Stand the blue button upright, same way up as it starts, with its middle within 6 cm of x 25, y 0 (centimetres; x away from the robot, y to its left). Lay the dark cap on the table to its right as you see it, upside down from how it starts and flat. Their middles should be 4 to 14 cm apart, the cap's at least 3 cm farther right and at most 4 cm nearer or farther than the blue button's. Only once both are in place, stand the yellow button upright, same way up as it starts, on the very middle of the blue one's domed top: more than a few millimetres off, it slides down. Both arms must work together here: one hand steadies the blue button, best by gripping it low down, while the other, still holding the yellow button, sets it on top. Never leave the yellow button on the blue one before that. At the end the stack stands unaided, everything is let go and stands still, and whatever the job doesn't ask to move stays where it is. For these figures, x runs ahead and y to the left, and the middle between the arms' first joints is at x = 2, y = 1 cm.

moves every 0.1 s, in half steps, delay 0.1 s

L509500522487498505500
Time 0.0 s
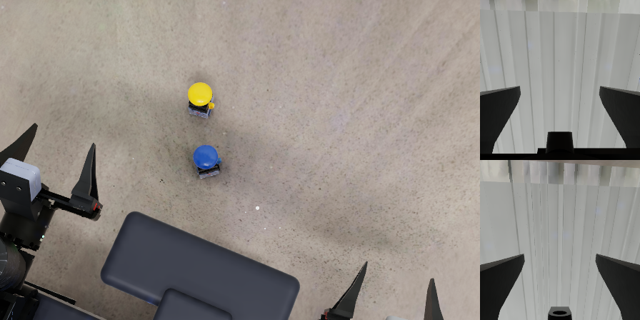C577 R551693259526505596404501526084 L441692305533503594406501533084

L516500547474498510500
L510500541469492510500
L503506525471488509500
L495528508463484510494
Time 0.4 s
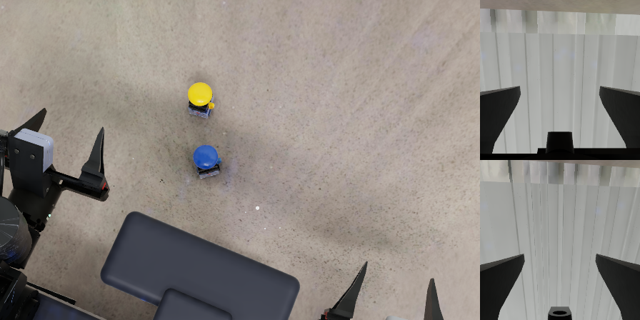C577 R551693259526505596404501526084 L444693311531521593405500532084

L491542504459484512494
L487542501459484510494
L489544498459484510500
L488542496459482510495
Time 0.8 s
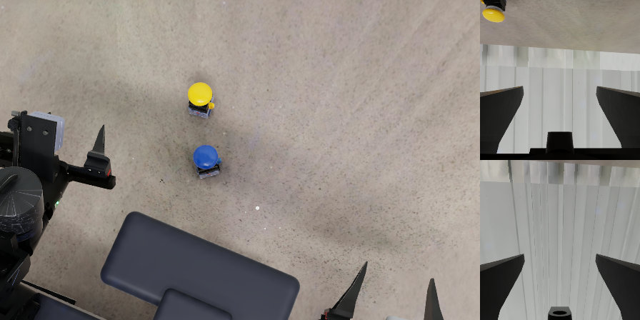C577 R551693259526505596404501526084 L443700312521546586403501523077

L488544496458482508500
L488544496460482507495
L488544496459484505500
L488542496459482505500
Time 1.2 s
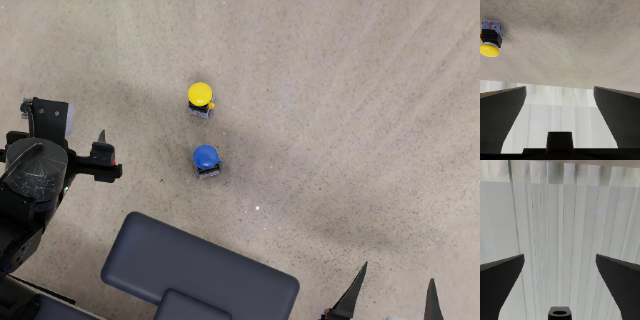C577 R551693259526505596404501526084 L441708311510568572401500513071

L490542495460484503500
L491544493460484501495
L491544493457484500495
L491544493457484500494
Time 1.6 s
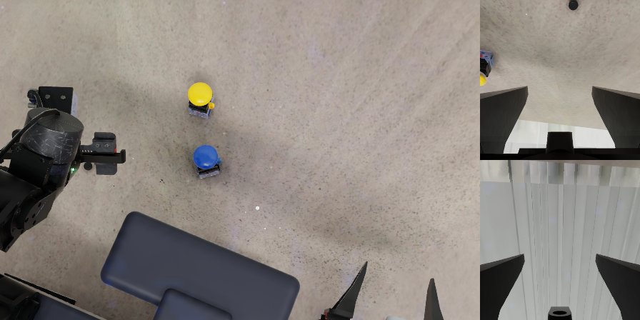C577 R551693259526505596404501526084 L440716311502585553400500503067

L491544493459484499500
L490544491458484497495
L493544492458484497500
L492542490457484495500
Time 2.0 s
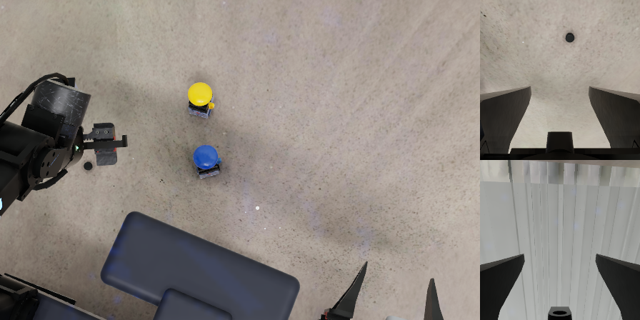C577 R551693259526505596404501526084 L438724310498596528400500493060

L492542490457486495500
L491540488457486495494
L493538488457486493494
L493534488458484491494
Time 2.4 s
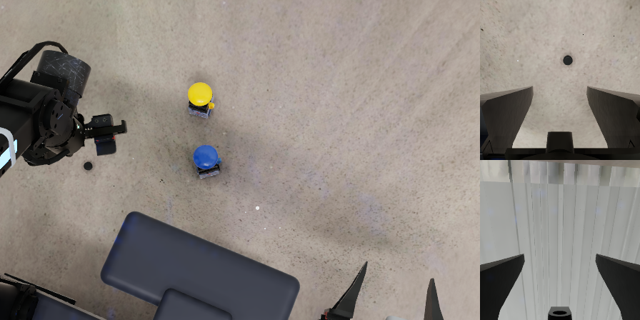C577 R551693259526505596404501526084 L437731310500600503401501484056

L492534486456484491500
L494528485456486491500
L496522484455486490500
L498520484469490491500
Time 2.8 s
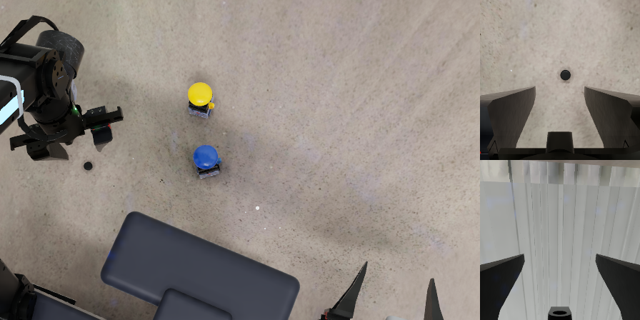C577 R551693259526505596404501526084 L436737309507597478404501474051

L498520484481494495500
L499520487489498498500
L499520492489500500500
L498518494491500499500
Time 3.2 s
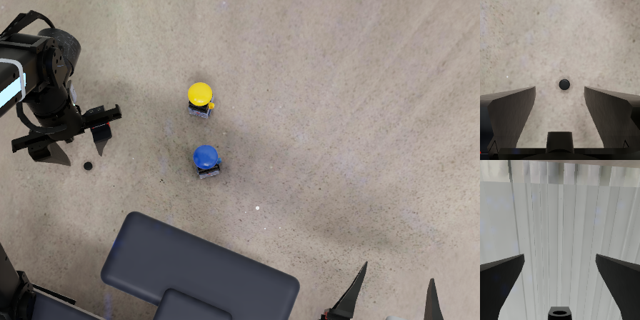C577 R551693259526505596404501526084 L436740308511594469405501470051

L498518494491498499500
L498516494493498498500
L500512494493500498500
L499506492
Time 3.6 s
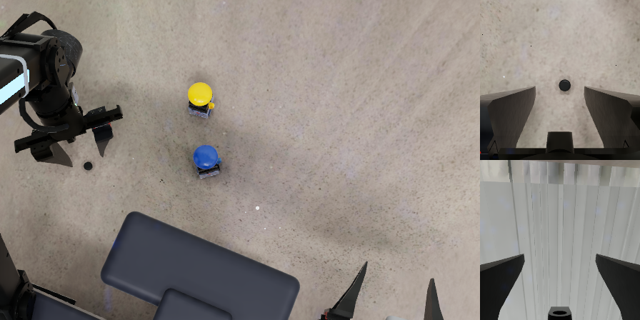C577 R551693259526505596404501526084 L436743308512594467405501469051

L499504492
L497502493
L497502493
L498504490
L499502492
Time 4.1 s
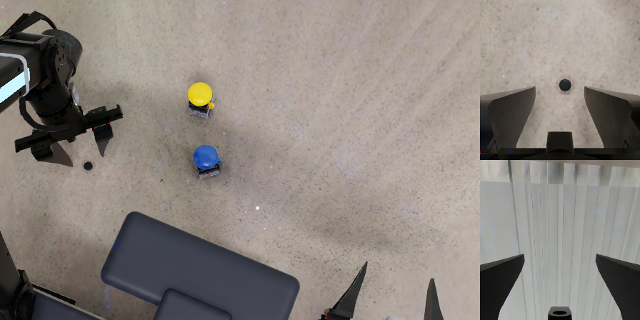C577 R551693259526505596404501526084 L436743308512593466405501469051

L498500494
L499500496
hold
hold
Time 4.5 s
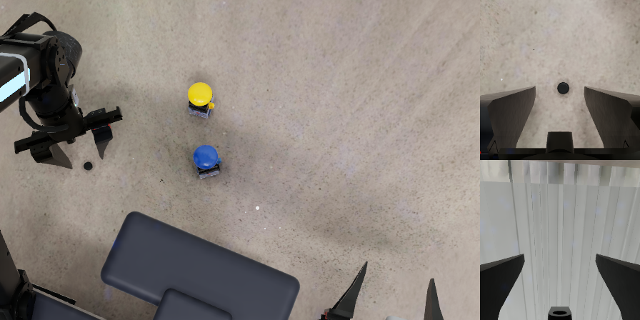C577 R551693259526505596404501526084 L436743307512593465405500469051

hold
L499506498500500500488
L499512496500500500488
L499514496500500500493
L497514499502500499491
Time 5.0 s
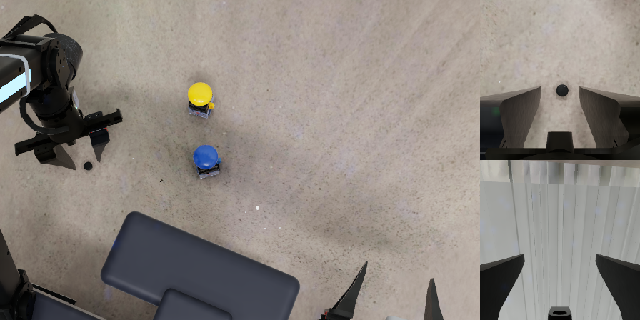C577 R551693259526505596404501526084 L435745307512592464405500469040

L498514501503500501492
L498512501
L501512502
L501512502
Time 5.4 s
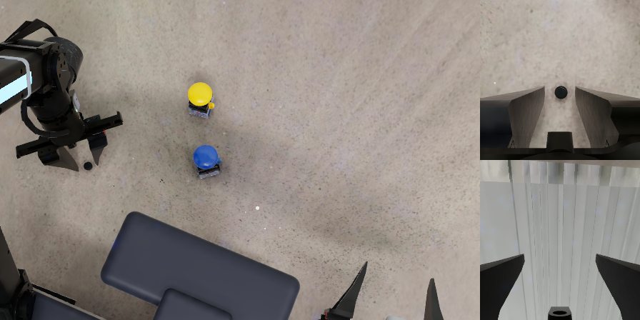C577 R551693259526505596404501526084 L435747306512593464405500469032

L501512502
L501512502
L499512503
L499510503
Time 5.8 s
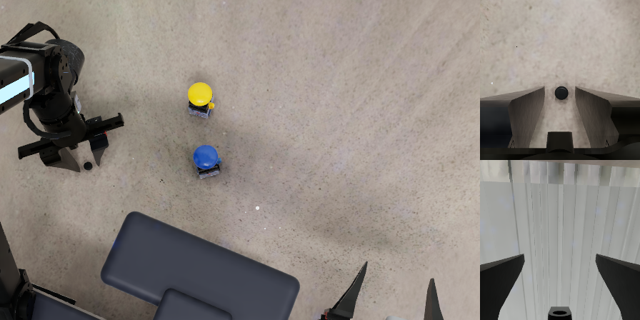C577 R551693259526505596404501526084 L435749306512593464405500469032

L500510500
L500510500
L498510501
L500500500
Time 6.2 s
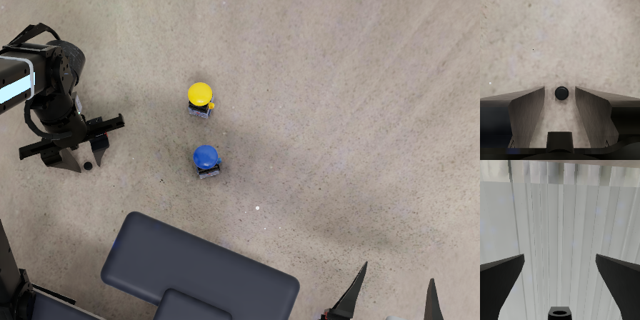C577 R551693259526505596404501526084 L435750306512593464405500469032

hold
L500500500
hold
L496498501500500500494
L495498504500500500494
L495498504500500500494
hold
L498500501501500502488
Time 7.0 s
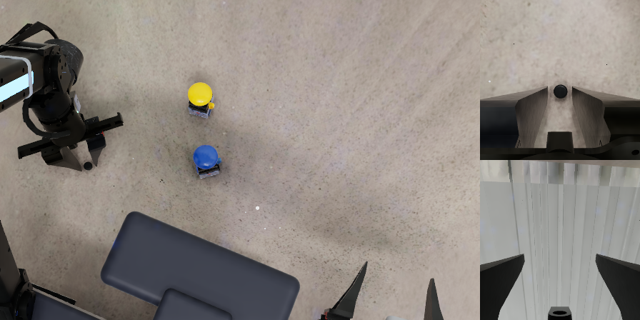C577 R551693259526505596404501526084 L435749307512593464405501469025

L498500501501500502488
L498500501501500502489
L500500500501500502492
L500500500501500502492
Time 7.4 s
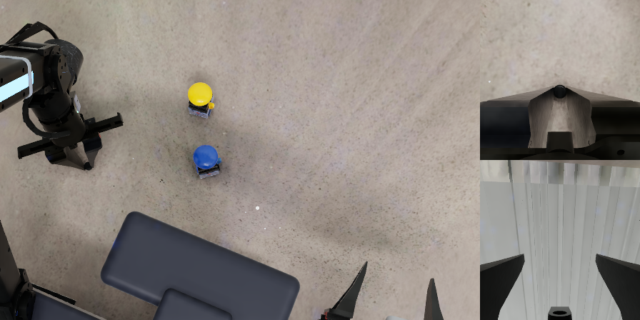C577 R551693259526505596404501526084 L435749307512593464405501469013

L498500501500500500495
L498500501500500500495
L500500500500500500504
L501484504505502502500
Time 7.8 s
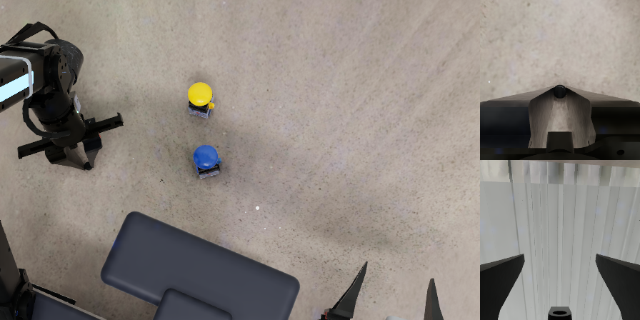C577 R551693259526505596404501526084 L435749307512593464405501469013

L503468507512502504500
L508472514524506508500
L509486518532508511500
L512498525539508511500
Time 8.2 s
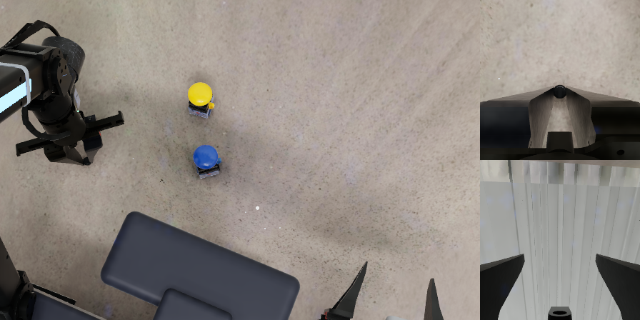C577 R551693259526505596404501526084 L436745308508596474404501473013

L512502532540508510500
L513502534540508510500
L513502534542508509500
L512500536544508509500
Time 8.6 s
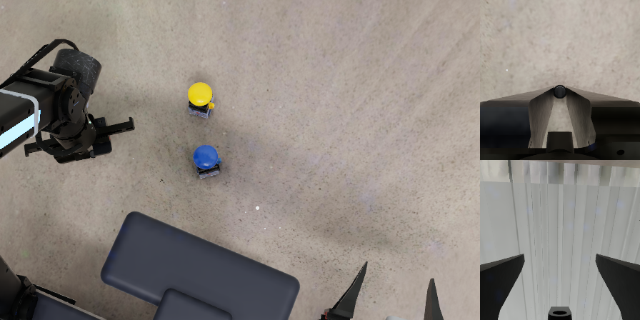C577 R551693259526505596404501526084 L438745311501600497402500479013

L512498536544508509500
L513496538544508509500
L515496539545508506500
L515496539545508504500
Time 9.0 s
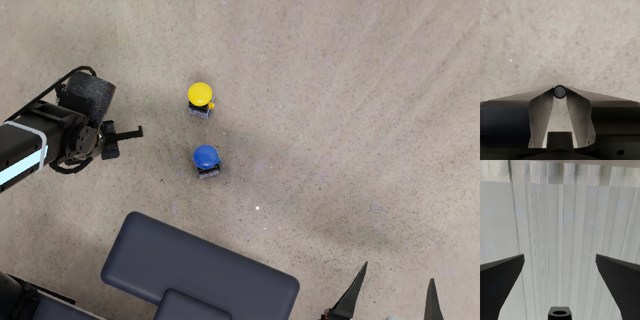C577 R551693259526505596404501526084 L440746315495598521401499485013

L515494539546508503500
L515492539546508503500
L516490541546508503500
L518488540548508503500
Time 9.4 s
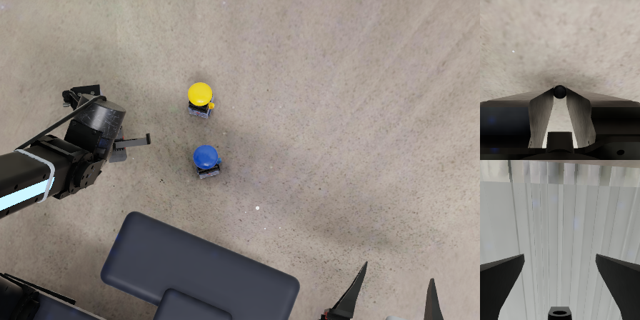C577 R551693259526505596404501526084 L442746319494589545401499489013

L518488540548508503500
L517486538548510501500
L518484540548510501500
L519484538549510500500
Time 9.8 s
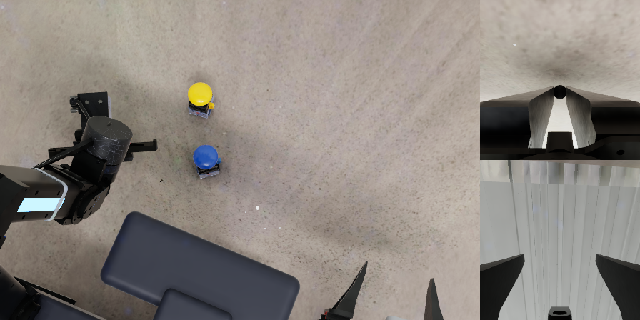C577 R551693259526505596404501526084 L444747324496574567400499495013

L519482538549510500500
L518484534544508498500
L516484530539506496500
L513488523533506496500
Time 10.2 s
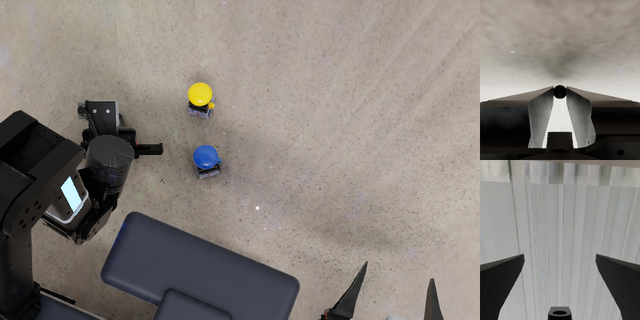C577 R551693259526505596404501526084 L447748329499556583400499500013

L510486515523504498500
L506490510514502499500
L505498507508502499500
L501506504
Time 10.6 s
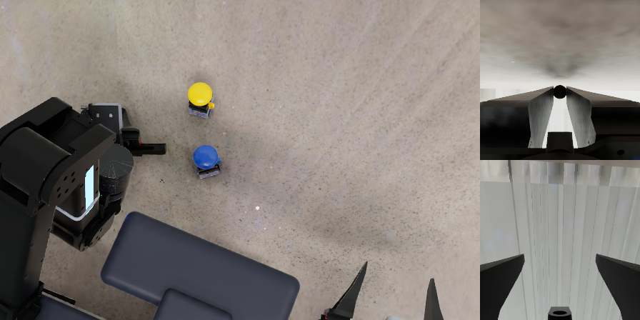C577 R551693259526505596404501526084 L448748331502547588400500502013

L501502502
hold
L503496501
L501496502
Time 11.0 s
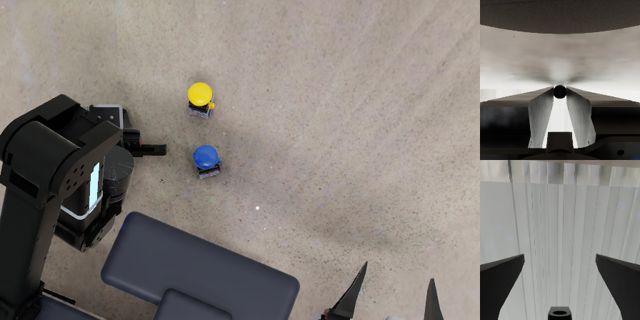C577 R551693259526505596404501526084 L448749331502546589400500502013

L501496502
L502496499
hold
hold
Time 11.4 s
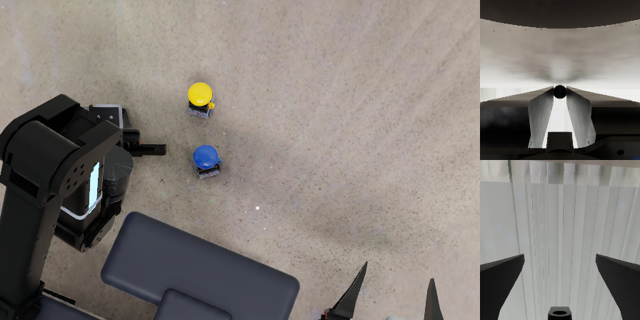C577 R551693259526505596404501526084 L448749331502545589400500502013

hold
L502500499500500500514
L500500500500500500507
hold
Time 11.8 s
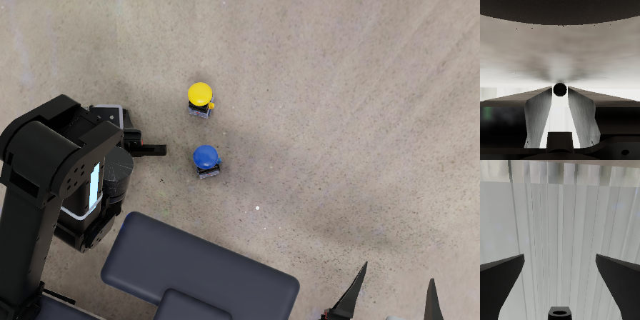C577 R551693259526505596404501526084 L449749331502545589400500503020

hold
hold
hold
hold
L498498501483500500515
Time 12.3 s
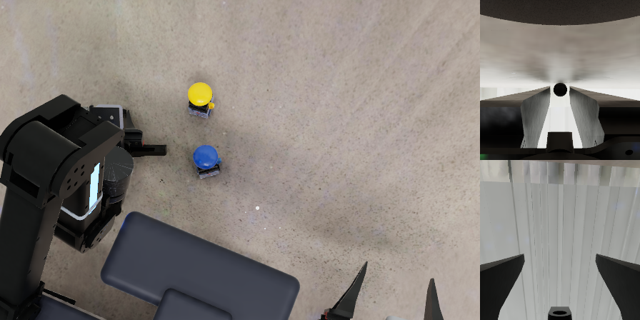C577 R551693259526505596404501526084 L449749331502545589400500503020

L498496501468500502515
L497504497458500501511
L496516489452500504500
L495516487449500503500
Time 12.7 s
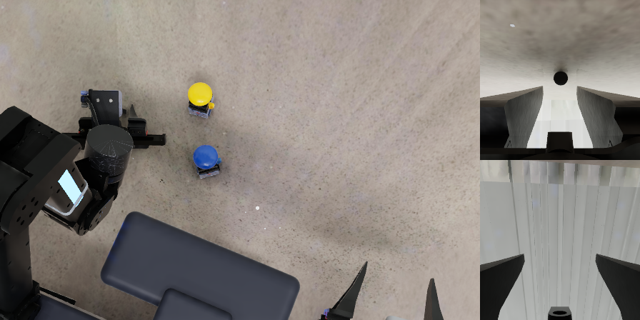C577 R551693259526505596404501526084 L449746333502559581400500503036

L498514488451500502500
L495514487451500502500
L497512486451500502500
L498506488453500501500
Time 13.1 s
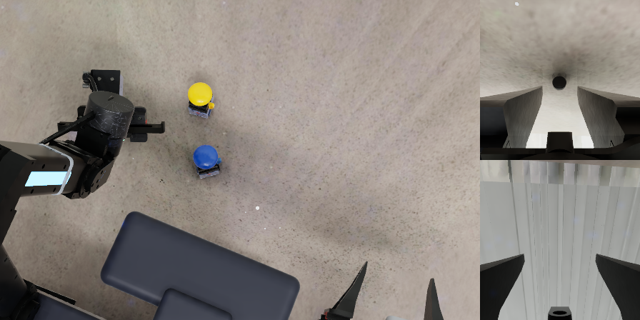C577 R551693259526505596404501526084 L448747333502579561400500503037

L498504488453500501500
L498504488454500503500
L497506486454500503500
L497506486453500501500
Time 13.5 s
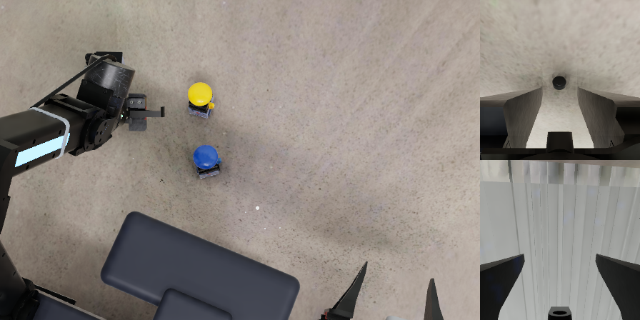C577 R551693259526505596404501526084 L448747333501593537400500503037

L497504486453500501500
L497502486454500503500
L497500486454500503500
L497500486453500501500
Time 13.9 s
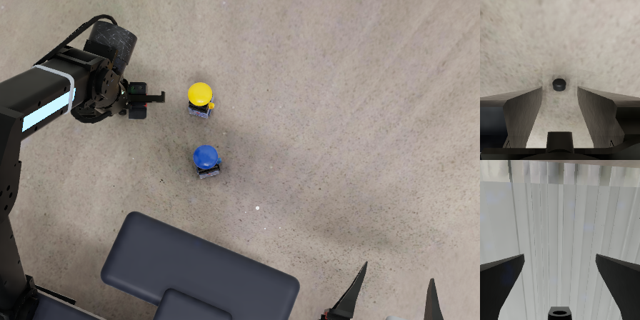C577 R551693259526505596404501526084 L448748332501599511400500502037

L497500486453502501500
L496500484451502502500
L497498482451502502500
L497500482451500502500
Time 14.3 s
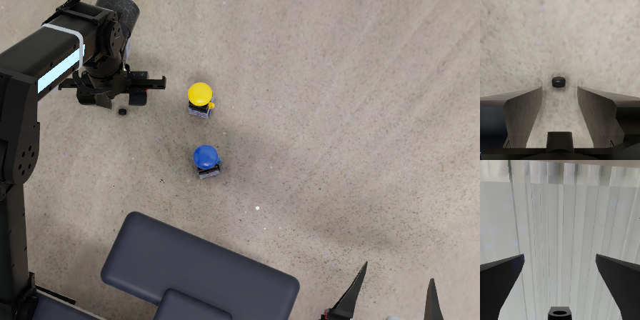C577 R551693259526505596404501526084 L448749333500599485400500502037

L496500480451500502500
L495498481467500502500
L496494480484502502500
L499494487492502501500
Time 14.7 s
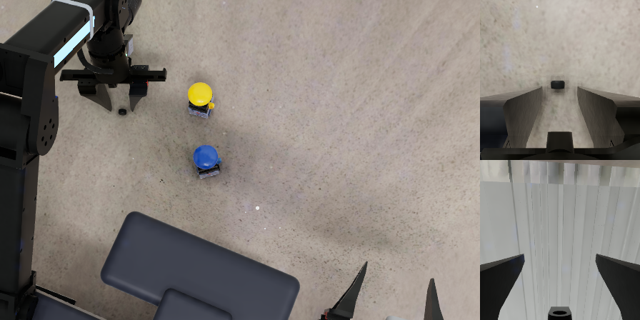C577 R551693259526505596404501526084 L448749332499593464400500502037

L499496492
L499496492
L501496491
L500498494
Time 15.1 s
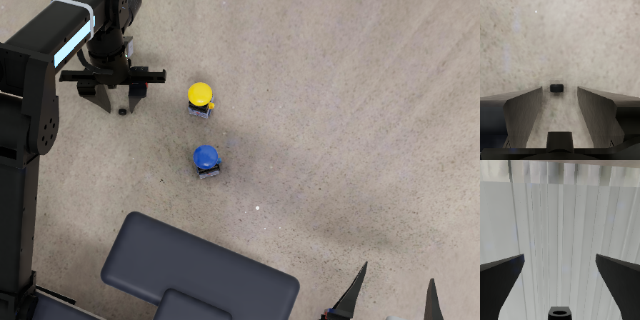C577 R551693259526505596404501526084 L448749332499593462400500503037

hold
hold
hold
hold
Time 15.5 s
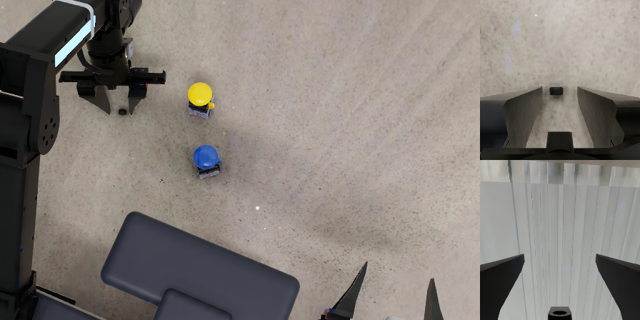C577 R551693259526505596404501526084 L448749331499592461400500503037

L504500499500500500494
L506500500500500500494
L506498500500500500489
L502500499500498500492
L500500500501498502488
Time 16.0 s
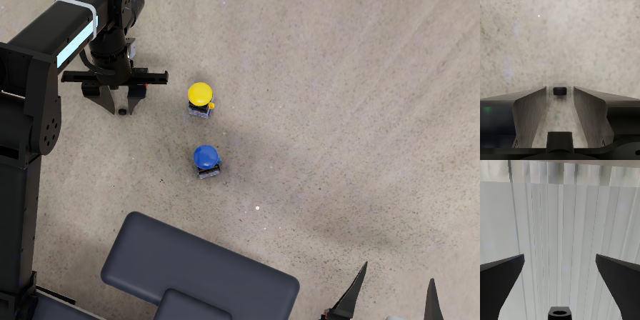C577 R551693259526505596404501526084 L448749331499592461400500504027

L500500500501498502488
L500500500501498502488
L498500501500500500491
L498500501500500500492
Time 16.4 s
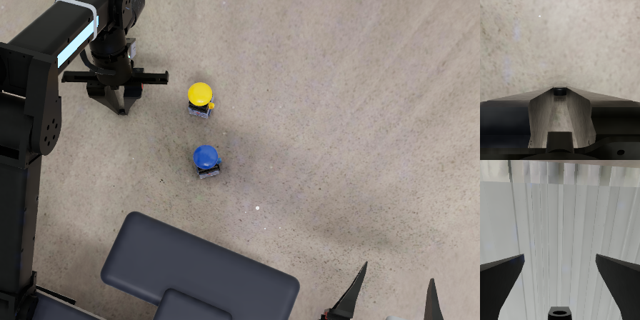C577 R551693259526505596404501526084 L449749331499592461400500503013

L498500501500500500495
L505478496504502500495
L513458490506506500504
L538442483516518498500
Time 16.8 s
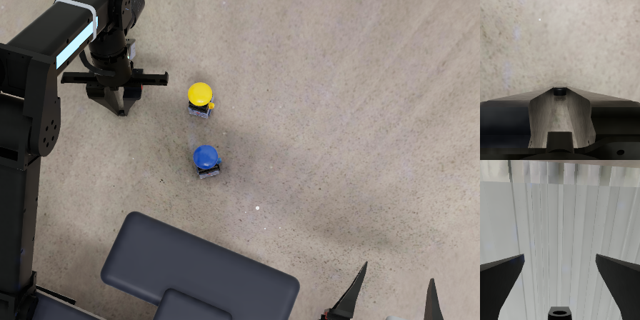C577 R551693259526505596404501526084 L449747330499592462400500504013

L557442471523526498500
L567446468526530496500
L571450468528532495500
L567452469529532493500
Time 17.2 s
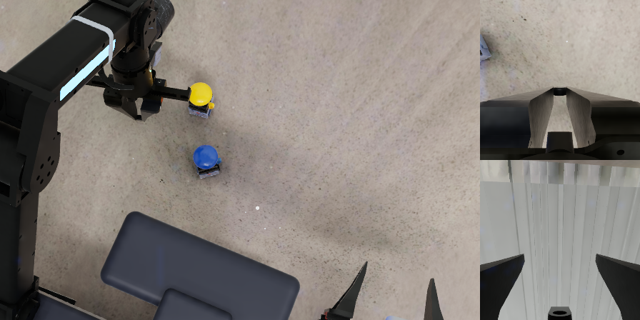C577 R551693259526505596404501526084 L460736323495597475402501520013

L568452471529532493500
L567456474529530491500
L563462473528530489500
L538476487519520493500
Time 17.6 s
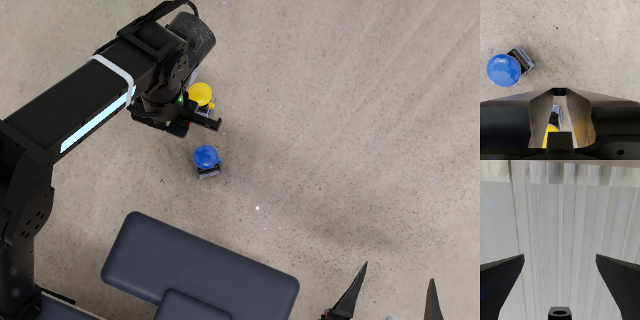C577 R551693259526505596404501526084 L473728316497600492408500539013

L537480490520522490500
L541480484523528489500
L553476477528534483500
L556480478527534481500
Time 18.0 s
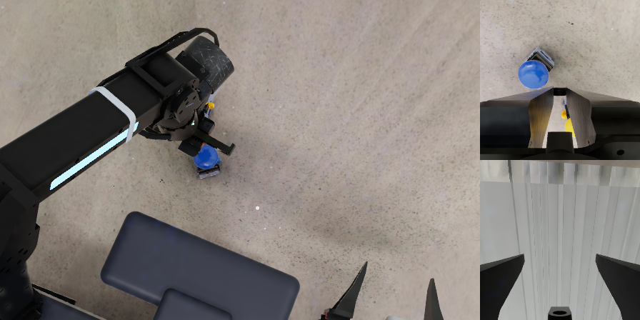C577 R551693259526505596404501526084 L479724311502600503415500553013

L548484481527532481500
L549486483526534479500
L549488483525534477500
L549488483525534475500
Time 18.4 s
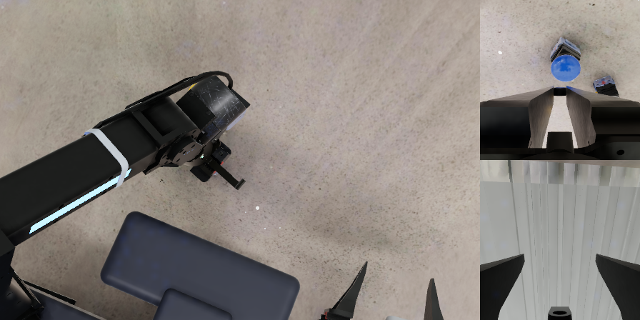C577 R551693259526505596404501526084 L487722305515598515428501570013

L550488480522534474500
L550488480521536472500
L552488480521536470500
L552486480519536471500
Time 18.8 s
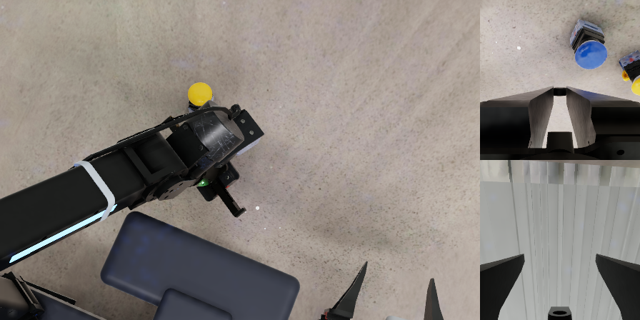C577 R551693259526505596404501526084 L494722300532592521444500583013

L554486479518536469500
L553486477517536467500
L551488476515536466500
L551488476515536466500
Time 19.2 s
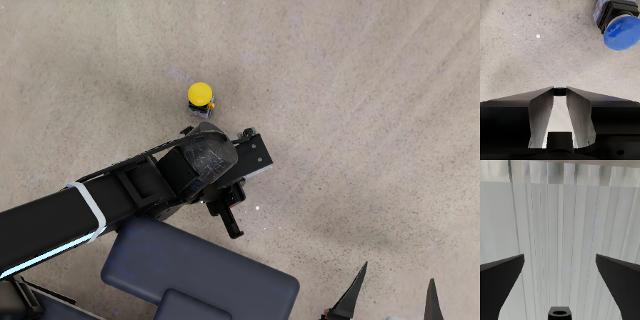C577 R551693259526505596404501526084 L501723295550584520462500593013

L549492477512536465500
L549496477512536465500
L545504478510538464500
L541510480508536465500
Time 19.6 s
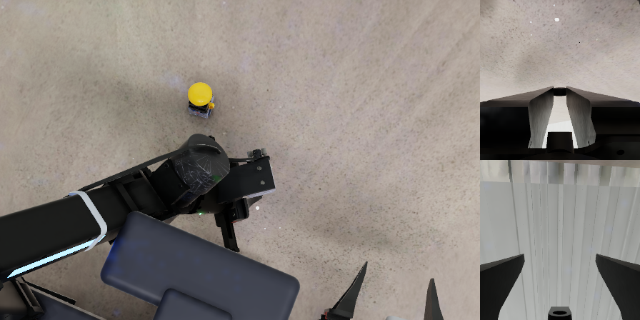C577 R551693259526505596404501526084 L507725290567573511482501598013

L535524484507536463500
L531536486507536463500
L522544491507532467500
L517538495505528470500
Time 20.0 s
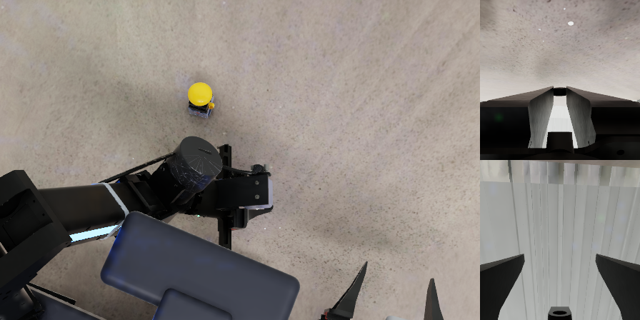C577 R551693259526505596404501526084 L512735286580560496503503600013

L513532499505522474500
L511516500505516481500
L510510498505512485500
L511508500506510487500
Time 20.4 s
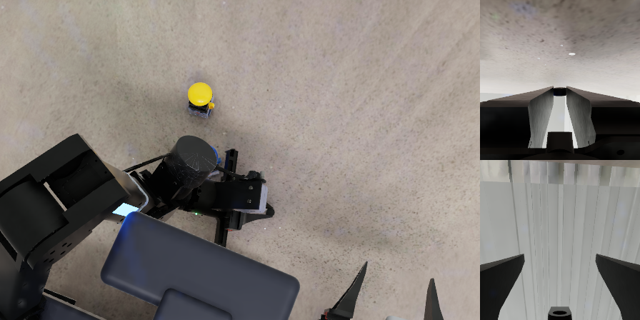C577 R551693259526505596404501526084 L513743286585552487514502599013

L506512500505508490500
L506508500505508490500
L506502500503506490500
L506500500503506492500
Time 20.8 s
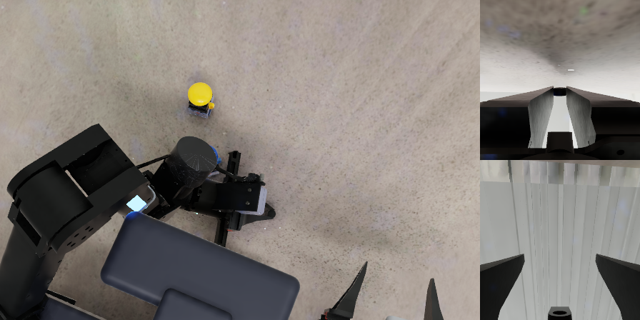C577 R551693259526505596404501526084 L513747286586549485517501599013

L504502500503504492500
L504506500502504495500
L504506500502502495500
L504498500502502495500
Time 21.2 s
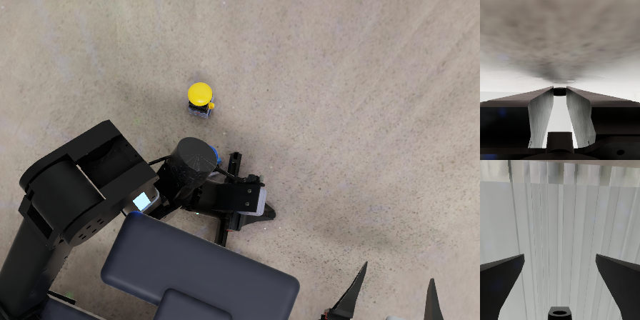C577 R551693259526505596404501526084 L513749286586548484518501598013

L504494500502502495500
L502494499
L502494499
L502492499
L502492499
L502494499
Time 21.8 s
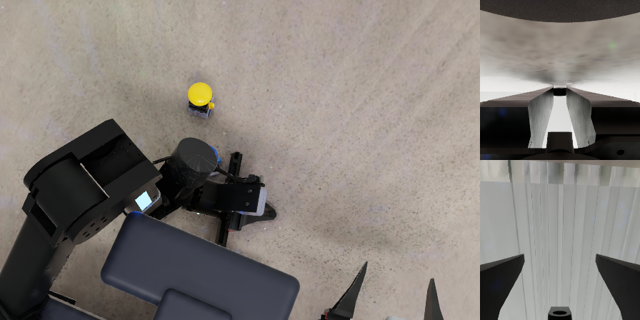C577 R551693259526505596404501526084 L514750286586548484518501598013

L502496499
hold
hold
hold
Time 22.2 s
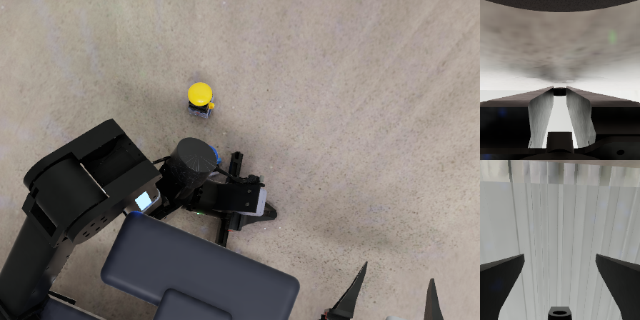C577 R551693259526505596404501526084 L514749286587547484519500598013

L500500500500500500523
L500500500500500500523
L500500500500500500515
hold
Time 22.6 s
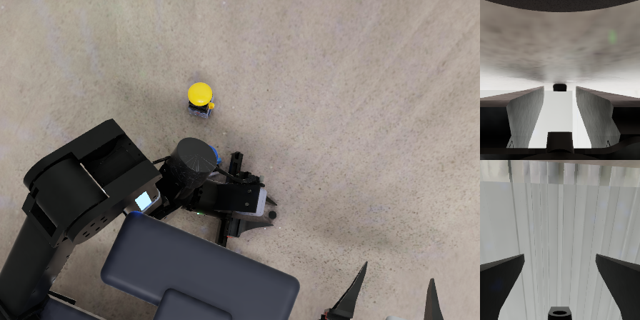C577 R551693259526505596404501526084 L514749286587547483519500598034

hold
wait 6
L484470504
L469442508
L462414513502494499505
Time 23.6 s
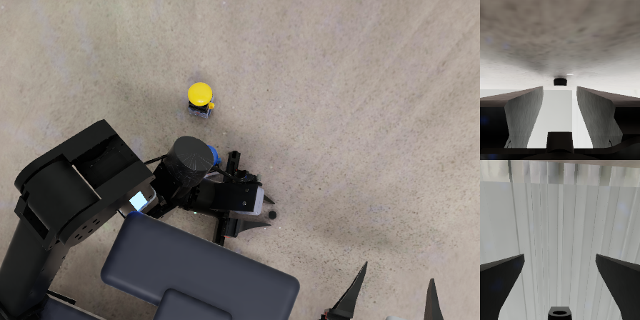C577 R551693259526505596404501526084 L512745286587546484518500598035

L459406510499490503505
L448430516499486503510
L438462522497484503508
L432478524495484504505
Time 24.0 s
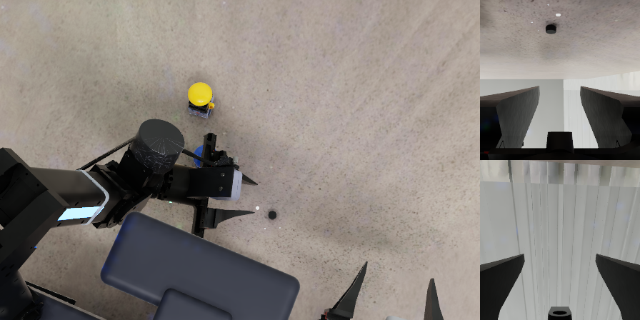C577 R551693259526505596404501526084 L504729290589545491511498599045

L460484513499490503500
L456494515501490502508
L442500523499486503508
L431498531500484500505
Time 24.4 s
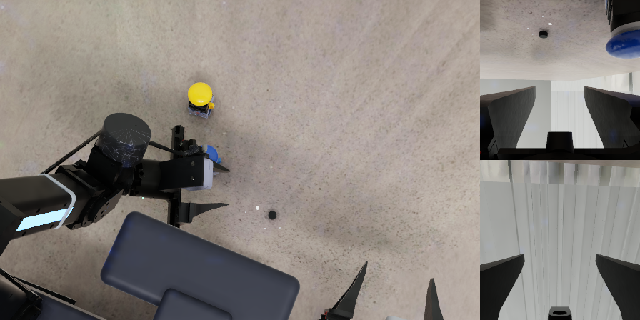C577 R551693259526505596404501526084 L493727294588547499501499600053

L455498517500492500500
L455502516500490500509
L444504522500486500509
L432506529501484502505
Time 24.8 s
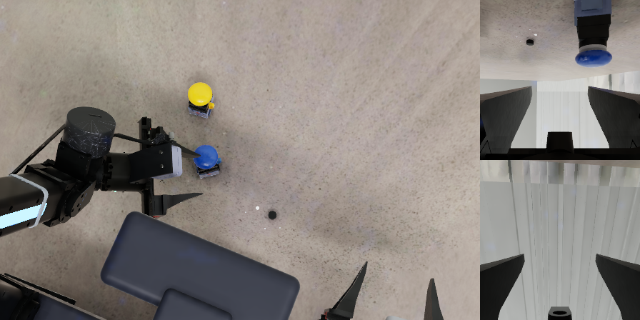C577 R551693259526505596404501526084 L483727299588547508492500600061

L455502517500490500500
L472522511500490500509
L481538507500488500509
L482540514502486499505
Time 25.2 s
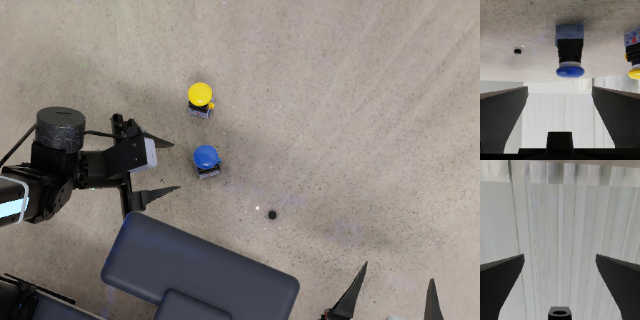C577 R551693259526505596404501526084 L474730302587547515483500599070

L484530519504488500500
L498520518504492500500
L511514513
L516512509
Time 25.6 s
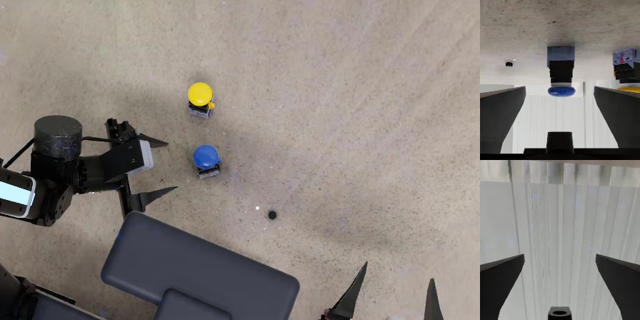C577 R551693259526505596404501526084 L473736304586546520478499597072

L514510508
L512510508500496500500
L512510508
L512508508
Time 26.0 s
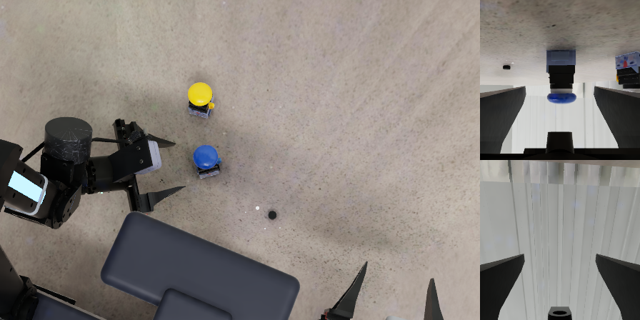C577 R551693259526505596404501526084 L475738305586546521477499597072

L509506507
L504504505
L501502504
hold
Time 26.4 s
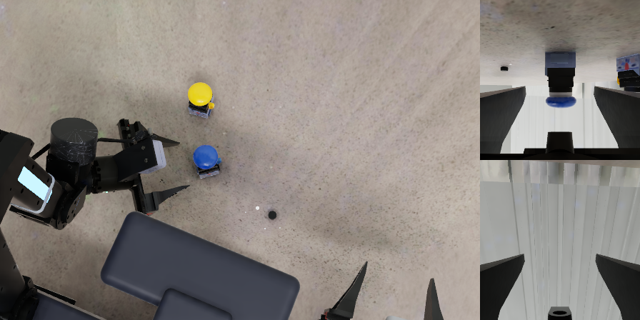C577 R551693259526505596404501526084 L476739305586546521477499597072

hold
hold
hold
hold
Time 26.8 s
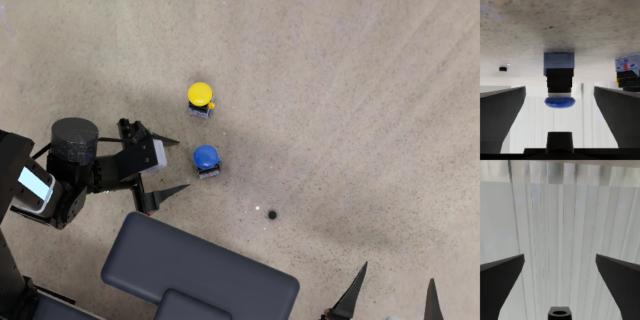C577 R551693259526505596404501526084 L477739306586546522476499597072

L516508502
L530516505
L522510507
L521508509502498499495
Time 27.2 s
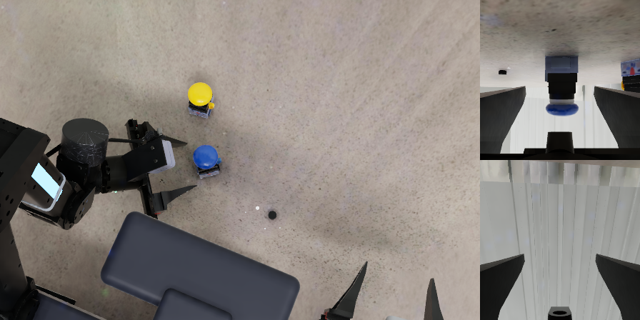C577 R551693259526505596404501526084 L480741306586547521477499597072

L523510508500500500495
L522510507
L513506506
L510506505500498500495
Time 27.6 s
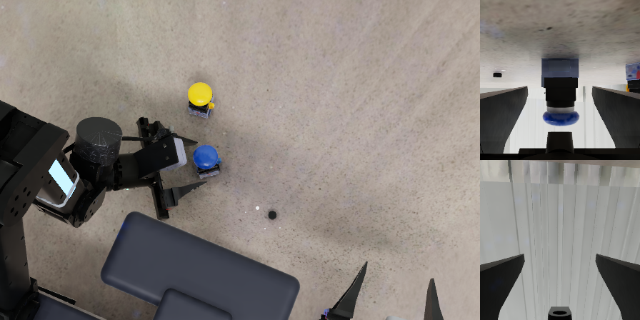C577 R551693259526505596404501526084 L484743307586547521477499597068

L512506504502498499495
L512506504
L513506506
L513506506
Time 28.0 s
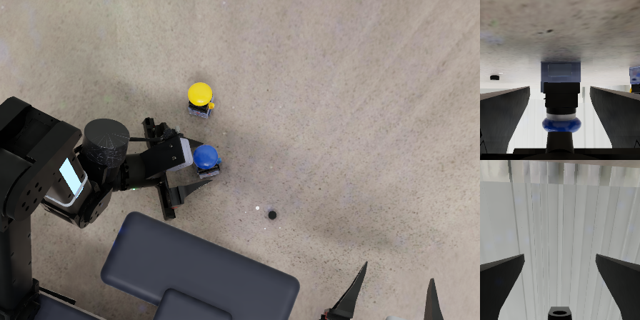C577 R551693259526505596404501526084 L486744308586547522476499597064

L511506502
L505502502500500500495
L501500502500500500495
L500500500500500500490
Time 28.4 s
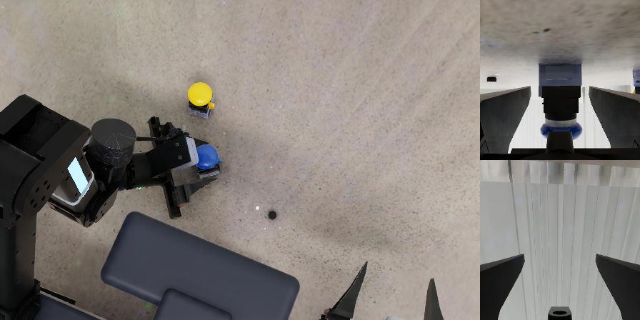C577 R551693259526505596404501526084 L488745308586546522476499597060

L500500500498500501490
L498500501498500501490
L498500501500500500490
L500500500500500500490
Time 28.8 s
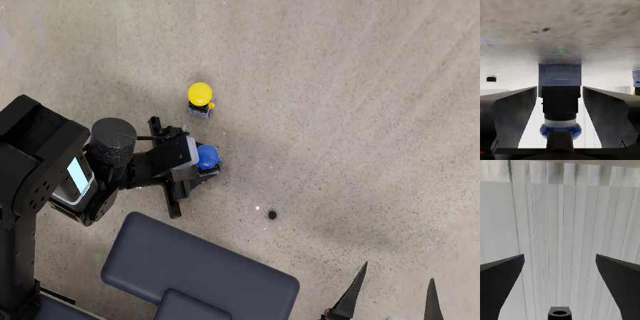C577 R551693259526505596404501526084 L488745308586547521476499597046

L500500500499500498490
L499500498500500500490
L499500498500500500490
L499500498500500500495
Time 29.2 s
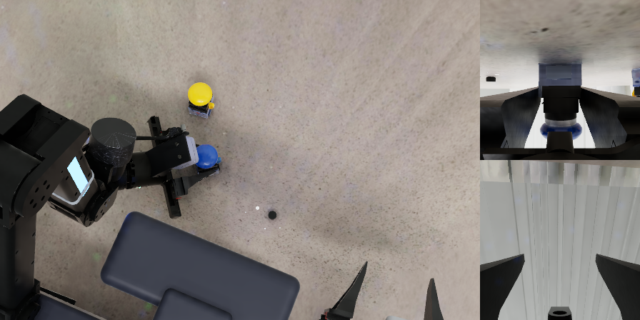C577 R551693259526505596404501526084 L488745308586546522476499597039

L500500500500500500495
L500500500500500500495
L505476492500506500505
L509452484500512500500
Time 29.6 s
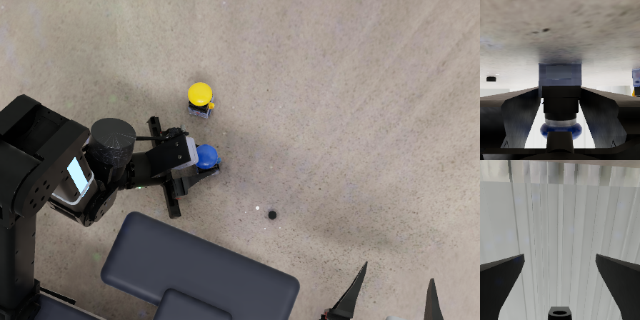C577 R551693259526505596404501526084 L488744308586547521476499597039

L520462464500528500500
L528490444498540501500
L533504436498546501500
L535498437501548497500
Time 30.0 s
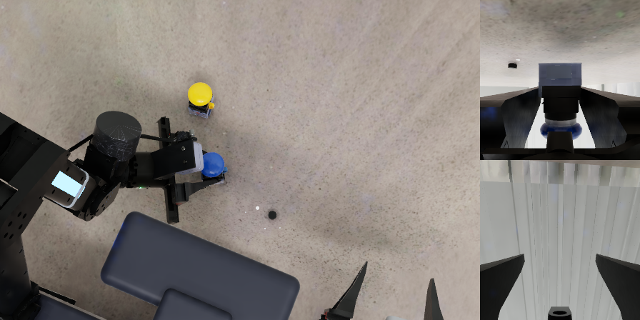C577 R551693259526505596404501526084 L491739302588547507492500600039

L535496437501548497500
L531498441499546498500
L520500458500532500500
L514506464500526500500
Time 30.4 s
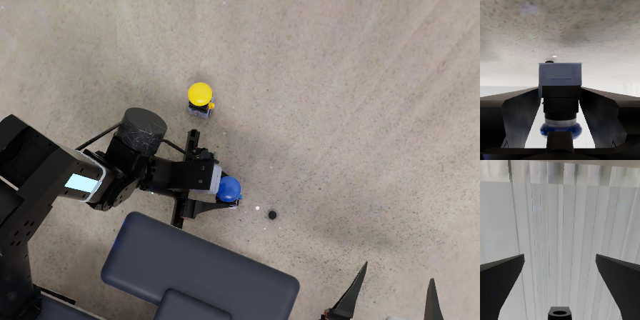C577 R551693259526505596404501526084 L497739292587547483519500598039

L516508468499524498500
L516508468499522496500
L513504473500520496500
L508500482501514497500
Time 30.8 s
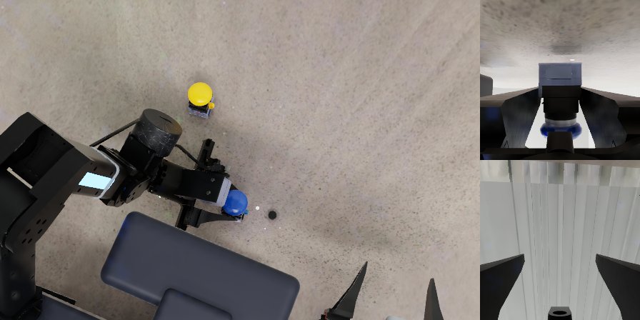C577 R551693259526505596404501526084 L500741287583548473531500595039

L505504490499508498500
L503508492
L504510494
L506510498
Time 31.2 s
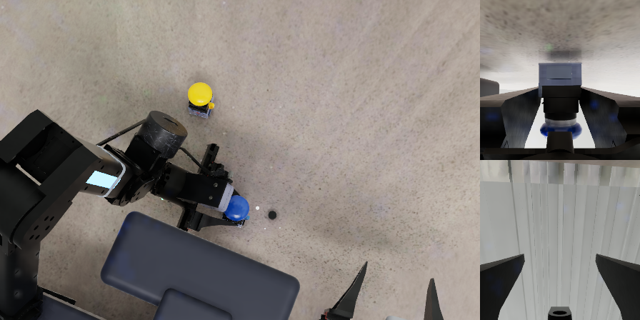C577 R551693259526505596404501526084 L500743285582549470535500594039

L504508499
L504502499
L503498497
hold
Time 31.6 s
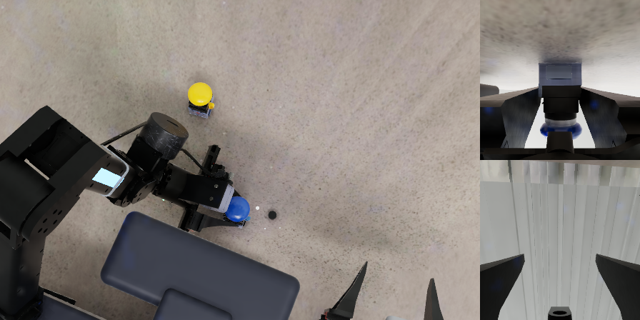C577 R551693259526505596404501526084 L500745285582548469535500594039

hold
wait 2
L501498497499502498529
L501498497499502498529
L502500499499502498519
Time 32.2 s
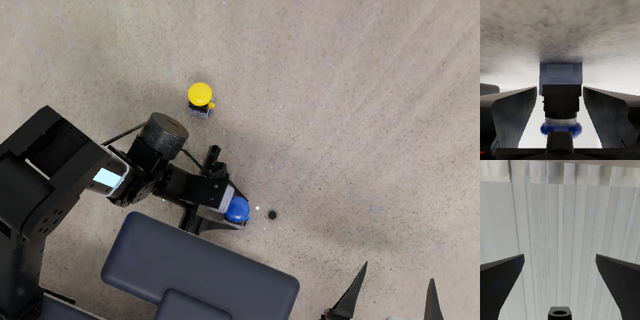C577 R551693259526505596404501526084 L500745285582547469536500593056

hold
hold
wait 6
R504502526488494502500 L476486509
R507502551479490506500 L452474519
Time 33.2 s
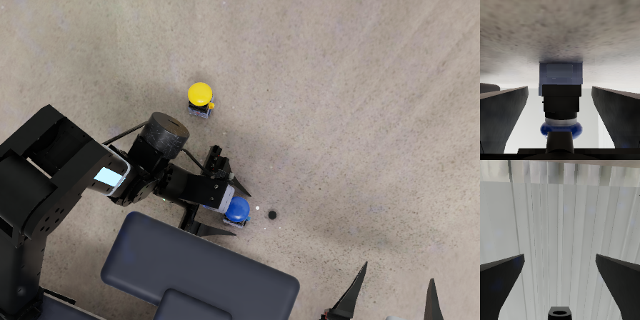C577 R552694260526508596404501526084 L500744285582547468536500593067

R491496549486478503500 L436470529
R477490535500470500500 L434474530
R475498523502472499500 L447482523
R474504516502472499500 L454488531
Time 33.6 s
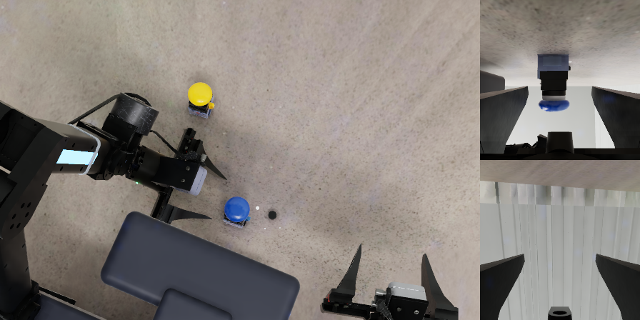C577 R550699267514521597401499514084 L489739292583547469535499594067

R474508515501472497500 L455494545
R469510514501468497500 L451496556501502502500
R480498510503480497500 L468498528
R480496510503480497495 L470500527
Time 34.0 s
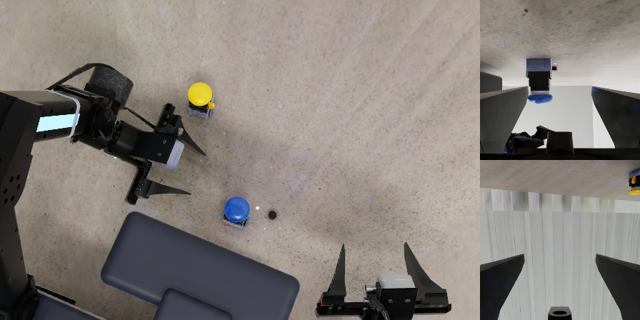C577 R545703269497523597400498497084 L482738302583547469536498593067

R479504512501476497495 L463502542
R474510515499470498500 L452500558
R483496511503480497500 L468500528
R483490511505480496500 L470502527497504503500
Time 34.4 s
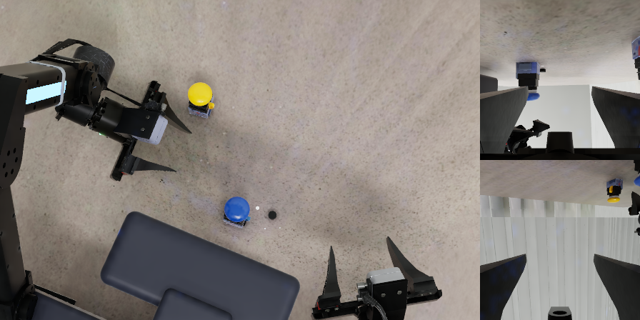C577 R541707270483526595401497483079 L476737311583546470536497593067

R480494514503476497500 L463502542497504503500
R474500516501470497500 L451500556497502503500
R484494513505480496500 L468500528495504504500
R484492513505480496500 L474498527495504504505
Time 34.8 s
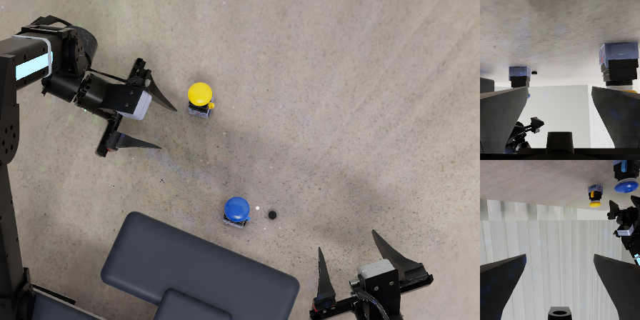C577 R537709271470527591405496470079 L469737321583546470536496593067

R480496514502476495500 L474498544495504504505
R474502516500470496500 L466498561495502504500
R472506515500468496494 L489498556493502505500
R469510514499466496494 L518498551493504503500
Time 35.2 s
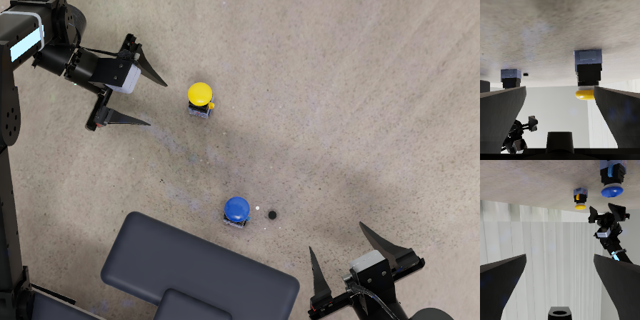C577 R533711273457528586410498456078 L465737332583547469537496593072

R471508513499470498500 L529498542493504503500
R466518513499466496500 L540510514491502504500
R463528515499460496500 L547518494490500502500
R459540516498454494500 L533516491494498500500
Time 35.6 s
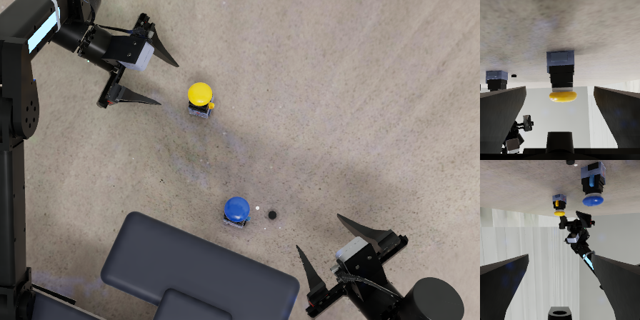C577 R527714275441531574421497439074 L471737339581548467540496592072

R458548514500454494500 L513510495
R459556512500456496495
R459560512500458496495
R471542507501470497500
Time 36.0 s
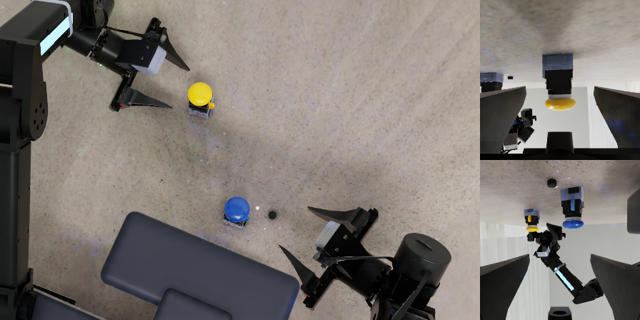C577 R519725277424535555441497419070 L474739339582547467539497592072

R474538506501474497500
R476536509502476499500
R473538508500478500500
R479528506501482502500
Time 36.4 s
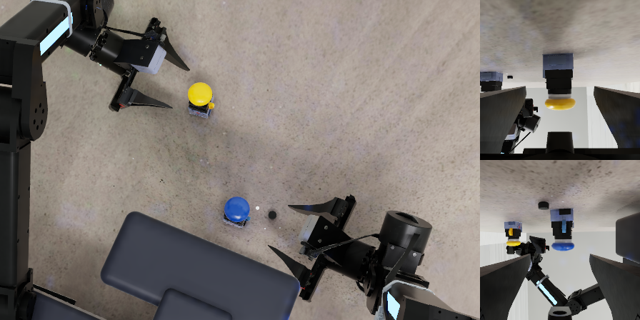C577 R515734279417537542454498411069 L474739338582547467539498592072

R481520507501488502500
R483514507501492502500
R484510508
R487508510
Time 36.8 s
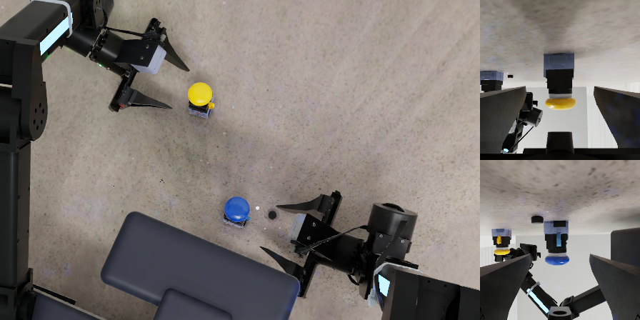C577 R511738279415538536461498408069 L474739338582547467539498592072

R489510511
R490512508499498503500
R490514506
R492508507
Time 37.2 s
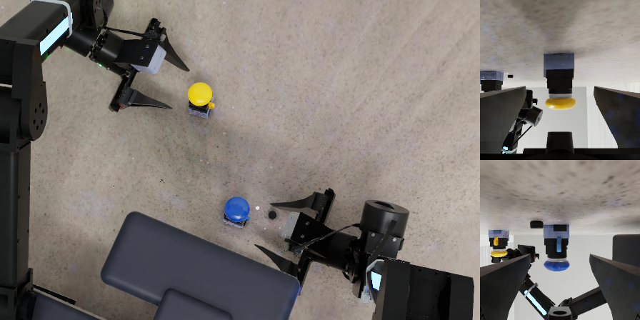C577 R509740280414537535462499407069 L474739338582547467539499592072

R497502508
R500502504
R500502504
R500502504
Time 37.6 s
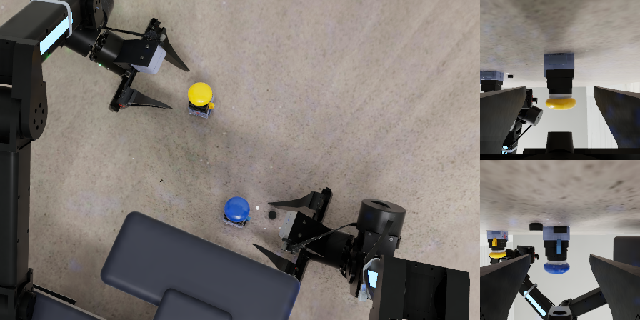C577 R508741280414537535462500407069 L474739338582547467539499592072

R501502502
R501502502
hold
hold
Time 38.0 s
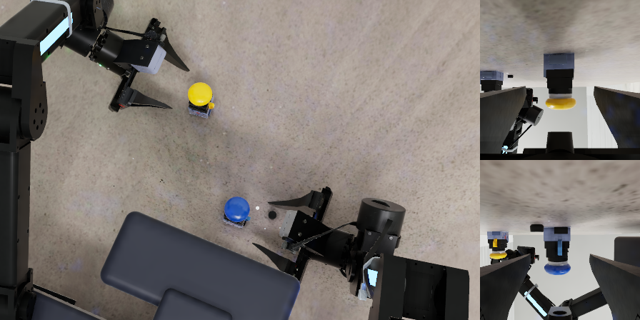C577 R508741281414537535462499407069 L474739338582547467539499592072

hold
hold
R484504508504498511500 L515508494
R468508517509498522500 L528516489
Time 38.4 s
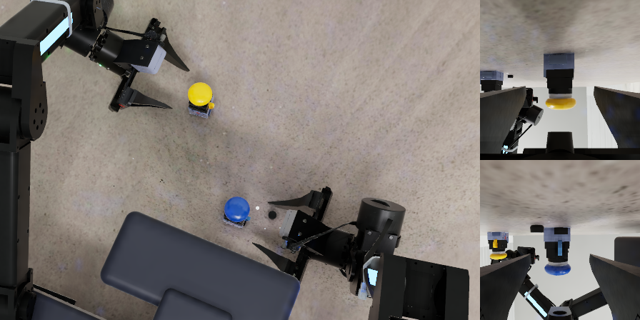C577 R508741281413536535462498407069 L474739338582547466538499592072

R460504520511498522500 L537518490502502499496
R466496518510498515500 L536512493
R474494515508500510500 L526508496
R484496508504500505500 L515504501
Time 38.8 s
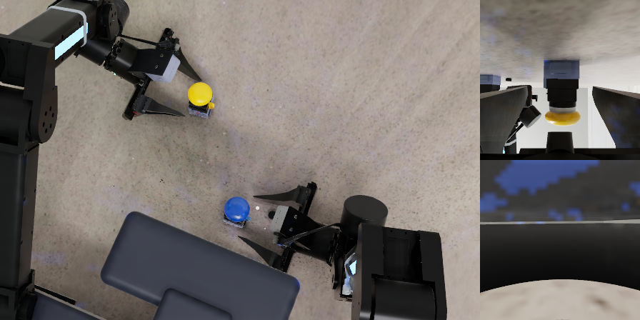C577 R502743284410525535463498407069 L480743335581546465539500592069

R487498505503500503495 L514500503504498499495
R487502505501500502495 L515500501504500499495
R486502508502500499495 L517502500504500499495
R487502510 L516502498
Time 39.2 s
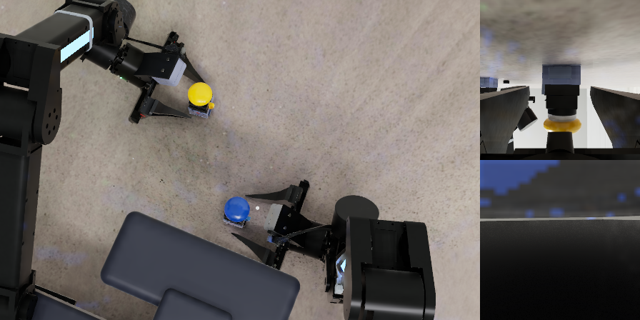C577 R499743285409523535464498407064 L482744334582546466538500592064

R486504508 L516502498
R486504508 L517500500
R494500507502502499495 L512498504504500499495
R500498504502502499495 L506496504504500499495
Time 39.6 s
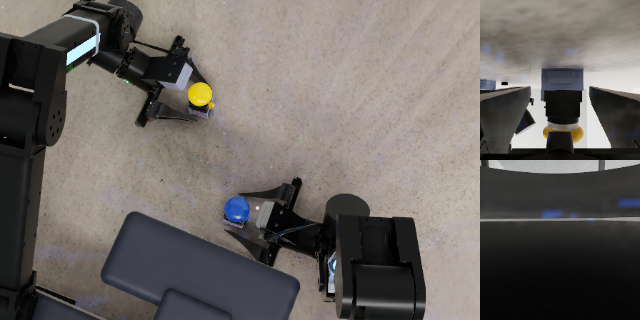C577 R496744286409523534464498407061 L484746333582546466538500592061

R501500504502502499490 L504494505504500499490
R501500504504502499490 L503494503504502499490
R501500504504502499490 L503494503504502499490
R501500502502502499490 L503494503504500500490
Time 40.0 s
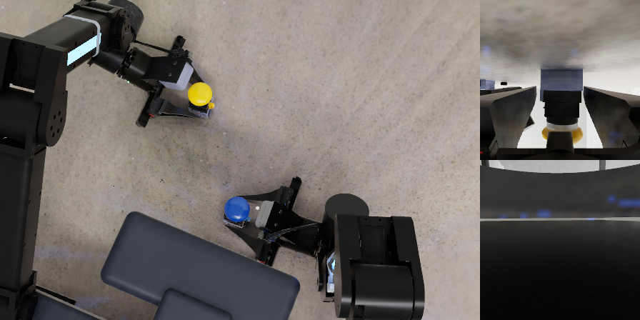C577 R496744286409523535464499407048 L484746334582546466538501592048

R500500500500502500490 L503496503502500499490
R500500500500500500490 L503498503502500499490
R500500500500500500490 L501500502500500500490
R499502498500500500495 L499502498500500500495
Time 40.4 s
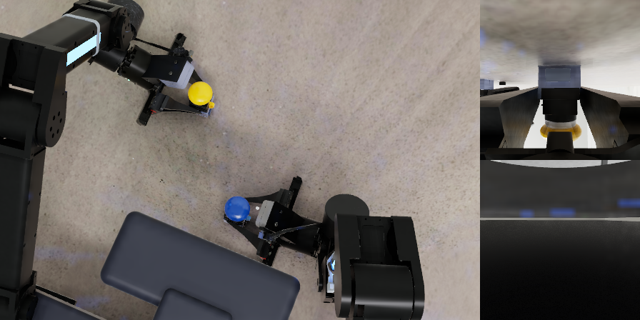C577 R496744286409523536463499407039 L485745334582547467538499592040

R500502500500500500495 L499502498500500500495
R500500500500500500495 L503472490500500500495
R500500500499500498505 L505442485500500500505
L512438465
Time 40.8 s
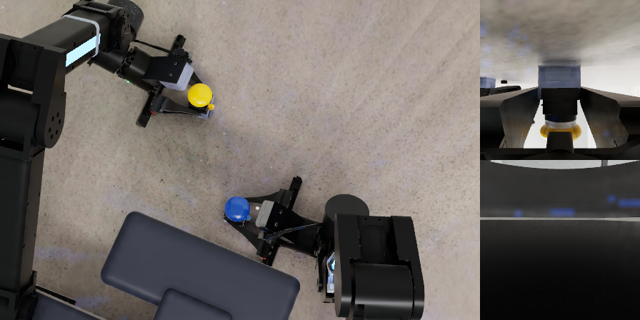C577 R496744286409523536463500407039 L485742333582547466538499592040

L515454445
L517470440
L519470443
L520468441
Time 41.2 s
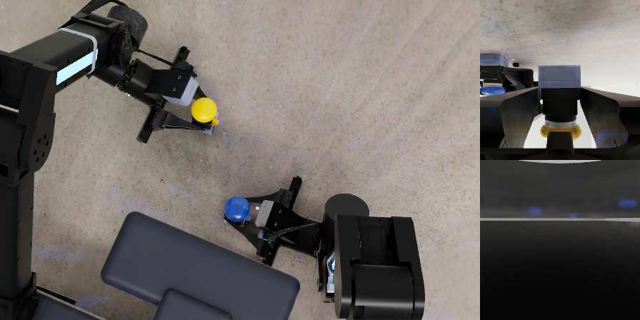C577 R496744286409523536463499407039 L487734322581547466539500592040

L520470441
L522468440
L522468440501496497500
L522468440
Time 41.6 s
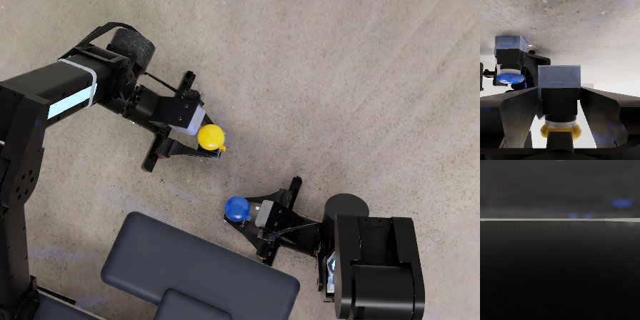C577 R496744286409523535463499407039 L490729309581548466539500592040

L522470442
L522470440
L521470444
L513482472
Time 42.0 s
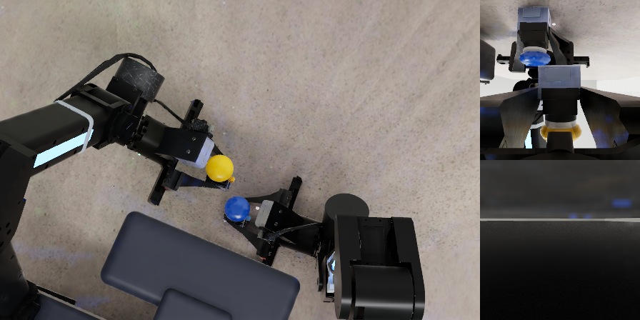C577 R496744286409523535463499407039 L494724296582547466538501592040

L513490478504496499500
L513494473
L517492472
L514492482
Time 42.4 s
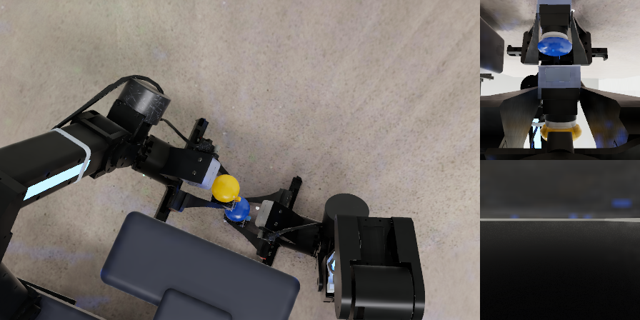C577 R496744286409523535463499407039 L496722289582546466538501593040

L510494487
L509500496
L510506503
L510510503
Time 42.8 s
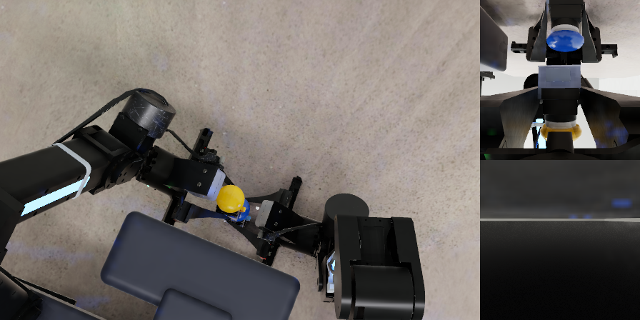C577 R496744286409523535463499407039 L498722285582546466537501593040

L510512503
L511512502
L510508505
L507502506
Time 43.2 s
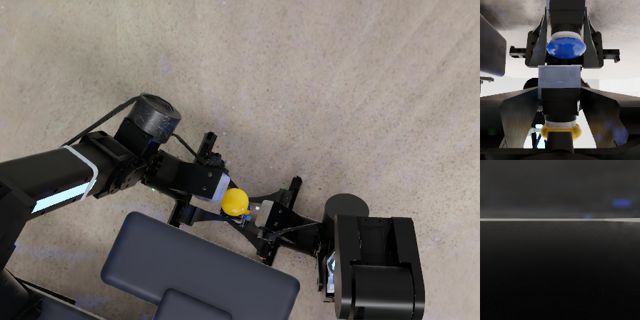C577 R496744286409523535463499407039 L499725285582546466537501593040

L503500507
L502500506
L502498506
L501498504
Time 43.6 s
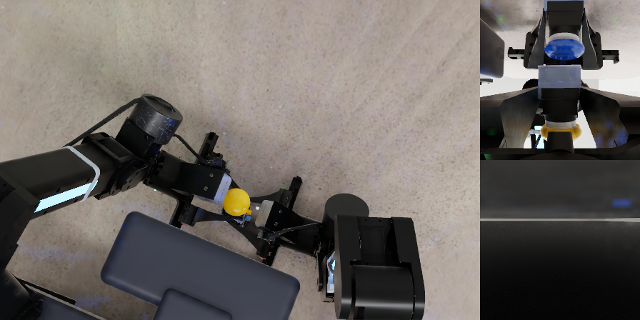C577 R496744286409523535463499407039 L500725285582546467537500593040

hold
hold
hold
hold
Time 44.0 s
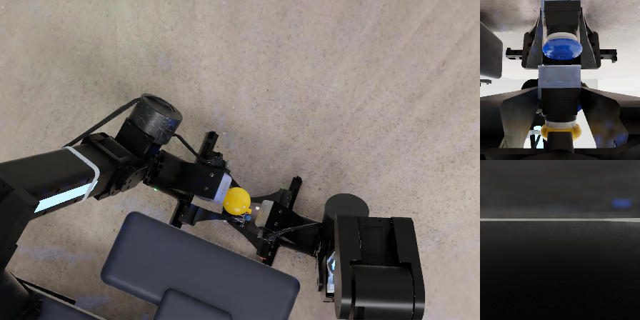C577 R496744286409523535463499407039 L500725285582547468537499593040

hold
L500504500
L498508501
L498510501
L498510501
L500508500
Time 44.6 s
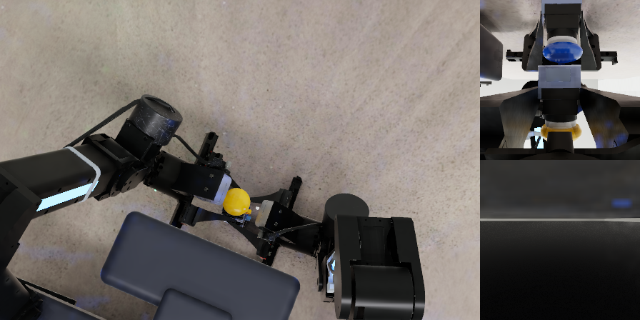C577 R496744286409523535463499407039 L500726285582547468537499593040

L500506500
L498506501
L498506501
L498506501
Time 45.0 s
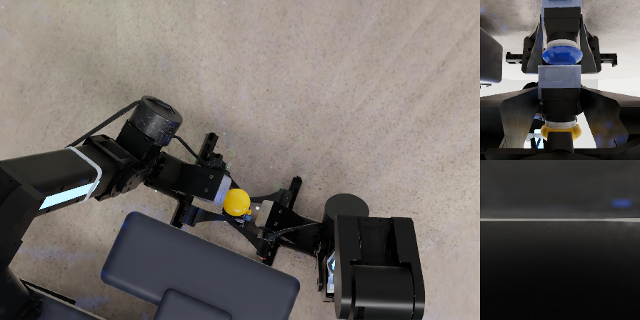C577 R496744286409523535463499407039 L500727285583546468537499593040

L501506502
L501506502
L498506501
L498506501
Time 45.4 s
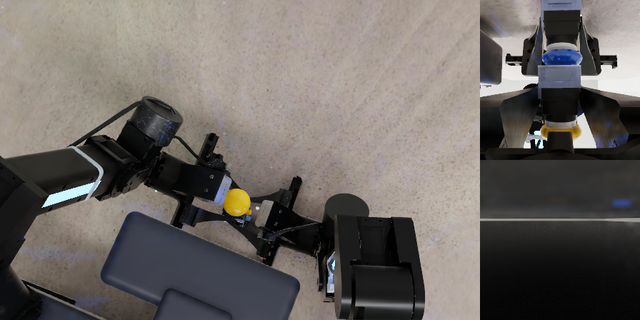C577 R496744286409523535463499407039 L500727285583546468537499593040

L498506501
L500500500
L500500500500500500500
hold
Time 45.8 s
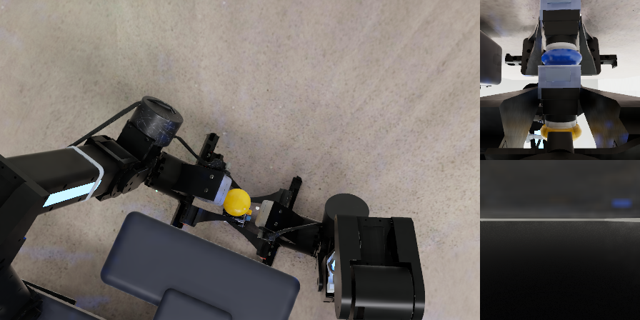C577 R496744286409523535463499407039 L500727285583546468537498593040

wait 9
L500500500500500500526
L500500500500500500526
L500500500500500500516
hold
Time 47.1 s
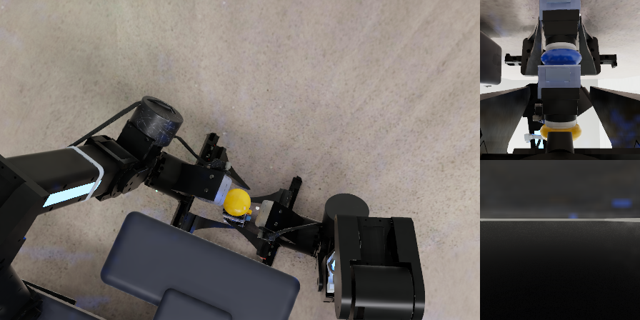C577 R496744286409523535463499407039 L500727285583546468537498593064

hold
hold
R500500500500500500514 L483490507500500500506
R500500500500500500505 L466478513500500500506
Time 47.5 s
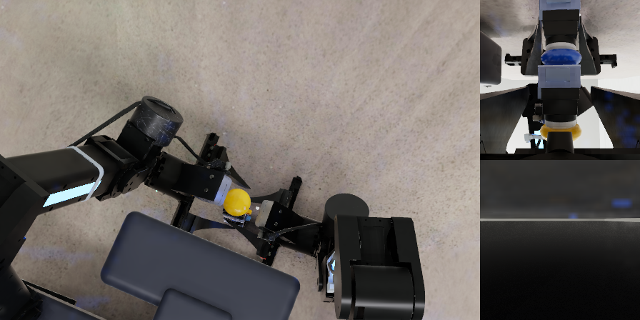C577 R496744286410523536463499407041 L500727285583546468537498593066

R499498498503500501520 L455466517500498500500
R499496498503498501516 L453462516
R519490493501498497517 L457458521497488499500
R537484485497498493507 L462452523497476499500
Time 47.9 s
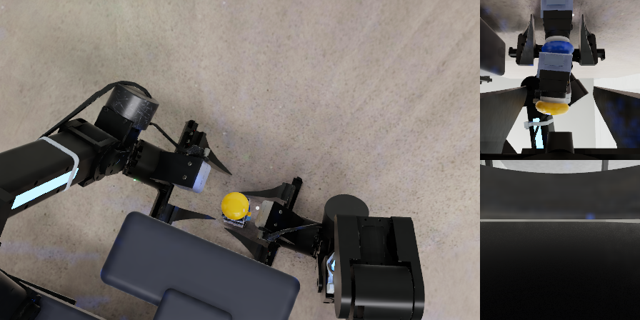C577 R497744286410524536463500407064 L492722290584547471534499594071

R552478480496502489500 L474452527499468498500
R550482474493504488500 L481458529498466501500
R532490479495502491500 L489476521499476503500
R526488490495508491500 L494492513498488501500
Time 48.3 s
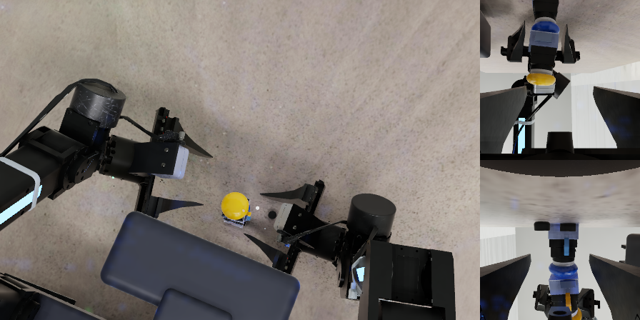C577 R506740284413531537461500408068 L487713294588545486517498598071

R526484496496514491500 L496502506
R529480502499518492500 L498500505
R522486500496514495500
R517488504497514497500
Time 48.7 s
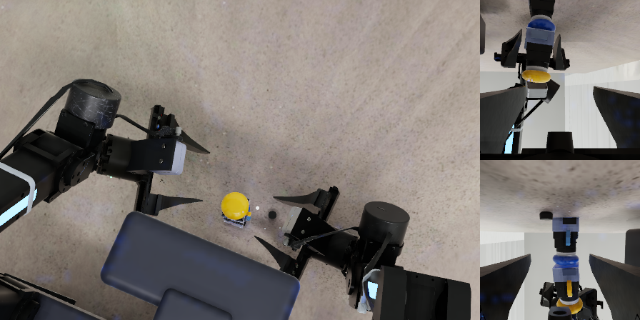C577 R510737283418536543454500411068 L487713295588545488514499599071

R515488505497514497500
R515488505497514497500
R514486508499512496500
R514486508499512496500
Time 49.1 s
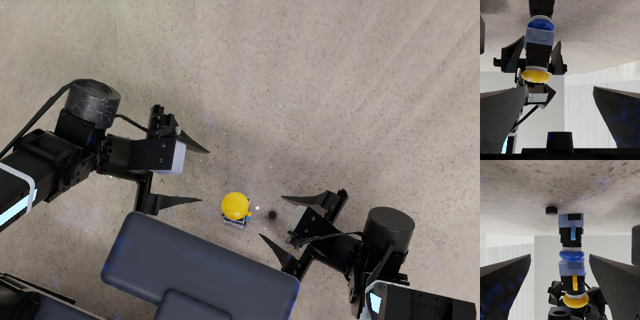C577 R513735283422540549447500415068 L487713295588545488514499599071

R513488506499512498500
R510492505500508500500
R506494504
R503496503
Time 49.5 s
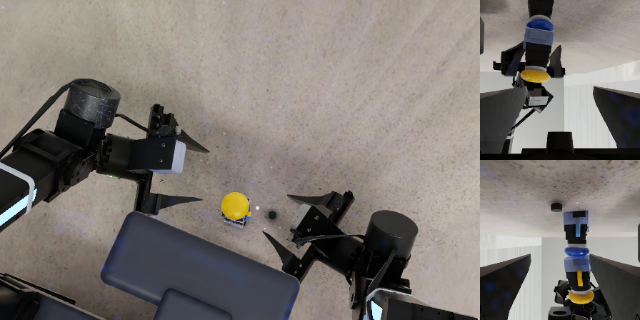C577 R514734284425541552442500418068 L487712295588545489514498599071

R501496504
R501496504
R501496504
hold
hold
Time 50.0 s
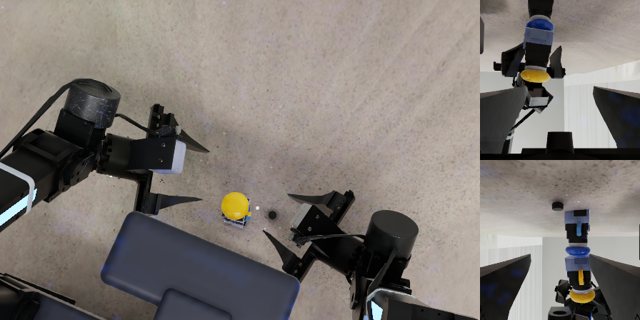C577 R514734284426541553442500418068 L487712295588545489514498599071

hold
hold
hold
hold
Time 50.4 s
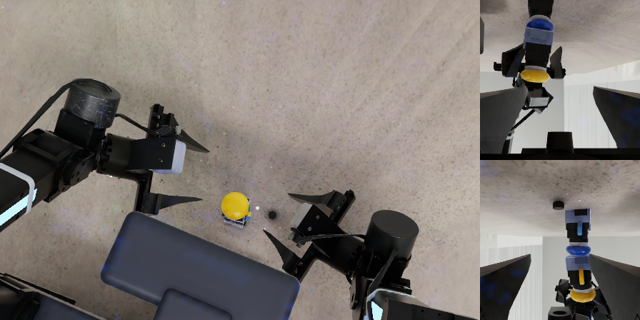C577 R514734284426541553442500419068 L487712295588545489514498599071

hold
hold
hold
hold
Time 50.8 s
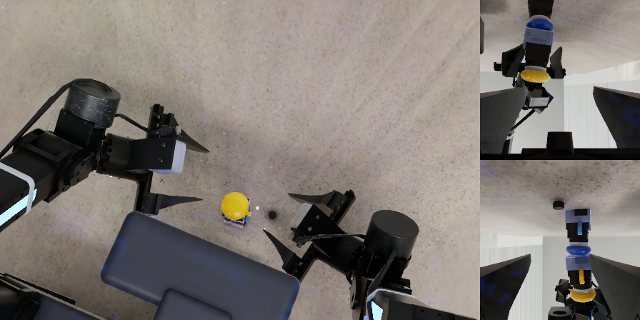C577 R514734284426541553442500419068 L487712295588545489514498599071

hold
hold
hold
hold
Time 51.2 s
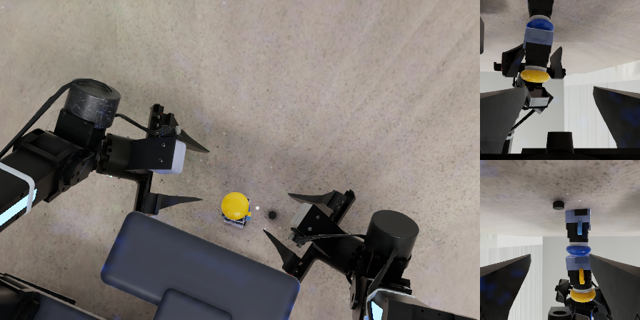C577 R514733284426541553442500419068 L487712295588545489514499599071

done
